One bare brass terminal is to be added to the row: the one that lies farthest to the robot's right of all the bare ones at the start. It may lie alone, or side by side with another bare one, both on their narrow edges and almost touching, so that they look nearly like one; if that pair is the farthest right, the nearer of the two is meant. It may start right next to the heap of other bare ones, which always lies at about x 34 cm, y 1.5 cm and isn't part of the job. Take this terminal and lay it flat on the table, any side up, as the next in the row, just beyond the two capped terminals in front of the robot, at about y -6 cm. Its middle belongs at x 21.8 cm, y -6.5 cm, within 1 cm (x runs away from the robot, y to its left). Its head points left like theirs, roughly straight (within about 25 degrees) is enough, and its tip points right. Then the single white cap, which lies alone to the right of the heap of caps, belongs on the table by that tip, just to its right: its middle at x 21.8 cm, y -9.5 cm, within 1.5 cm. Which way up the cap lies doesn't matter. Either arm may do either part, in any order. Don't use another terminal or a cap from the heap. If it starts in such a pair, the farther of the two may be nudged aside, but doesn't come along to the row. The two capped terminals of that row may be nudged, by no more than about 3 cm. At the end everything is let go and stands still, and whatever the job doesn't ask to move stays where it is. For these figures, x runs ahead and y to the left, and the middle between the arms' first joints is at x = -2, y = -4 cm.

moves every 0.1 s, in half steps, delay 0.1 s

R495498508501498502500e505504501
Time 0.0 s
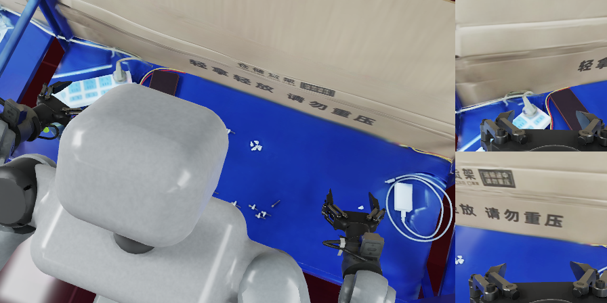C572 R568816328506559580600502491090e531746185 L414813388548558566581499442090e363772253

R478490530504492502500e521514508
R452478560509482504500e546528519
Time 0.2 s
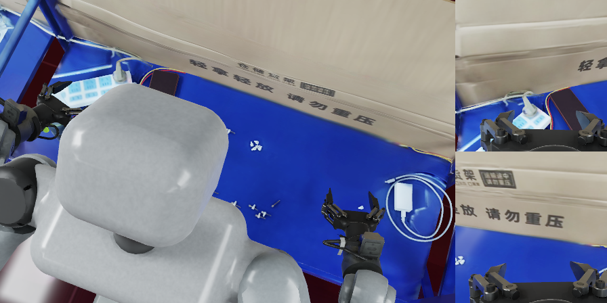C572 R567816329505559581600503492090e532747185 L414813388548558566581499442090e363772253

R424462586516474507500e570540530
R400448601517466508500e591546545
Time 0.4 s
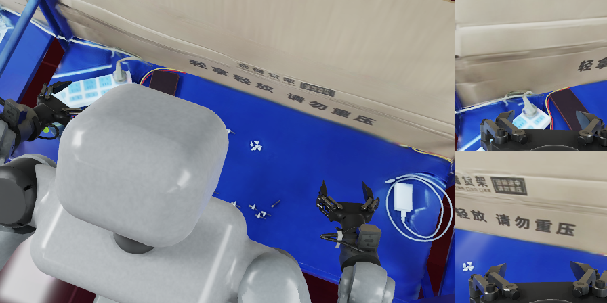C572 R562813336499556583600505498090e537750187 L414813388548558566581499442090e363772253

R380436606518456506500e612548561
R363426602518450503500e628542579
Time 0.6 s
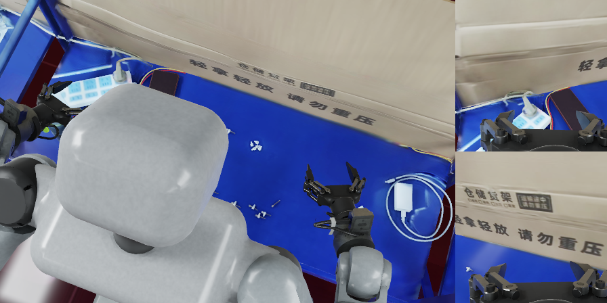C572 R551808346487551585599508511090e546754192 L414813388548558566581499442090e363772253

R354424587516446500500e635528596
R351426563512442493500e639508610
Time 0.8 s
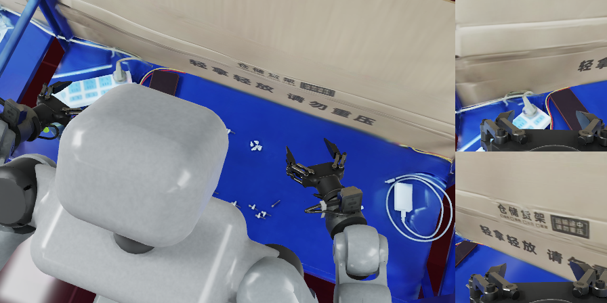C572 R538801355472546584596508528090e558758200 L414813388548558566581499442090e363772253

R360436539508440486500e638484620
R375450513504442479500e630454625
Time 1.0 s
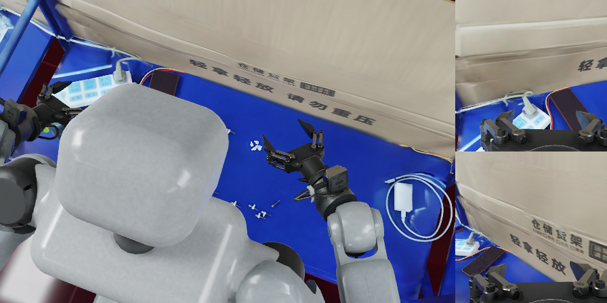C572 R523795360456544579588505546090e571758210 L414813388548558566581499442090e363772253

R400468493499446472500e619424622
R429486475494450466500e600396615
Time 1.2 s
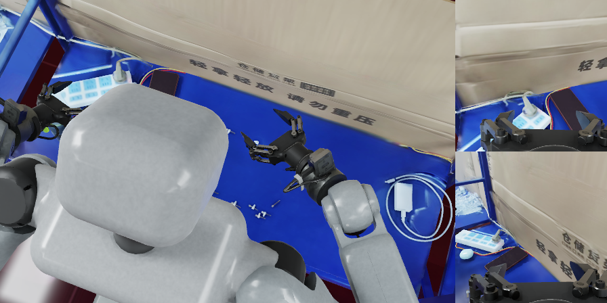C572 R511791361445547569578499563090e584754222 L414813388548558566581499442090e363772253

R465504465490458461500e579372599
R502512461489466455500e555354579
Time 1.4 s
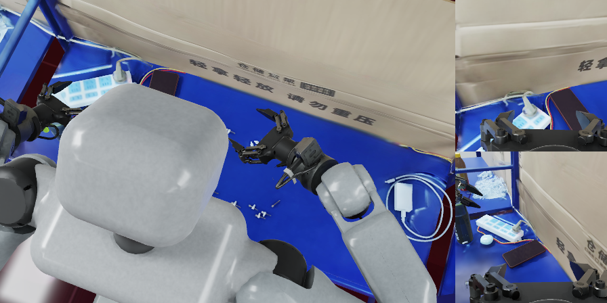C572 R505790358440555558566493575090e593743233 L414813388548558566581499442090e363772253

R535520458486476454500e531346558
R554526453482484455500e508354540
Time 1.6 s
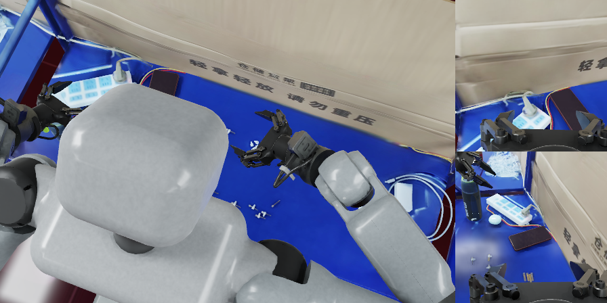C572 R507791354445567550557487581090e597730240 L414813388548558566581499442090e363772253

R574510467487494459500e490334522
R607504468486500454500e471322502
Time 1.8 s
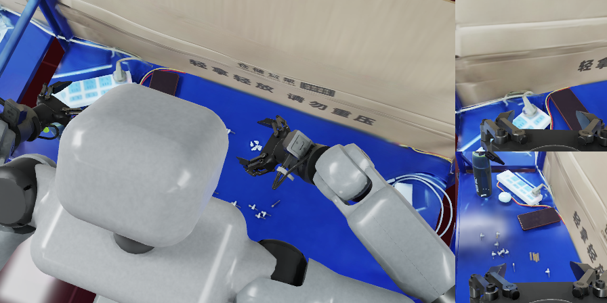C572 R510794350450576543551486585090e598719243 L414813388548558566581499442090e363772253

R613496474491506459500e459360483
R593492476492508467500e458398477
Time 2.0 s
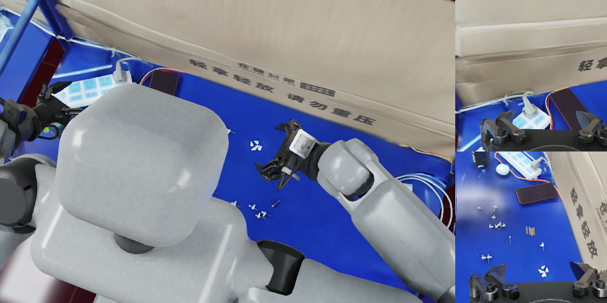C572 R520794347463584539549482585090e595703243 L414813388548558566581499442090e363772253

R577490477492510475500e461422479
R558490484496508482500e468444482
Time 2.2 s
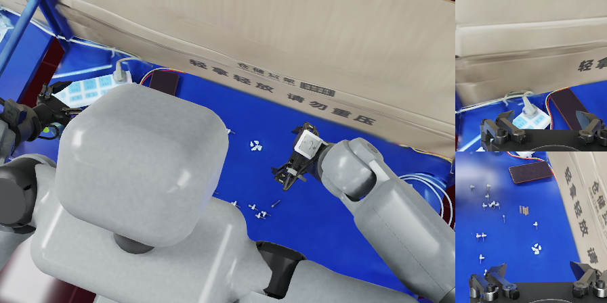C572 R529793344473588538550479584090e592694241 L414813388548558566581499442090e363772253

R536492490498504489500e477466486
R515496493e490484495
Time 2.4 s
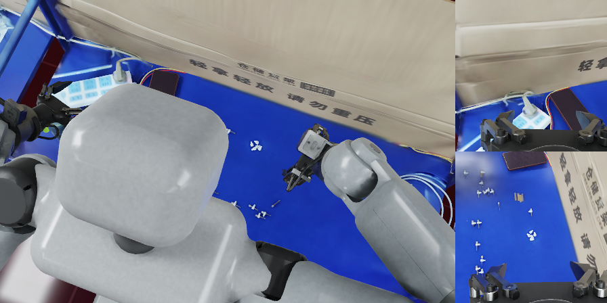C572 R534792343478590537550478583090e589689239 L414813388548558566581499442090e363772253

R505500497
hold
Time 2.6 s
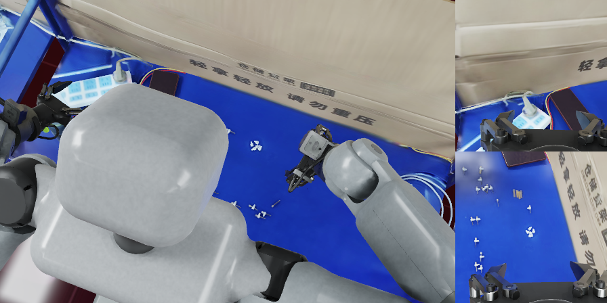C572 R535792342479590537550477583090e588687239 L414813388548558566581499442090e363772253

hold
hold
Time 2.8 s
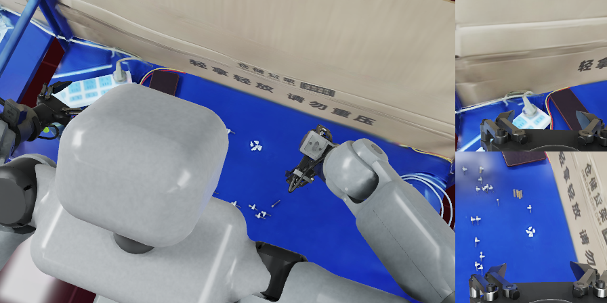C572 R535792342479591537550477583090e588687239 L414813388548558566581499442090e363772253

hold
R505502501499500498500e501496506
R516510504499498494500e498486515
R536522509497494488500e494470529
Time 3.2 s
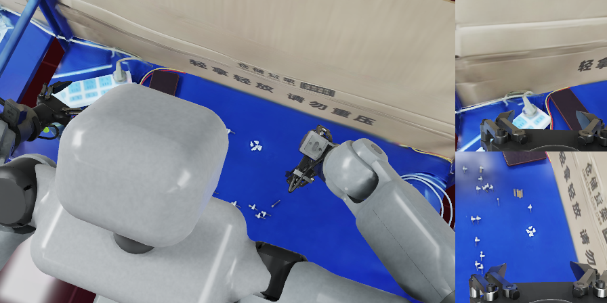C572 R536793342480591537550477584090e588687239 L414813388548558566581499442090e363772253

R553534510496490482500e490458546
R564544508494486478500e489448563
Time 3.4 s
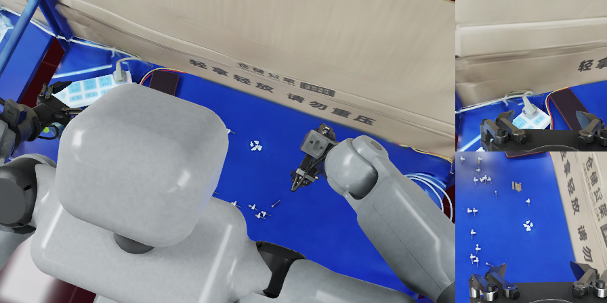C572 R539795344483592536546475585090e587683243 L414813388548558566581499442090e363772253

R565556507492478475500e487444583
R560566506489470474500e485448605
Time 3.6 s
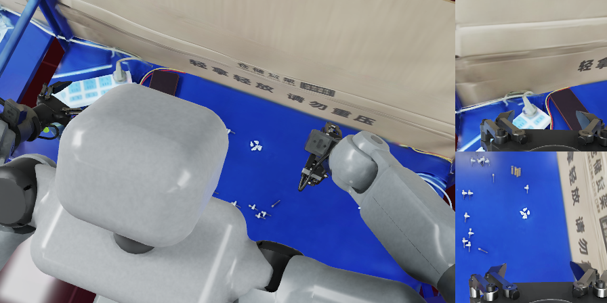C572 R545799345489593534538473588090e586678249 L414813388548558566581499442090e363772253

R548576501485464476500e484456624
R534586498482458478500e481470642
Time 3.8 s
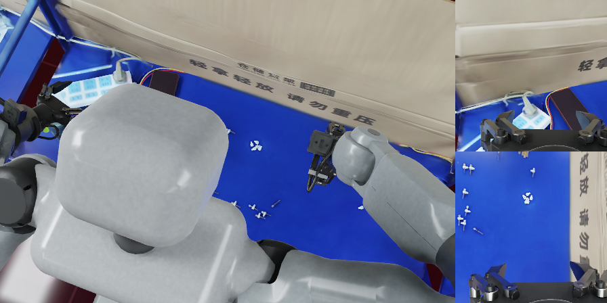C572 R551806346493595530525473593090e585674260 L414813388548558566581499442090e363772253

R512596493481450484500e480486655
R491604485479444489500e477506662
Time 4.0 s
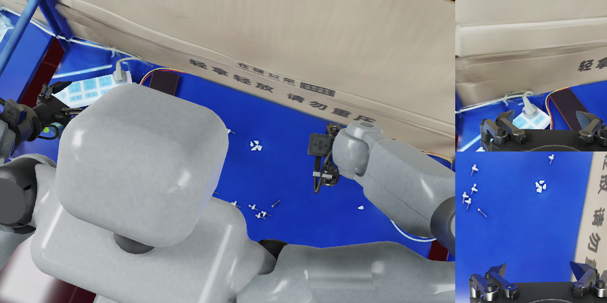C572 R553814347495597524508476597090e583671274 L414813388548558566581499442090e363772253

R471610475477442493500e474528661
R450612465476442498500e474546657
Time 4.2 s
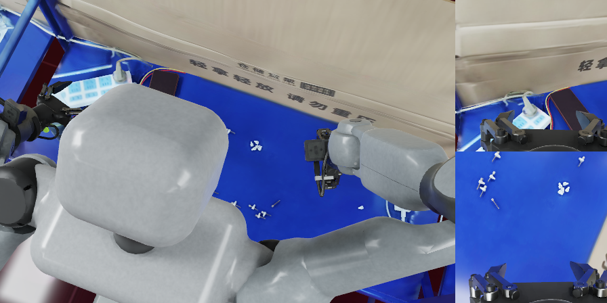C572 R551824345494598517487483598090e581672289 L414813388548558566581499442090e363772253

R435610455475444506500e471560644
R429602445476448510500e469568626
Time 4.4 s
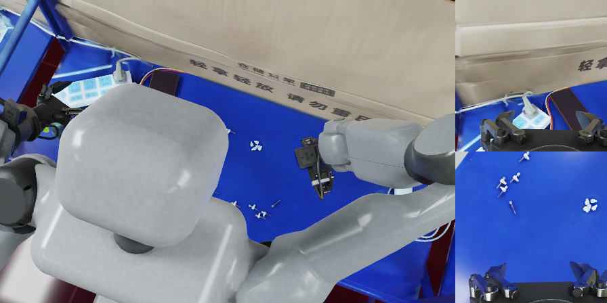C572 R546835342491599507467490594090e578677304 L414813388548558566581499442090e363772253

R429588445478454511500e470570605
R436570448483462510500e474564584
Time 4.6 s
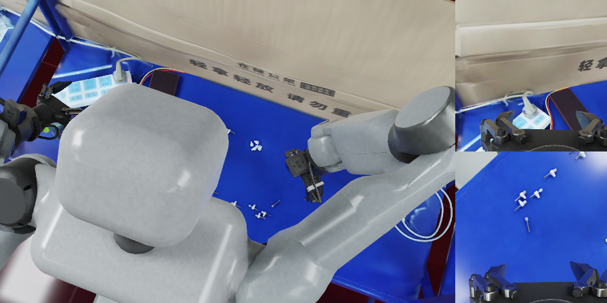C572 R539844337487599497451496587090e575683315 L414813388548558566581499442090e363772253

R446552458487472510500e478550560
R467532473491484505500e487534536
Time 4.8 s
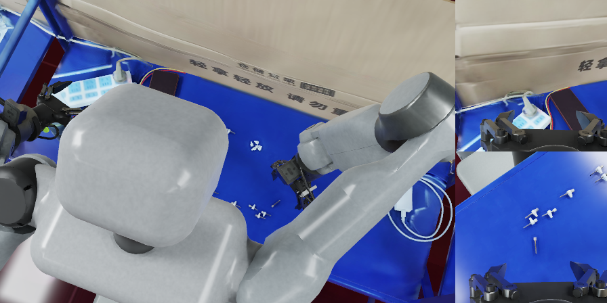C572 R533850332484598490440498580090e573689323 L414813388548558566581499442090e363772253

R488514491497494502500e495516515
R497504499
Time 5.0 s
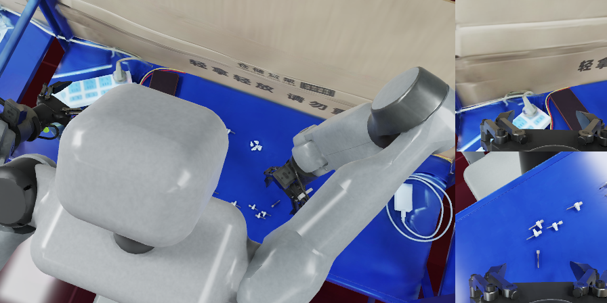C572 R530853329483598487437499578090e572691326 L414813388548558566581499442090e363772253

hold
hold
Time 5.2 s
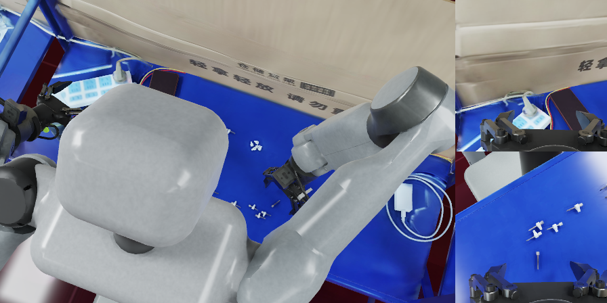C572 R530853329483598487437499577090e571692326 L414813388548558566581499442090e363772253

hold
R501504502500500500460
R500506500500502500460
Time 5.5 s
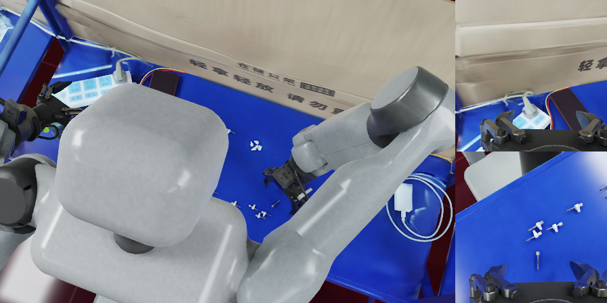C572 R530853329483598487437499577085e571692326 L414813388548558566581499442090e363772253

R498508501500502500460
R498508501500502500460
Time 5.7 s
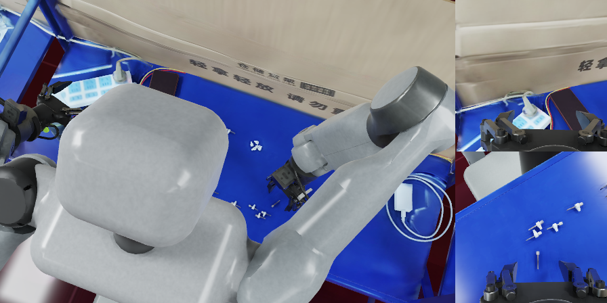C572 R530854329483598487437499578055e572692326 L414813388548558566581499442090e363772253

R498508501500502500467
R497508499500502500480
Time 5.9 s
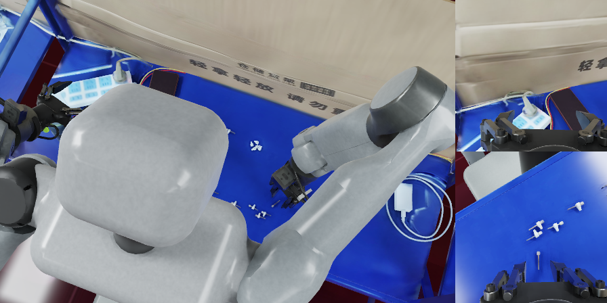C572 R530854329483598487437499578029e572693327 L414813388548558566581499442090e363772253

R497508499500502500493
R497506502
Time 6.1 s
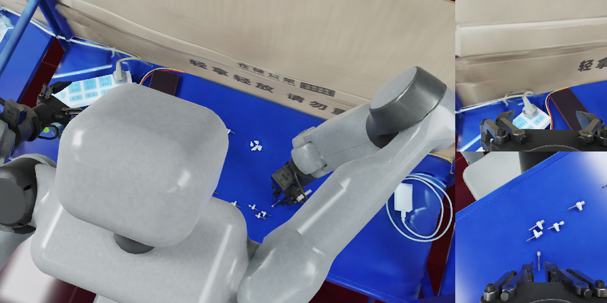C572 R530855329483598487438500578017e572694327 L414813388548558566581499442090e363772253

R498508504
R499510503
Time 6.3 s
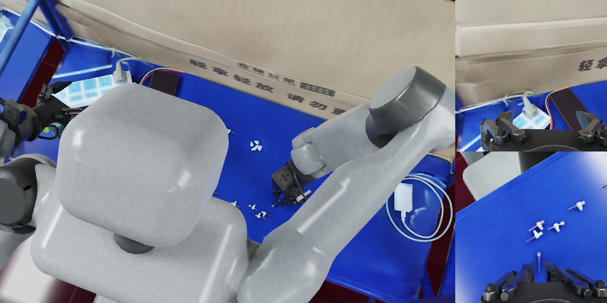C572 R530856329482598487438500578016e572695327 L414813388548558566581499442090e363772253

R498510501
R498506501
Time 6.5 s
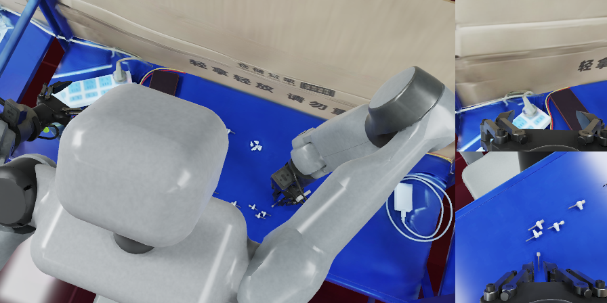C572 R530857329482598487438500579016e572695328 L414813388548558566581499442090e363772253

R498506501
R499506503
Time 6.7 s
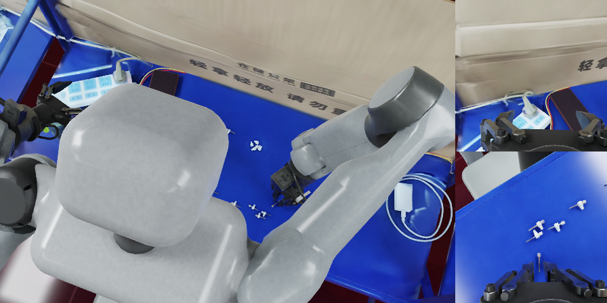C572 R529857329482598487438500579016e572696328 L414813388548558566581499442090e363772253

R499506503
R499504503
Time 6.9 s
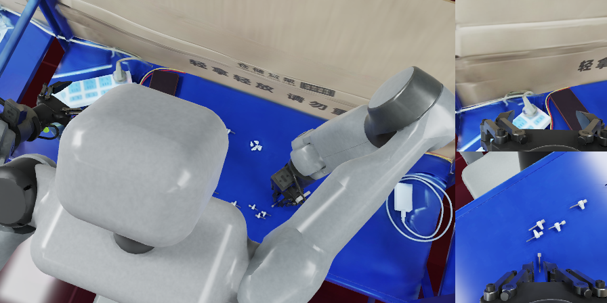C572 R529858329482598487438500579016e572697328 L414813388548558566581499442090e363772253

R499504503
R499506503
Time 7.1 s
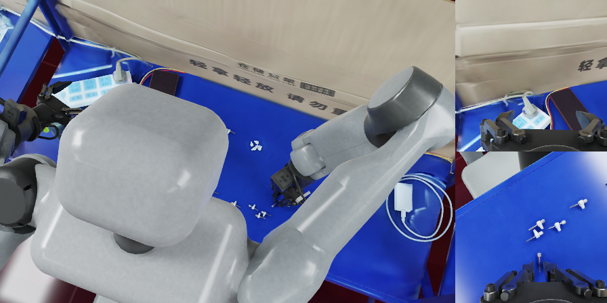C572 R530858329482598487438500579016e572697329 L414813388548558566581499442090e363772253

R499506503
R498506501
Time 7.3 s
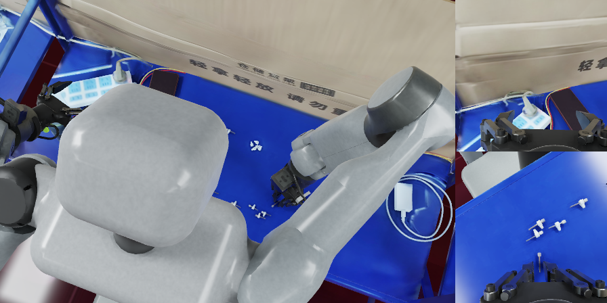C572 R530859329482598487438500579016e572697329 L414813388548558566581499442090e363772253

R500500500
hold
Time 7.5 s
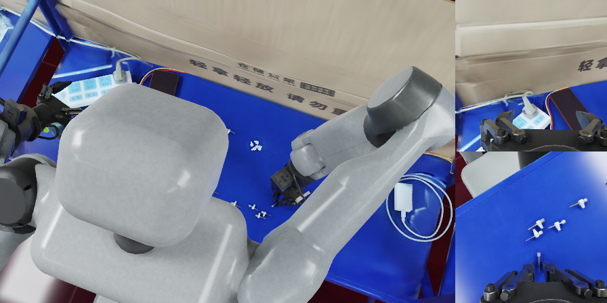C572 R529859329482598487438500579015e572697329 L414813388548558566581499442090e363772253

R500498500
R500496500
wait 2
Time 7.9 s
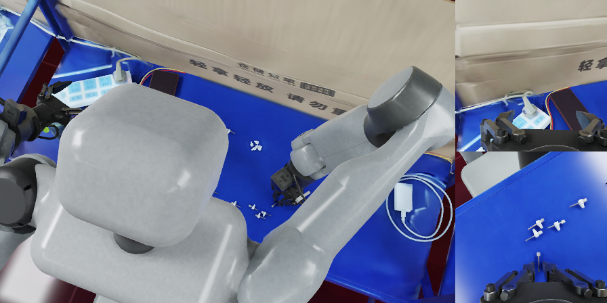C572 R529859329482598487438499578015e572697329 L414813388548558566581499442090e363772253

hold
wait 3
R500500500500500500485
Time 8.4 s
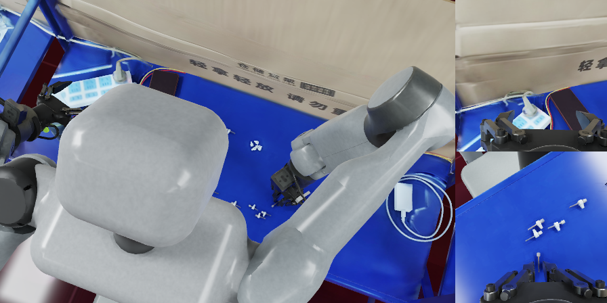C572 R529858329482598487438499578015e572697329 L414813388548558566581499442090e363772253

R500500500500500500485
R500500500500500500492
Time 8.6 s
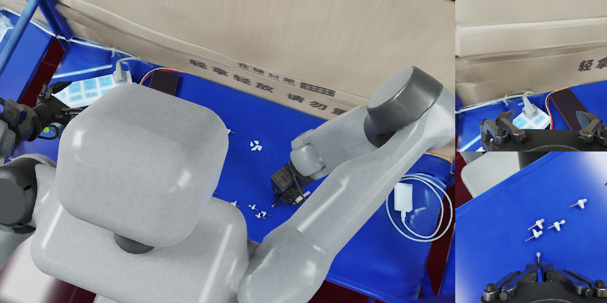C572 R529858329482598487438499578004e572697329 L414813388548558566581499442090e363772253

hold
hold
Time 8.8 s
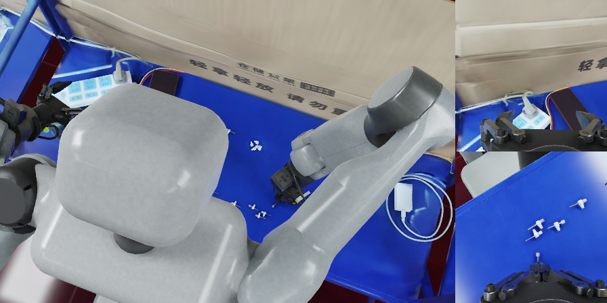C572 R529858329482598487438499578000e572697329 L414813388548558566581499442090e363772253

hold
R500490500
R500480500
R486466504
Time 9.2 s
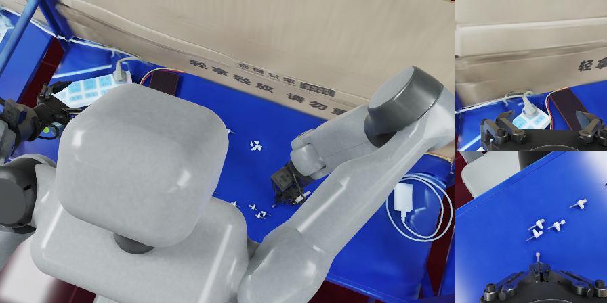C572 R530857329483598487438499578000e572696328 L414813388548558566581499442090e363772253

R473454509
R478468511
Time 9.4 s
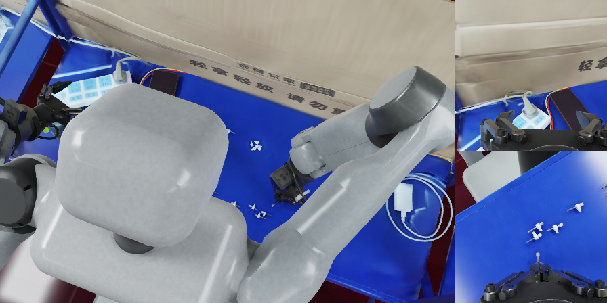C572 R528854329483598486438500579000e571693327 L414813388548558566581499442090e363772253

R491488508
hold
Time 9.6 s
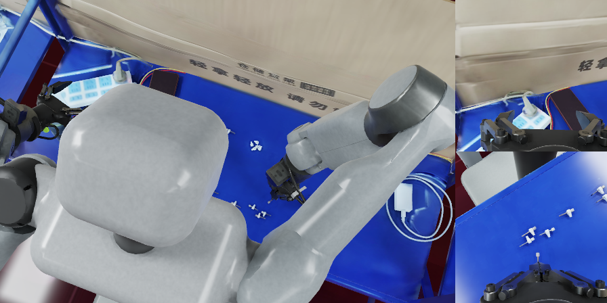C572 R526851330482598487438499579000e571691326 L414813388548558566581499442090e363772253

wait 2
R484494505500512500500
R470488509500526500500
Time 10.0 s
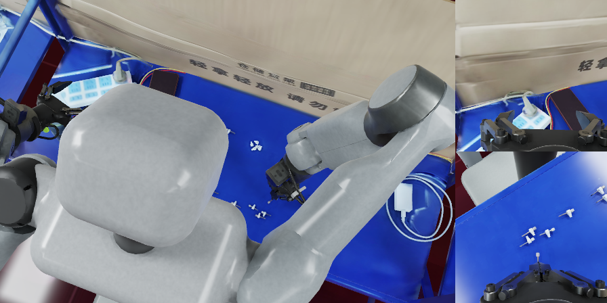C572 R526851330482598487440500580000e571691326 L414813388548558566581499442090e363772253

R455488511500532500500
R452490513501536502500
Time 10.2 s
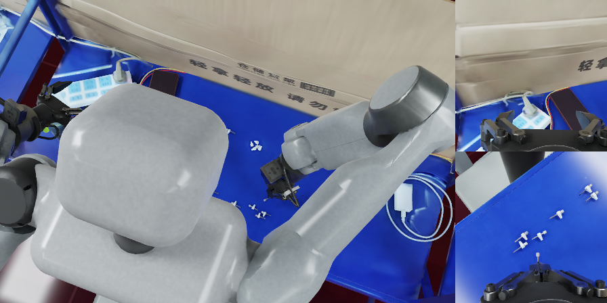C572 R523850331482598489449500586000e571691326 L414813388548558566581499442090e363772253

R446494512499536503500
R446496512499536503500
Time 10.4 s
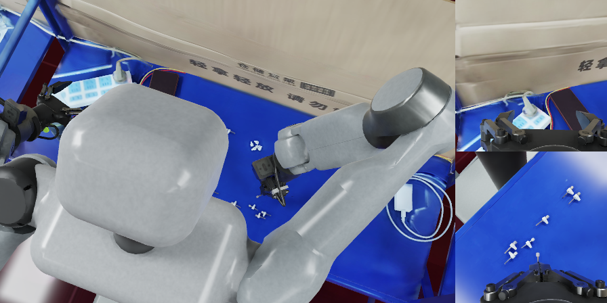C572 R518849333481598492461500592000e572692326 L414813388548558566581499442090e363772253

R445498513501536502500
R445500510501536502500
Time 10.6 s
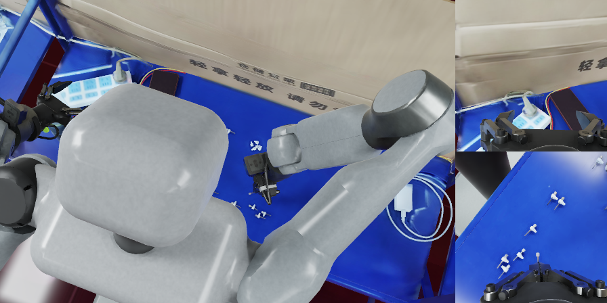C572 R514848335480598495474500597000e573694326 L414813388548558566581499442090e363772253

R445504510499534503500
R445506510499534503500
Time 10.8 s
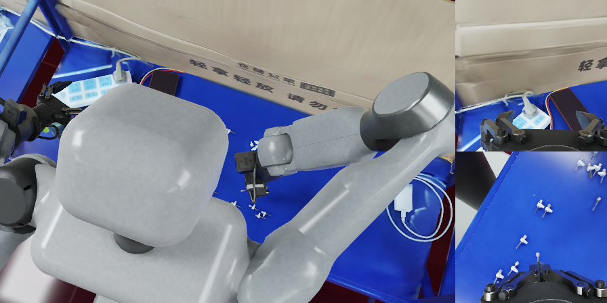C572 R509849336480598498487500599000e574698327 L414813388548558566581499442090e363772253

R446508512499536503500
R444510508499536503500e481534530
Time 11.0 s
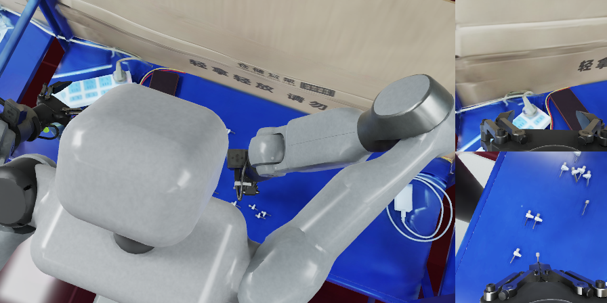C572 R504849338480598501500499600000e575702328 L414813388548558566581499442090e363772253

R450516510501534502500e469526538
R459520506500528500500
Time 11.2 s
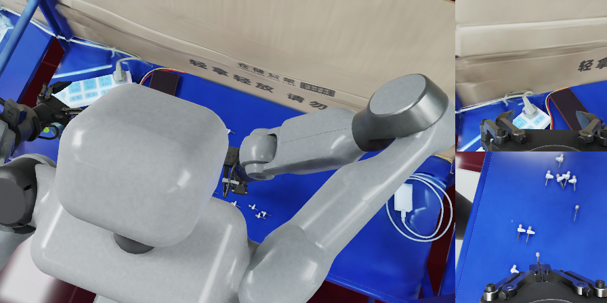C572 R499850339479598504515499599000e574706330 L414813388548558566581499442090e363772253

R469516500498520501500
R479518504501514502500e468508529
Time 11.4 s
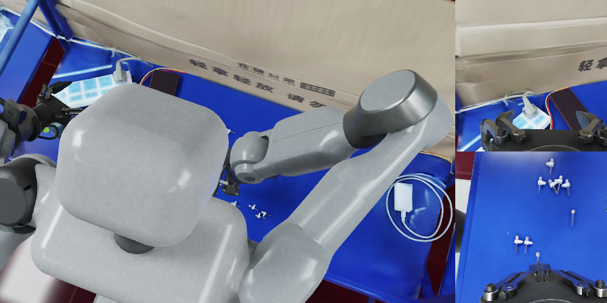C572 R495852339480598506524499597000e571709333 L414813388548558566581499442090e363772253

R484518505501512502500e460498531
R495518503501508497500
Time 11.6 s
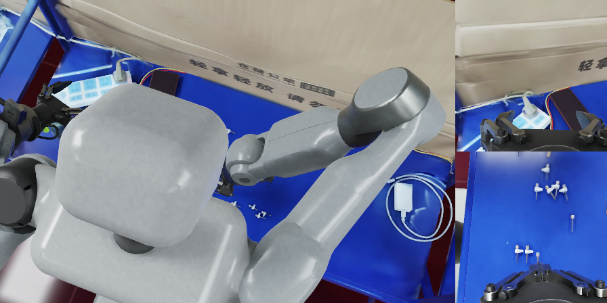C572 R493853340479597507530500595000e569710335 L414813388548558566581499442090e363772253

R494516506501508497500
R492514502500508500500
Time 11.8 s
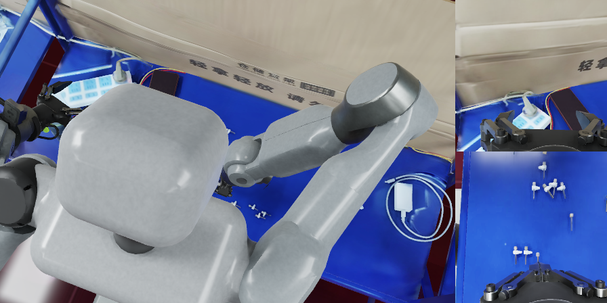C572 R493855340480598508533499595000e567711337 L414813388548558566581499442090e363772253

R494508501e486502511
R497510502e484498512
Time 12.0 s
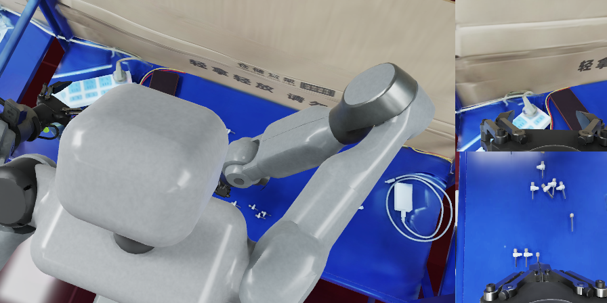C572 R492856340480598508535499594000e566712338 L414813388548558566581499442090e363772253

R502512503
R500514504
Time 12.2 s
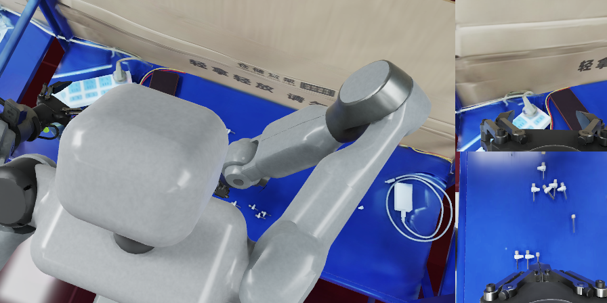C572 R491857340480598508535499594000e565712339 L414813388548558566581499442090e363772253

R499510503
R501504502
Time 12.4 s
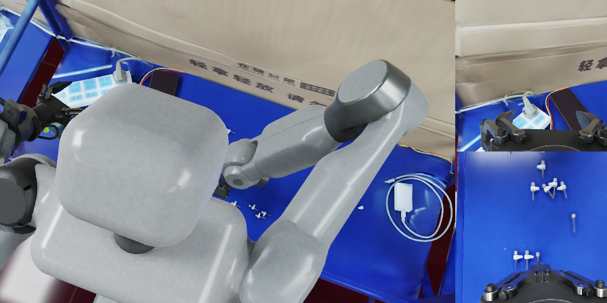C572 R491858340480598508535500594000e564713340 L414813388548558566581499442090e363772253

hold
hold
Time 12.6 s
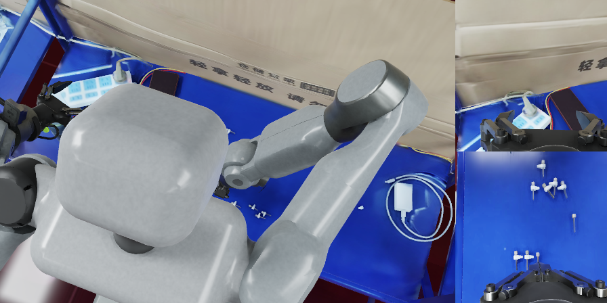C572 R491858340480598508535499594000e564713340 L414813388548558566581499442090e363772253

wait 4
R501500502500500500514
R501500502500500500510
R501500502500500500507
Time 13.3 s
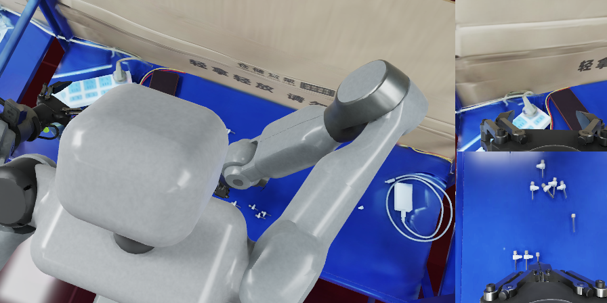C572 R491858340480598508535499594006e564713340 L414813388548558566581499442090e363772253

R500500500
hold
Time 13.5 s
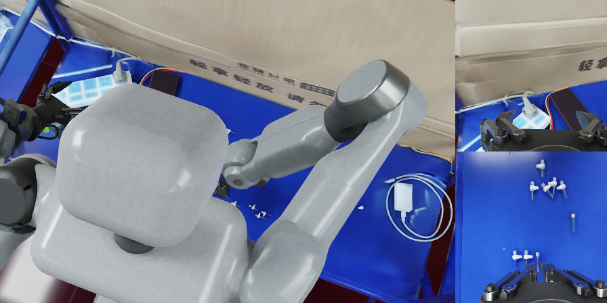C572 R492858340480598508535499594010e564713340 L414813388548558566581499442090e363772253

hold
R498492501
R498482501
R505460497500500500528
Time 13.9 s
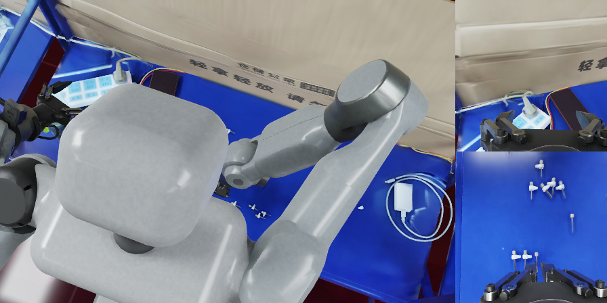C572 R492857341480598509535499594010e564712339 L414813388548558566581499442090e363772253

R510440494500500500528
R506458499500500500520
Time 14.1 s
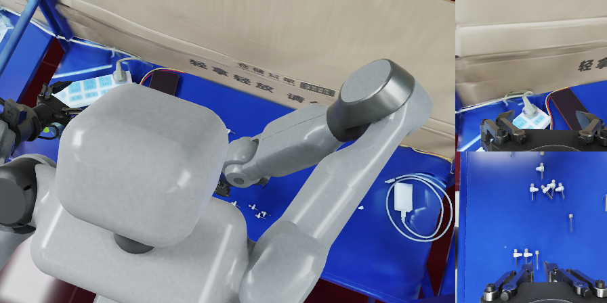C572 R492853340480598508535499594025e565709338 L414813388548558566581499442090e363772253

R501484502500500500505e497478495
hold
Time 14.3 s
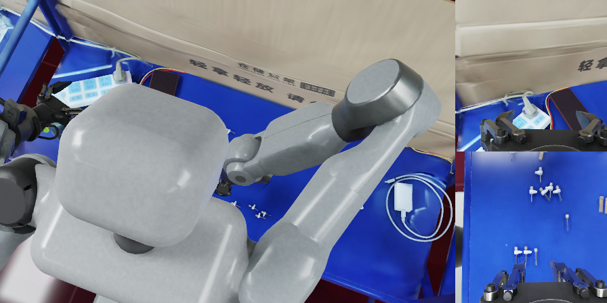C572 R493850340480598508535499594037e566705336 L414813388548558566581499442090e363772253

hold
hold
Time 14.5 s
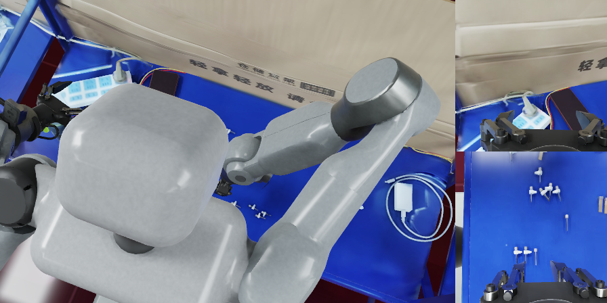C572 R493850340480598508535499594037e566704337 L414813388548558566581499442090e363772253

hold
R504500502e503498498
R518502515503498501500e509492492
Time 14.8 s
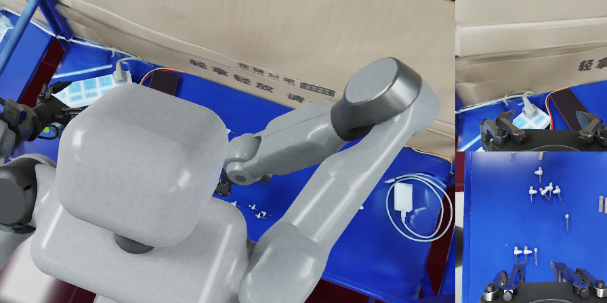C572 R493850340480598508535499594037e566704336 L414813388548558566581499442090e363772253

R542504531509498499500e516486483
R567506541511496495500e520480476
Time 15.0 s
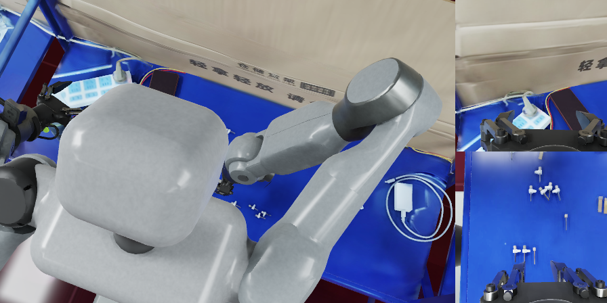C572 R495850341480597509533498594037e567703336 L414813388548558566581499442090e363772253

R586506546511494495500e525476468
R605506549512492493500e530470461
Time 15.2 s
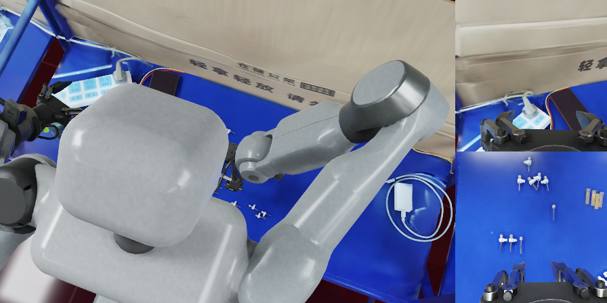C572 R501850345480597512531494595037e569701333 L414813388548558566581499442090e363772253

R624504542513490490500e536470455
R634502531510486489500e537468449
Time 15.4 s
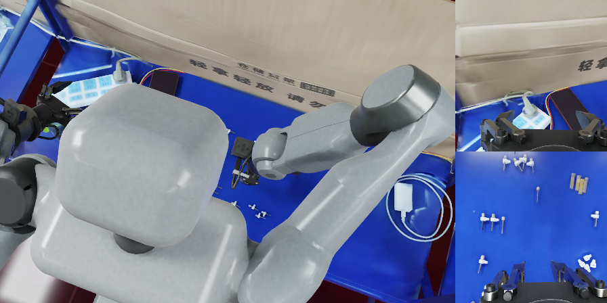C572 R512851349482597516526489596037e572698329 L414813388548558566581499442090e363772253

R648502516506484487500e537468445
R654502500503484486500e536470440
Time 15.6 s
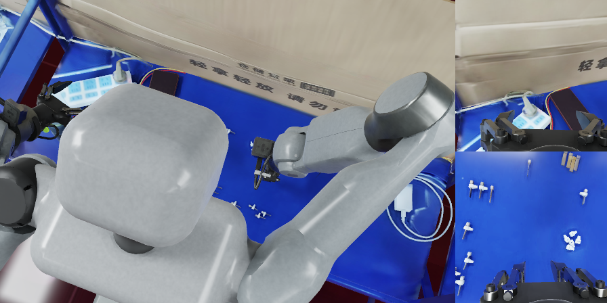C572 R525851352484597517519486597037e575695324 L414813388548558566581499442090e363772253

R656500480500484484500e535474439
R658500463496484482500e533476438
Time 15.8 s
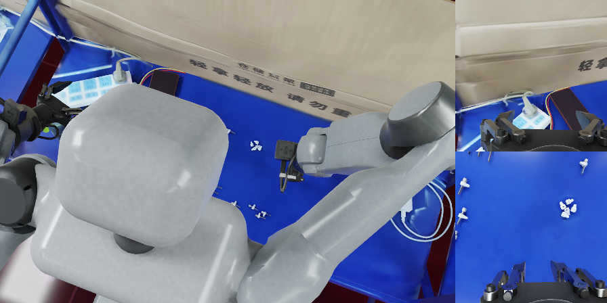C572 R540852350488598516510485598037e578692319 L414813388548558566581499442090e363772253

R651500448492484484500e531480439
R642500437491484485500e527484441
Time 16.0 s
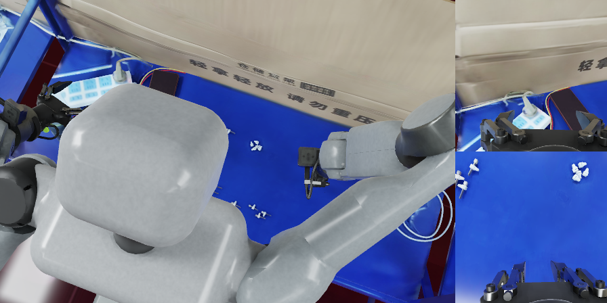C572 R555852346493599513502487599037e581690313 L414813388548558566581499442090e363772253

R630498433489486486500e523486446
R609498433487488487500e520490453
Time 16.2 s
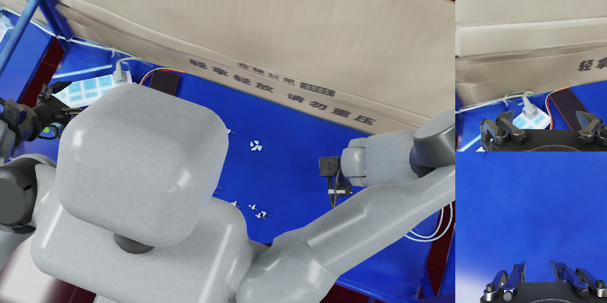C572 R568852339497600509495491599037e584688308 L414813388548558566581499442090e363772253

R590498440489490490500e516494460
R564498454493494492500e512496469
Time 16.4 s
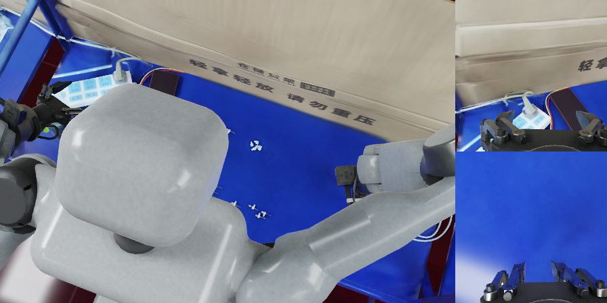C572 R578852332501600504489496599037e585688304 L414813388548558566581499442090e363772253

R541498471494496494500e507498481
R514498489e502500492
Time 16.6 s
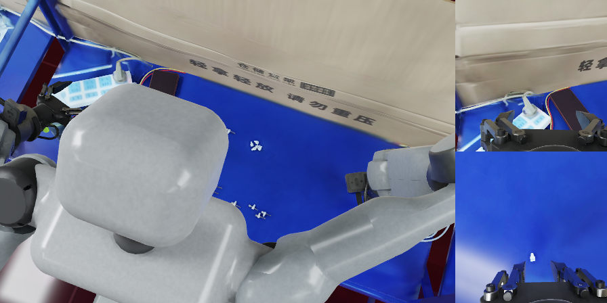C572 R584852328504600502487499599037e586687301 L414813388548558566581499442090e363772253

R504500500
hold
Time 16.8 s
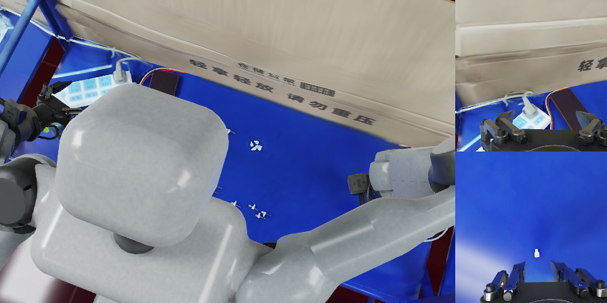C572 R585851327504600501486500599037e587687300 L414813388548558566581499442090e363772253

hold
hold
R500506500503498501481
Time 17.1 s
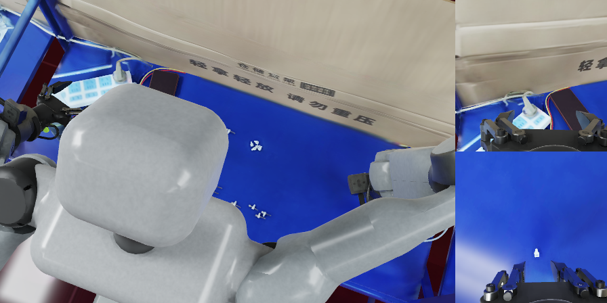C572 R585851327504600501486500599037e587687300 L414813388548558566581499442090e363772253

R497510499501496502481
R497512495500496500486e521520473
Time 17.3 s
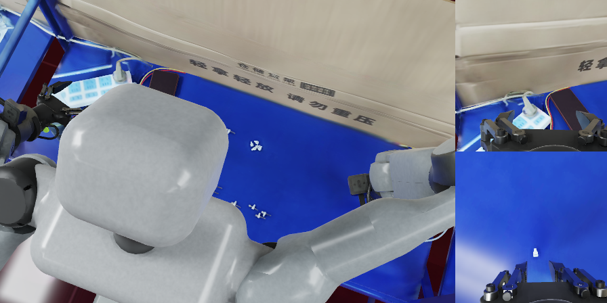C572 R585852327504600502485499599027e587688300 L414813388548558566581499442090e363772253

R497512499e526524466
R489512502501498502500
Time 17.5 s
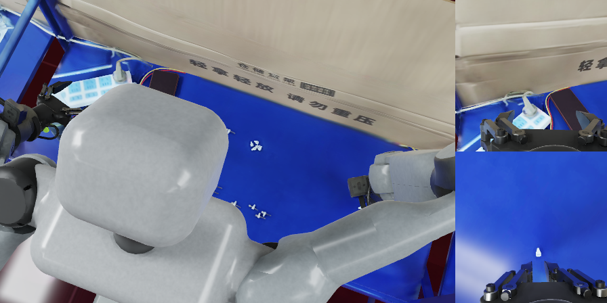C572 R586853327505600501483500599019e589689298 L414813388548558566581499442090e363772253

R491510501501496502500
R496512500500494500500e517522478
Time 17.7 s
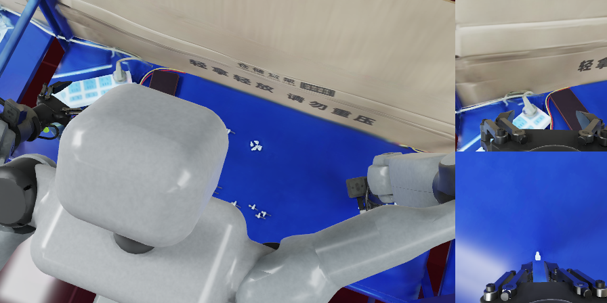C572 R585854326505600502483499598019e590691296 L414813388548558566581499442090e363772253

R496512500e520526471
R492512502501498502500
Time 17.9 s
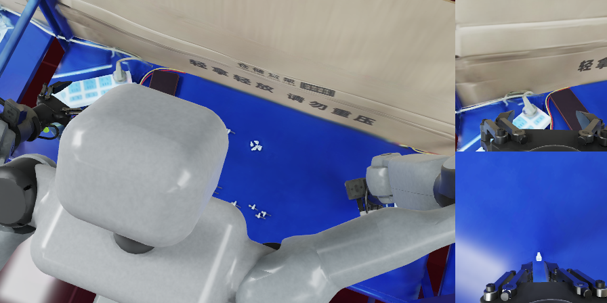C572 R585855326505600501480500598019e592693295 L414813388548558566581499442090e363772253

R496512500
R498512501e515520482
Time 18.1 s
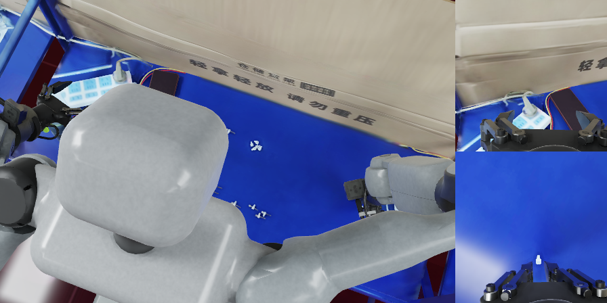C572 R584856326505600502479499598019e593695293 L414813388548558566581499442090e363772253

R498508501e517522473
R497506502
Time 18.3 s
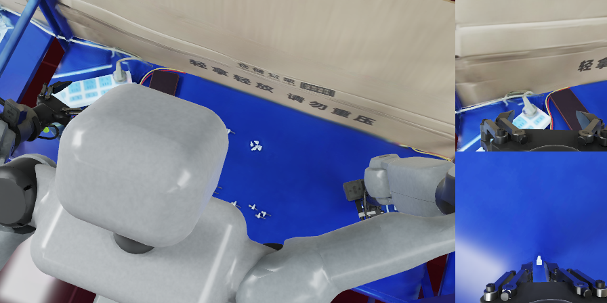C572 R584857326505600501479500598019e594696292 L414813388548558566581499442090e363772253

R499506503
R501504502
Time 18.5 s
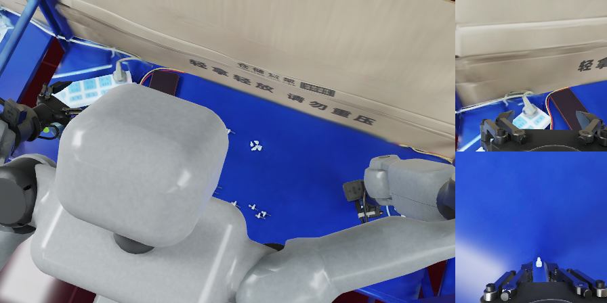C572 R584858326504600502479499598019e595698291 L414813388548558566581499442090e363772253

Re508512483
Re507510481
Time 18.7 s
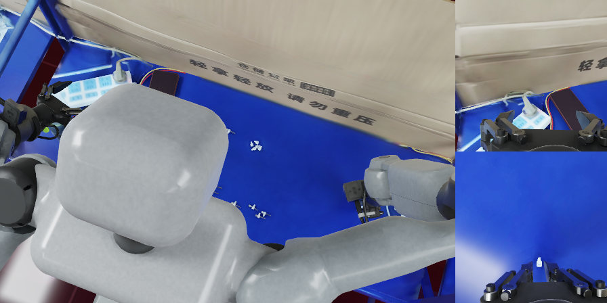C572 R584858326504600501479500598019e595698291 L414813388548558566581499442090e363772253

R498502504
hold
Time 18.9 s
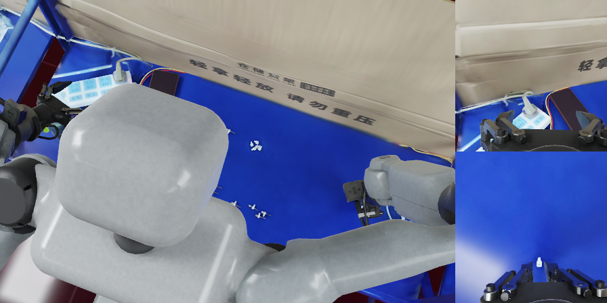C572 R584858326504600502479499598019e596699289 L414813388548558566581499442090e363772253

hold
hold
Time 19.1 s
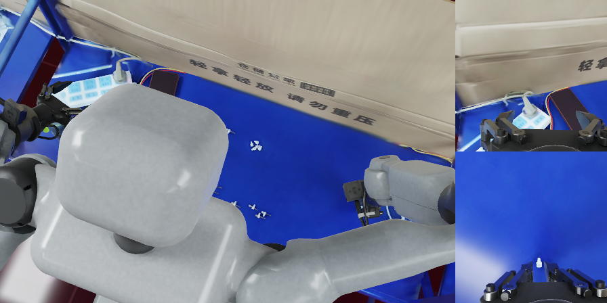C572 R584858326504600502479499598019e596699289 L414813388548558566581499442090e363772253

hold
hold
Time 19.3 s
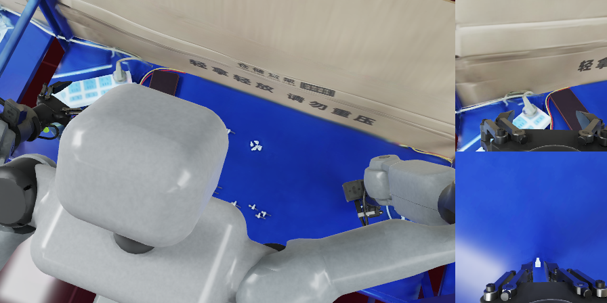C572 R584858327504600502479499598019e596699289 L414813388548558566581499442090e363772253

hold
R499500498500500500481
R499500498500500500481
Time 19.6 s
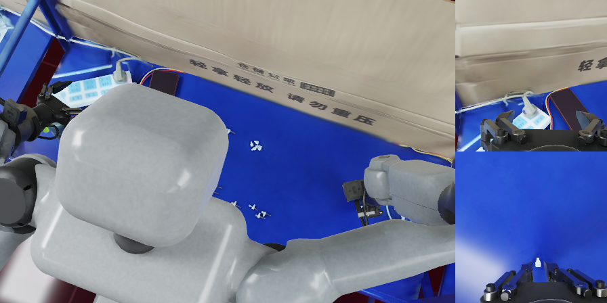C572 R584858327504600502479499598014e596699289 L414813388548558566581499442090e363772253

R499500498500500500490
R500500500500500500495
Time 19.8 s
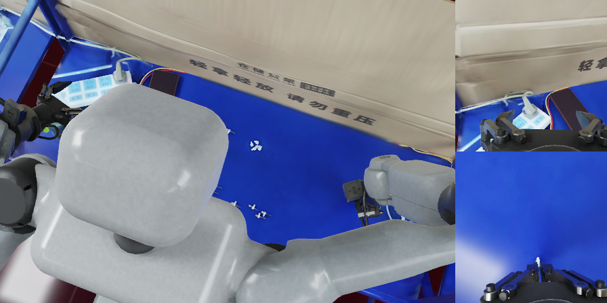C572 R584858327505600502479499598006e596699289 L414813388548558566581499442090e363772253

R499500498500500500495
R499500498500500500495
R498490501
R500480500
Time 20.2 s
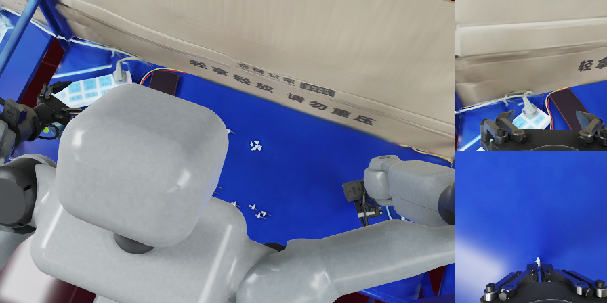C572 R584858326505600502479499598006e596699288 L414813388548558566581499442090e363772253

R486464504
R472454503e502480461
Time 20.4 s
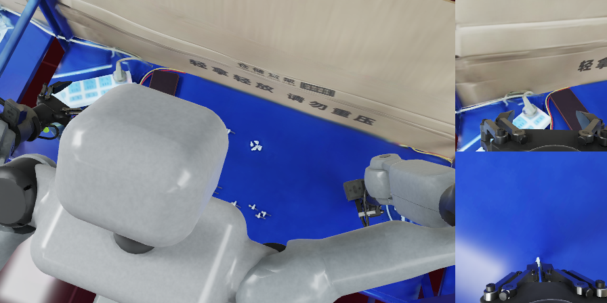C572 R584856326505600502479499598006e596697287 L414813388548558566581499442090e363772253

R478468506e504492467
R489488509
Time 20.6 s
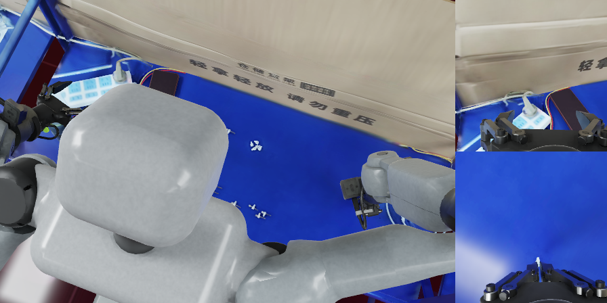C572 R581852326505600501479500598006e596696284 L414813388548558566581499442090e363772253

R498498504
hold
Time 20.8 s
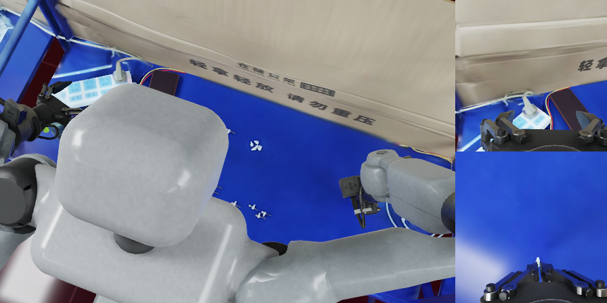C572 R581851327505600502479499598006e596696283 L414813388548558566581499442090e363772253

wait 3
R483496503499500503495
R465492505
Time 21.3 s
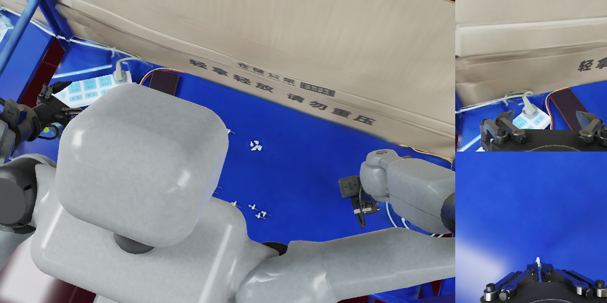C572 R580851327504600502479499598006e596696283 L414813388548558566581499442090e363772253

R444490508499500505495
R428492509498498508495e502510511
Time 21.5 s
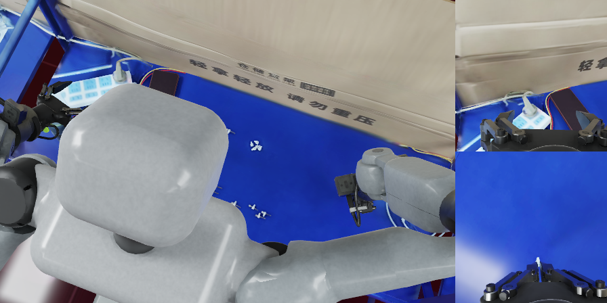C572 R576850328503600502480499598006e596696283 L414813388548558566581499442090e363772253

R442496509e502512511
R440498509499500505495
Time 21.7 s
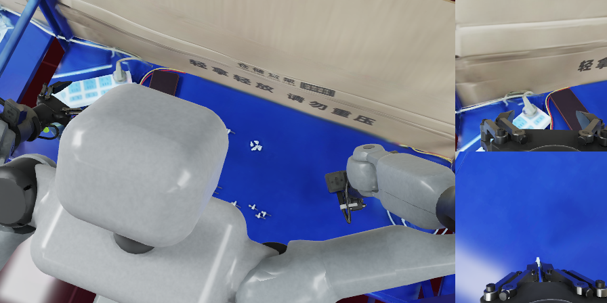C572 R570849329501600501479499598006e596696285 L414813388548558566581499442090e363772253

R431498507499500505495
R424496509500498507495
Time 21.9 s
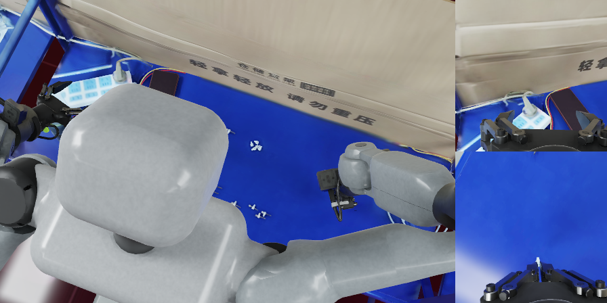C572 R564849330499600501480499598006e596698286 L414813388548558566581499442090e363772253

R451498504499498505495
R452500506498498504495
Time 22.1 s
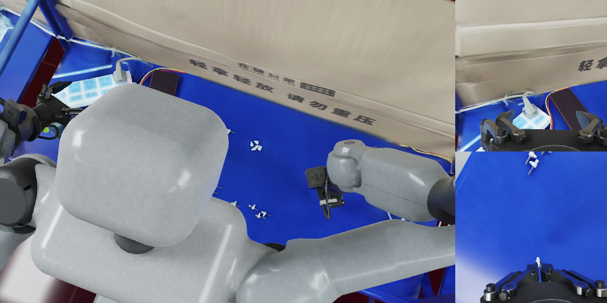C572 R557848330497600501480499598006e596698289 L414813388548558566581499442090e363772253

R439500507499500505495
R422500510500498507495
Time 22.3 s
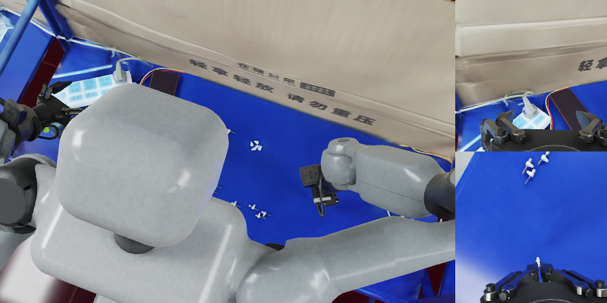C572 R552848331496600500480499598006e595699292 L414813388548558566581499442090e363772253

R451502504
R449502505498496504495
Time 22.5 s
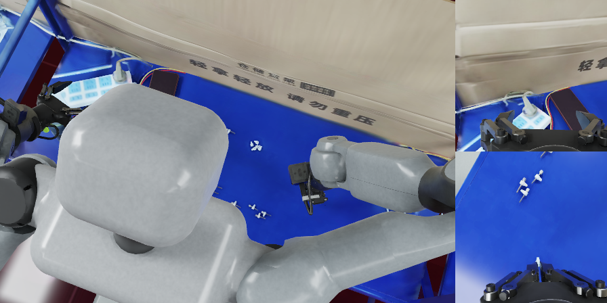C572 R546848332494600500480499598006e594701295 L414813388548558566581499442090e363772253

R439502507497498507495
R423502512500498507495
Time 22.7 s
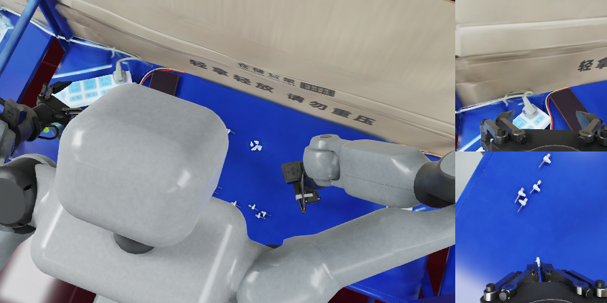C572 R541848332492600499480499598006e594702298 L414813388548558566581499442090e363772253

R454504505e483502541
R450504502499498505495e479500546
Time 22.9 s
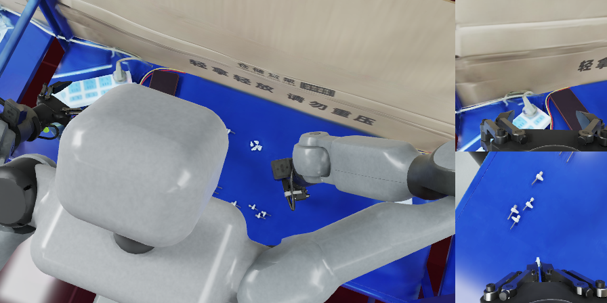C572 R534848334490600499480499598006e592703302 L414813388548558566581499442090e363772253

R440506506498498504495
R425506511499498505495
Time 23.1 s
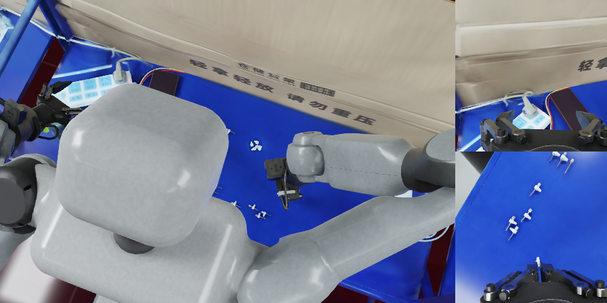C572 R530849334489599499480499598006e590703307 L414813388548558566581499442090e363772253

R449504505
R452508506499498505495
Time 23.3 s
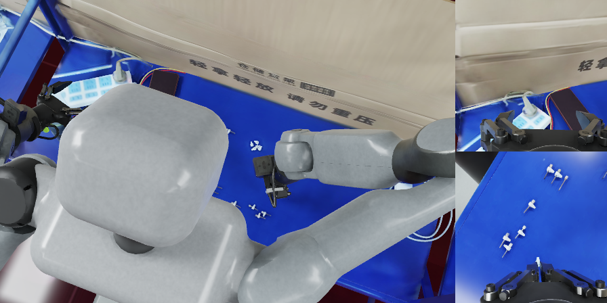C572 R523849335487599498480499598006e589705311 L414813388548558566581499442090e363772253

R440510509e466510556
R429512510499498505495e458510565
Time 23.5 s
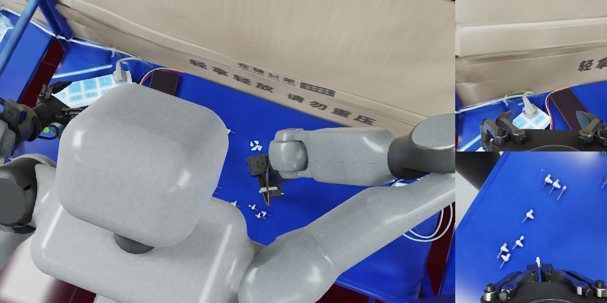C572 R518850336485599498480499598006e587707314 L414813388548558566581499442090e363772253

R434514507499496505495
R447516509
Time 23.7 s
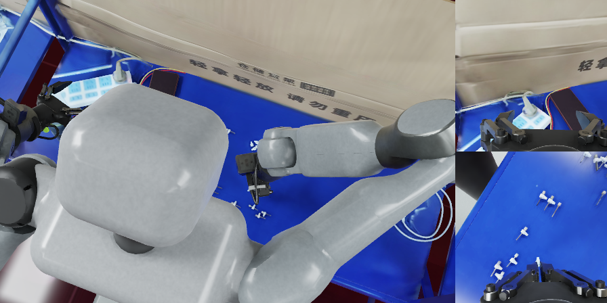C572 R511851336483599498480499598006e583708320 L414813388548558566581499442090e363772253

R455516506498498504495
R467512504e466498537
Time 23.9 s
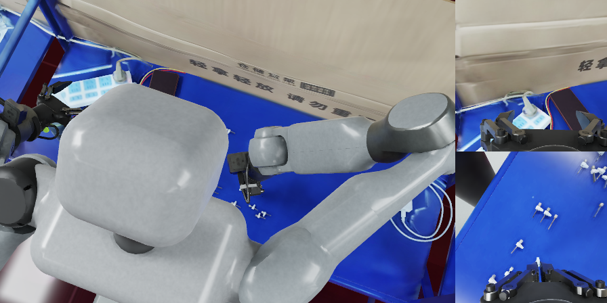C572 R507852337482598497480499598006e581710323 L414813388548558566581499442090e363772253

R477514505e464492536
R486514504
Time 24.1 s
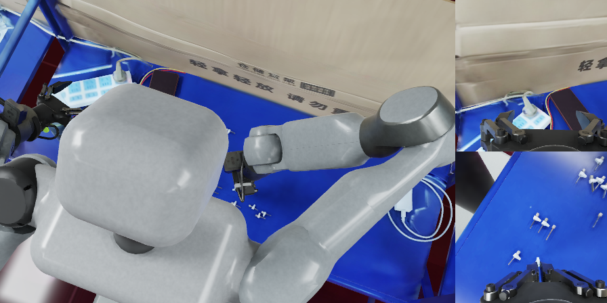C572 R503853337480598496479500598006e578711327 L414813388548558566581499442090e363772253

R486514504
R487512501
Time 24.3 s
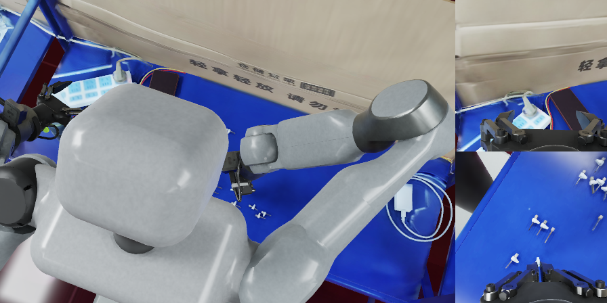C572 R502854338481598496479500598006e576711330 L414813388548558566581499442090e363772253

R488510503e471490525
R490508503e466482525
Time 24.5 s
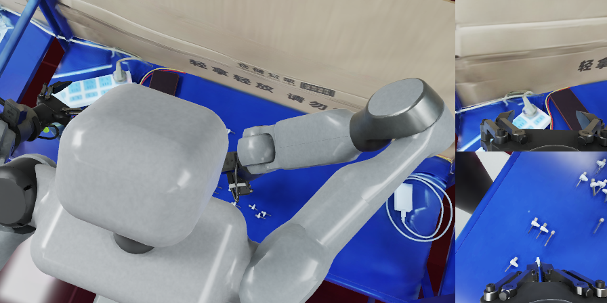C572 R500855338481598496479500598006e574712331 L414813388548558566581499442090e363772253

R500510504
R500512504
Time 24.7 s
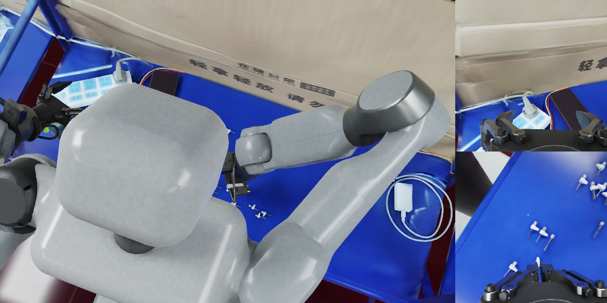C572 R499856338481598496479500598006e572711334 L414813388548558566581499442090e363772253

R498514501
R498510501e484494512
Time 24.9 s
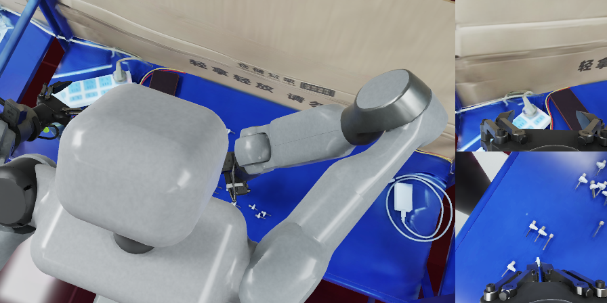C572 R499857338481598496479500598006e571711334 L414813388548558566581499442090e363772253

R500504500e485490509
R504502502
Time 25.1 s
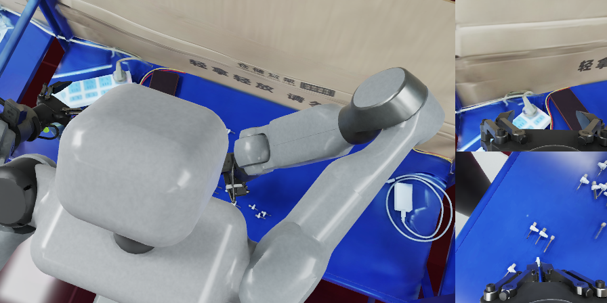C572 R499858338481598496479500598006e570711335 L414813388548558566581499442090e363772253

R502502503
hold
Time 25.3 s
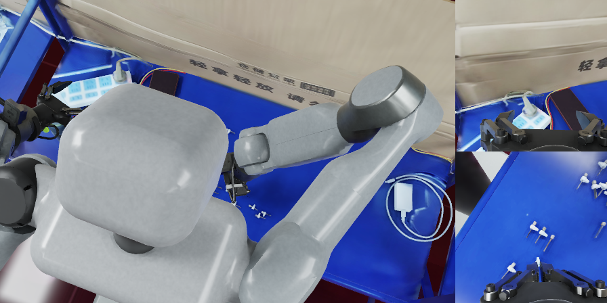C572 R499858338481598496479500598006e569710336 L414813388548558566581499442090e363772253

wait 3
R501500502501502502514
R501500502501502502508
R503500501500500500505
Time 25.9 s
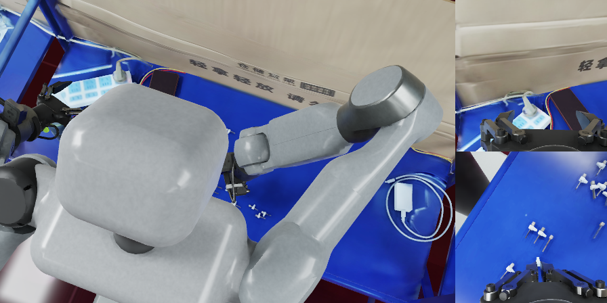C572 R499858338480598497479499598008e569710336 L414813388548558566581499442090e363772253

hold
hold
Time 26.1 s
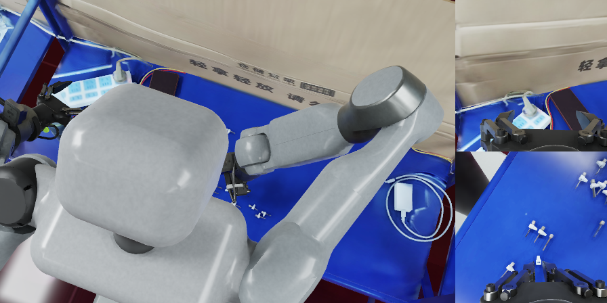C572 R499858338480598497479499598014e569710336 L414813388548558566581499442090e363772253

hold
R500490500
R500482500
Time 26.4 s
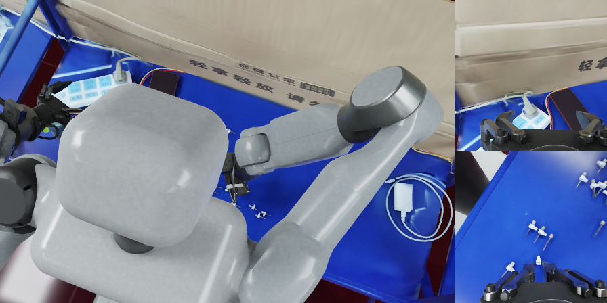C572 R499858338481598497479499598014e569710335 L414813388548558566581499442090e363772253

R499460498500500500528
R499442498500502500528e493438485
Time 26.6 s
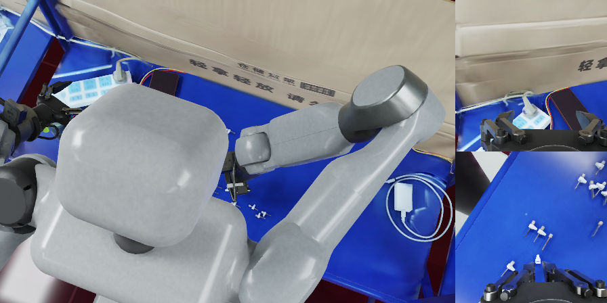C572 R499856338481598496479499598018e569708335 L414813388548558566581499442090e363772253

R510428505501500502535e496420474
R526426508502498499520
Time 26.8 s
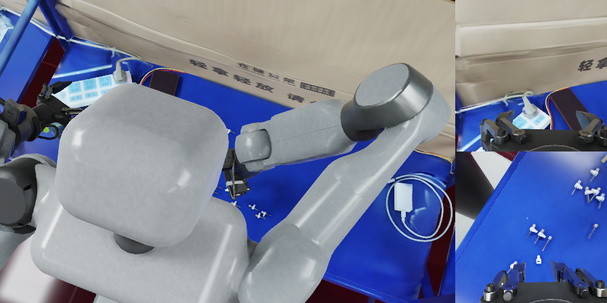C572 R499849338480598496479500598041e569702333 L414813388548558566581499442090e363772253

R521454508502500499511
R508482505
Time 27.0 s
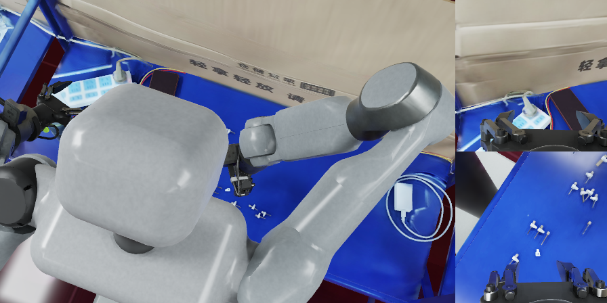C572 R501843339480598496478499598055e569695330 L414813388548558566581499442090e363772253

hold
hold
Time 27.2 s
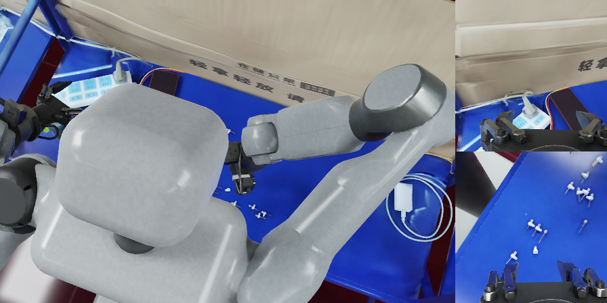C572 R502842339480598497479499598056e570693328 L414813388548558566581499442090e363772253

hold
hold
hold
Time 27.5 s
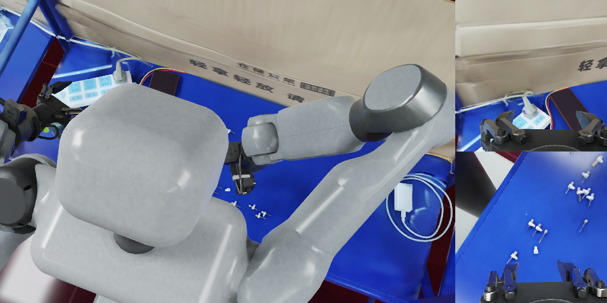C572 R502842339480598497479499598056e570693328 L414813388548558566581499442090e363772253

hold
hold
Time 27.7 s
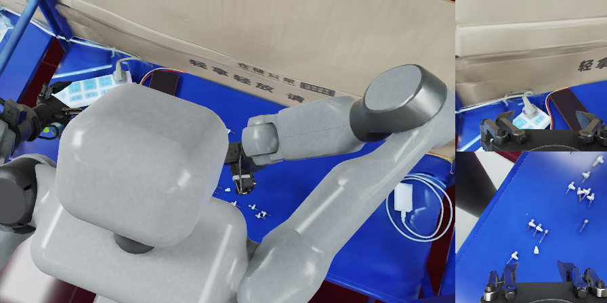C572 R502842339480598497479499598056e570693328 L414813388548558566581499442090e363772253

hold
hold
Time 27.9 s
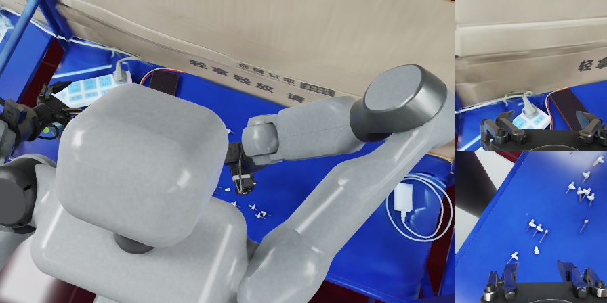C572 R502842339480598497479499598056e570693328 L414813388548558566581499442090e363772253

hold
hold
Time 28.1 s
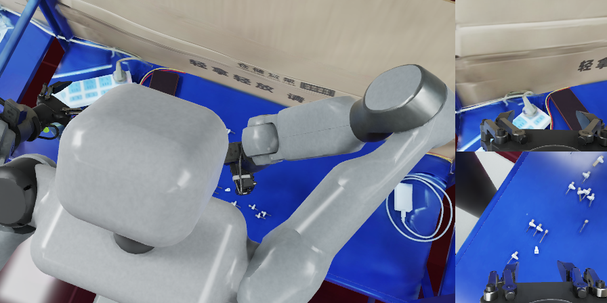C572 R502842339480598497479499598056e570693328 L414813388548558566581499442090e363772253

hold
hold
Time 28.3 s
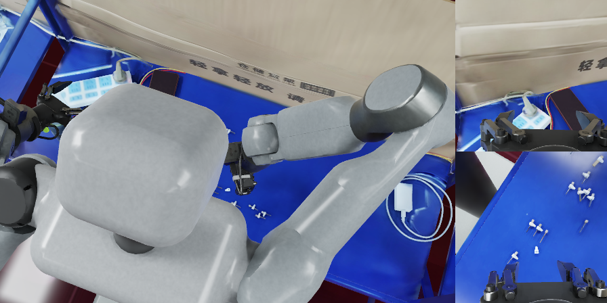C572 R502842339480598497479499598056e570693328 L414813388548558566581499442090e363772253

hold
hold
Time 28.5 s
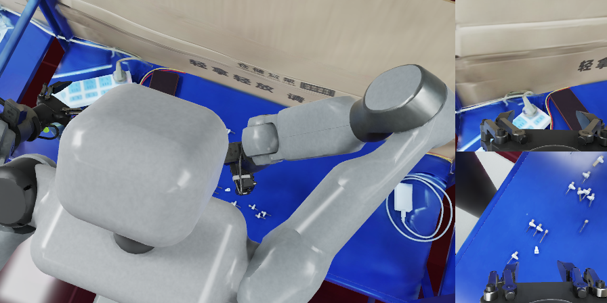C572 R502842339480598497479499598056e570693328 L414813388548558566581499442090e363772253

hold
hold
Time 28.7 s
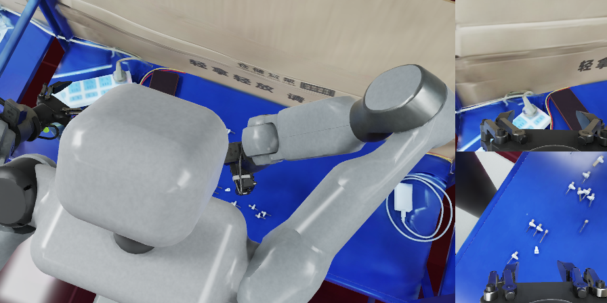C572 R502842339480598497479499598056e570693328 L414813388548558566581499442090e363772253

done
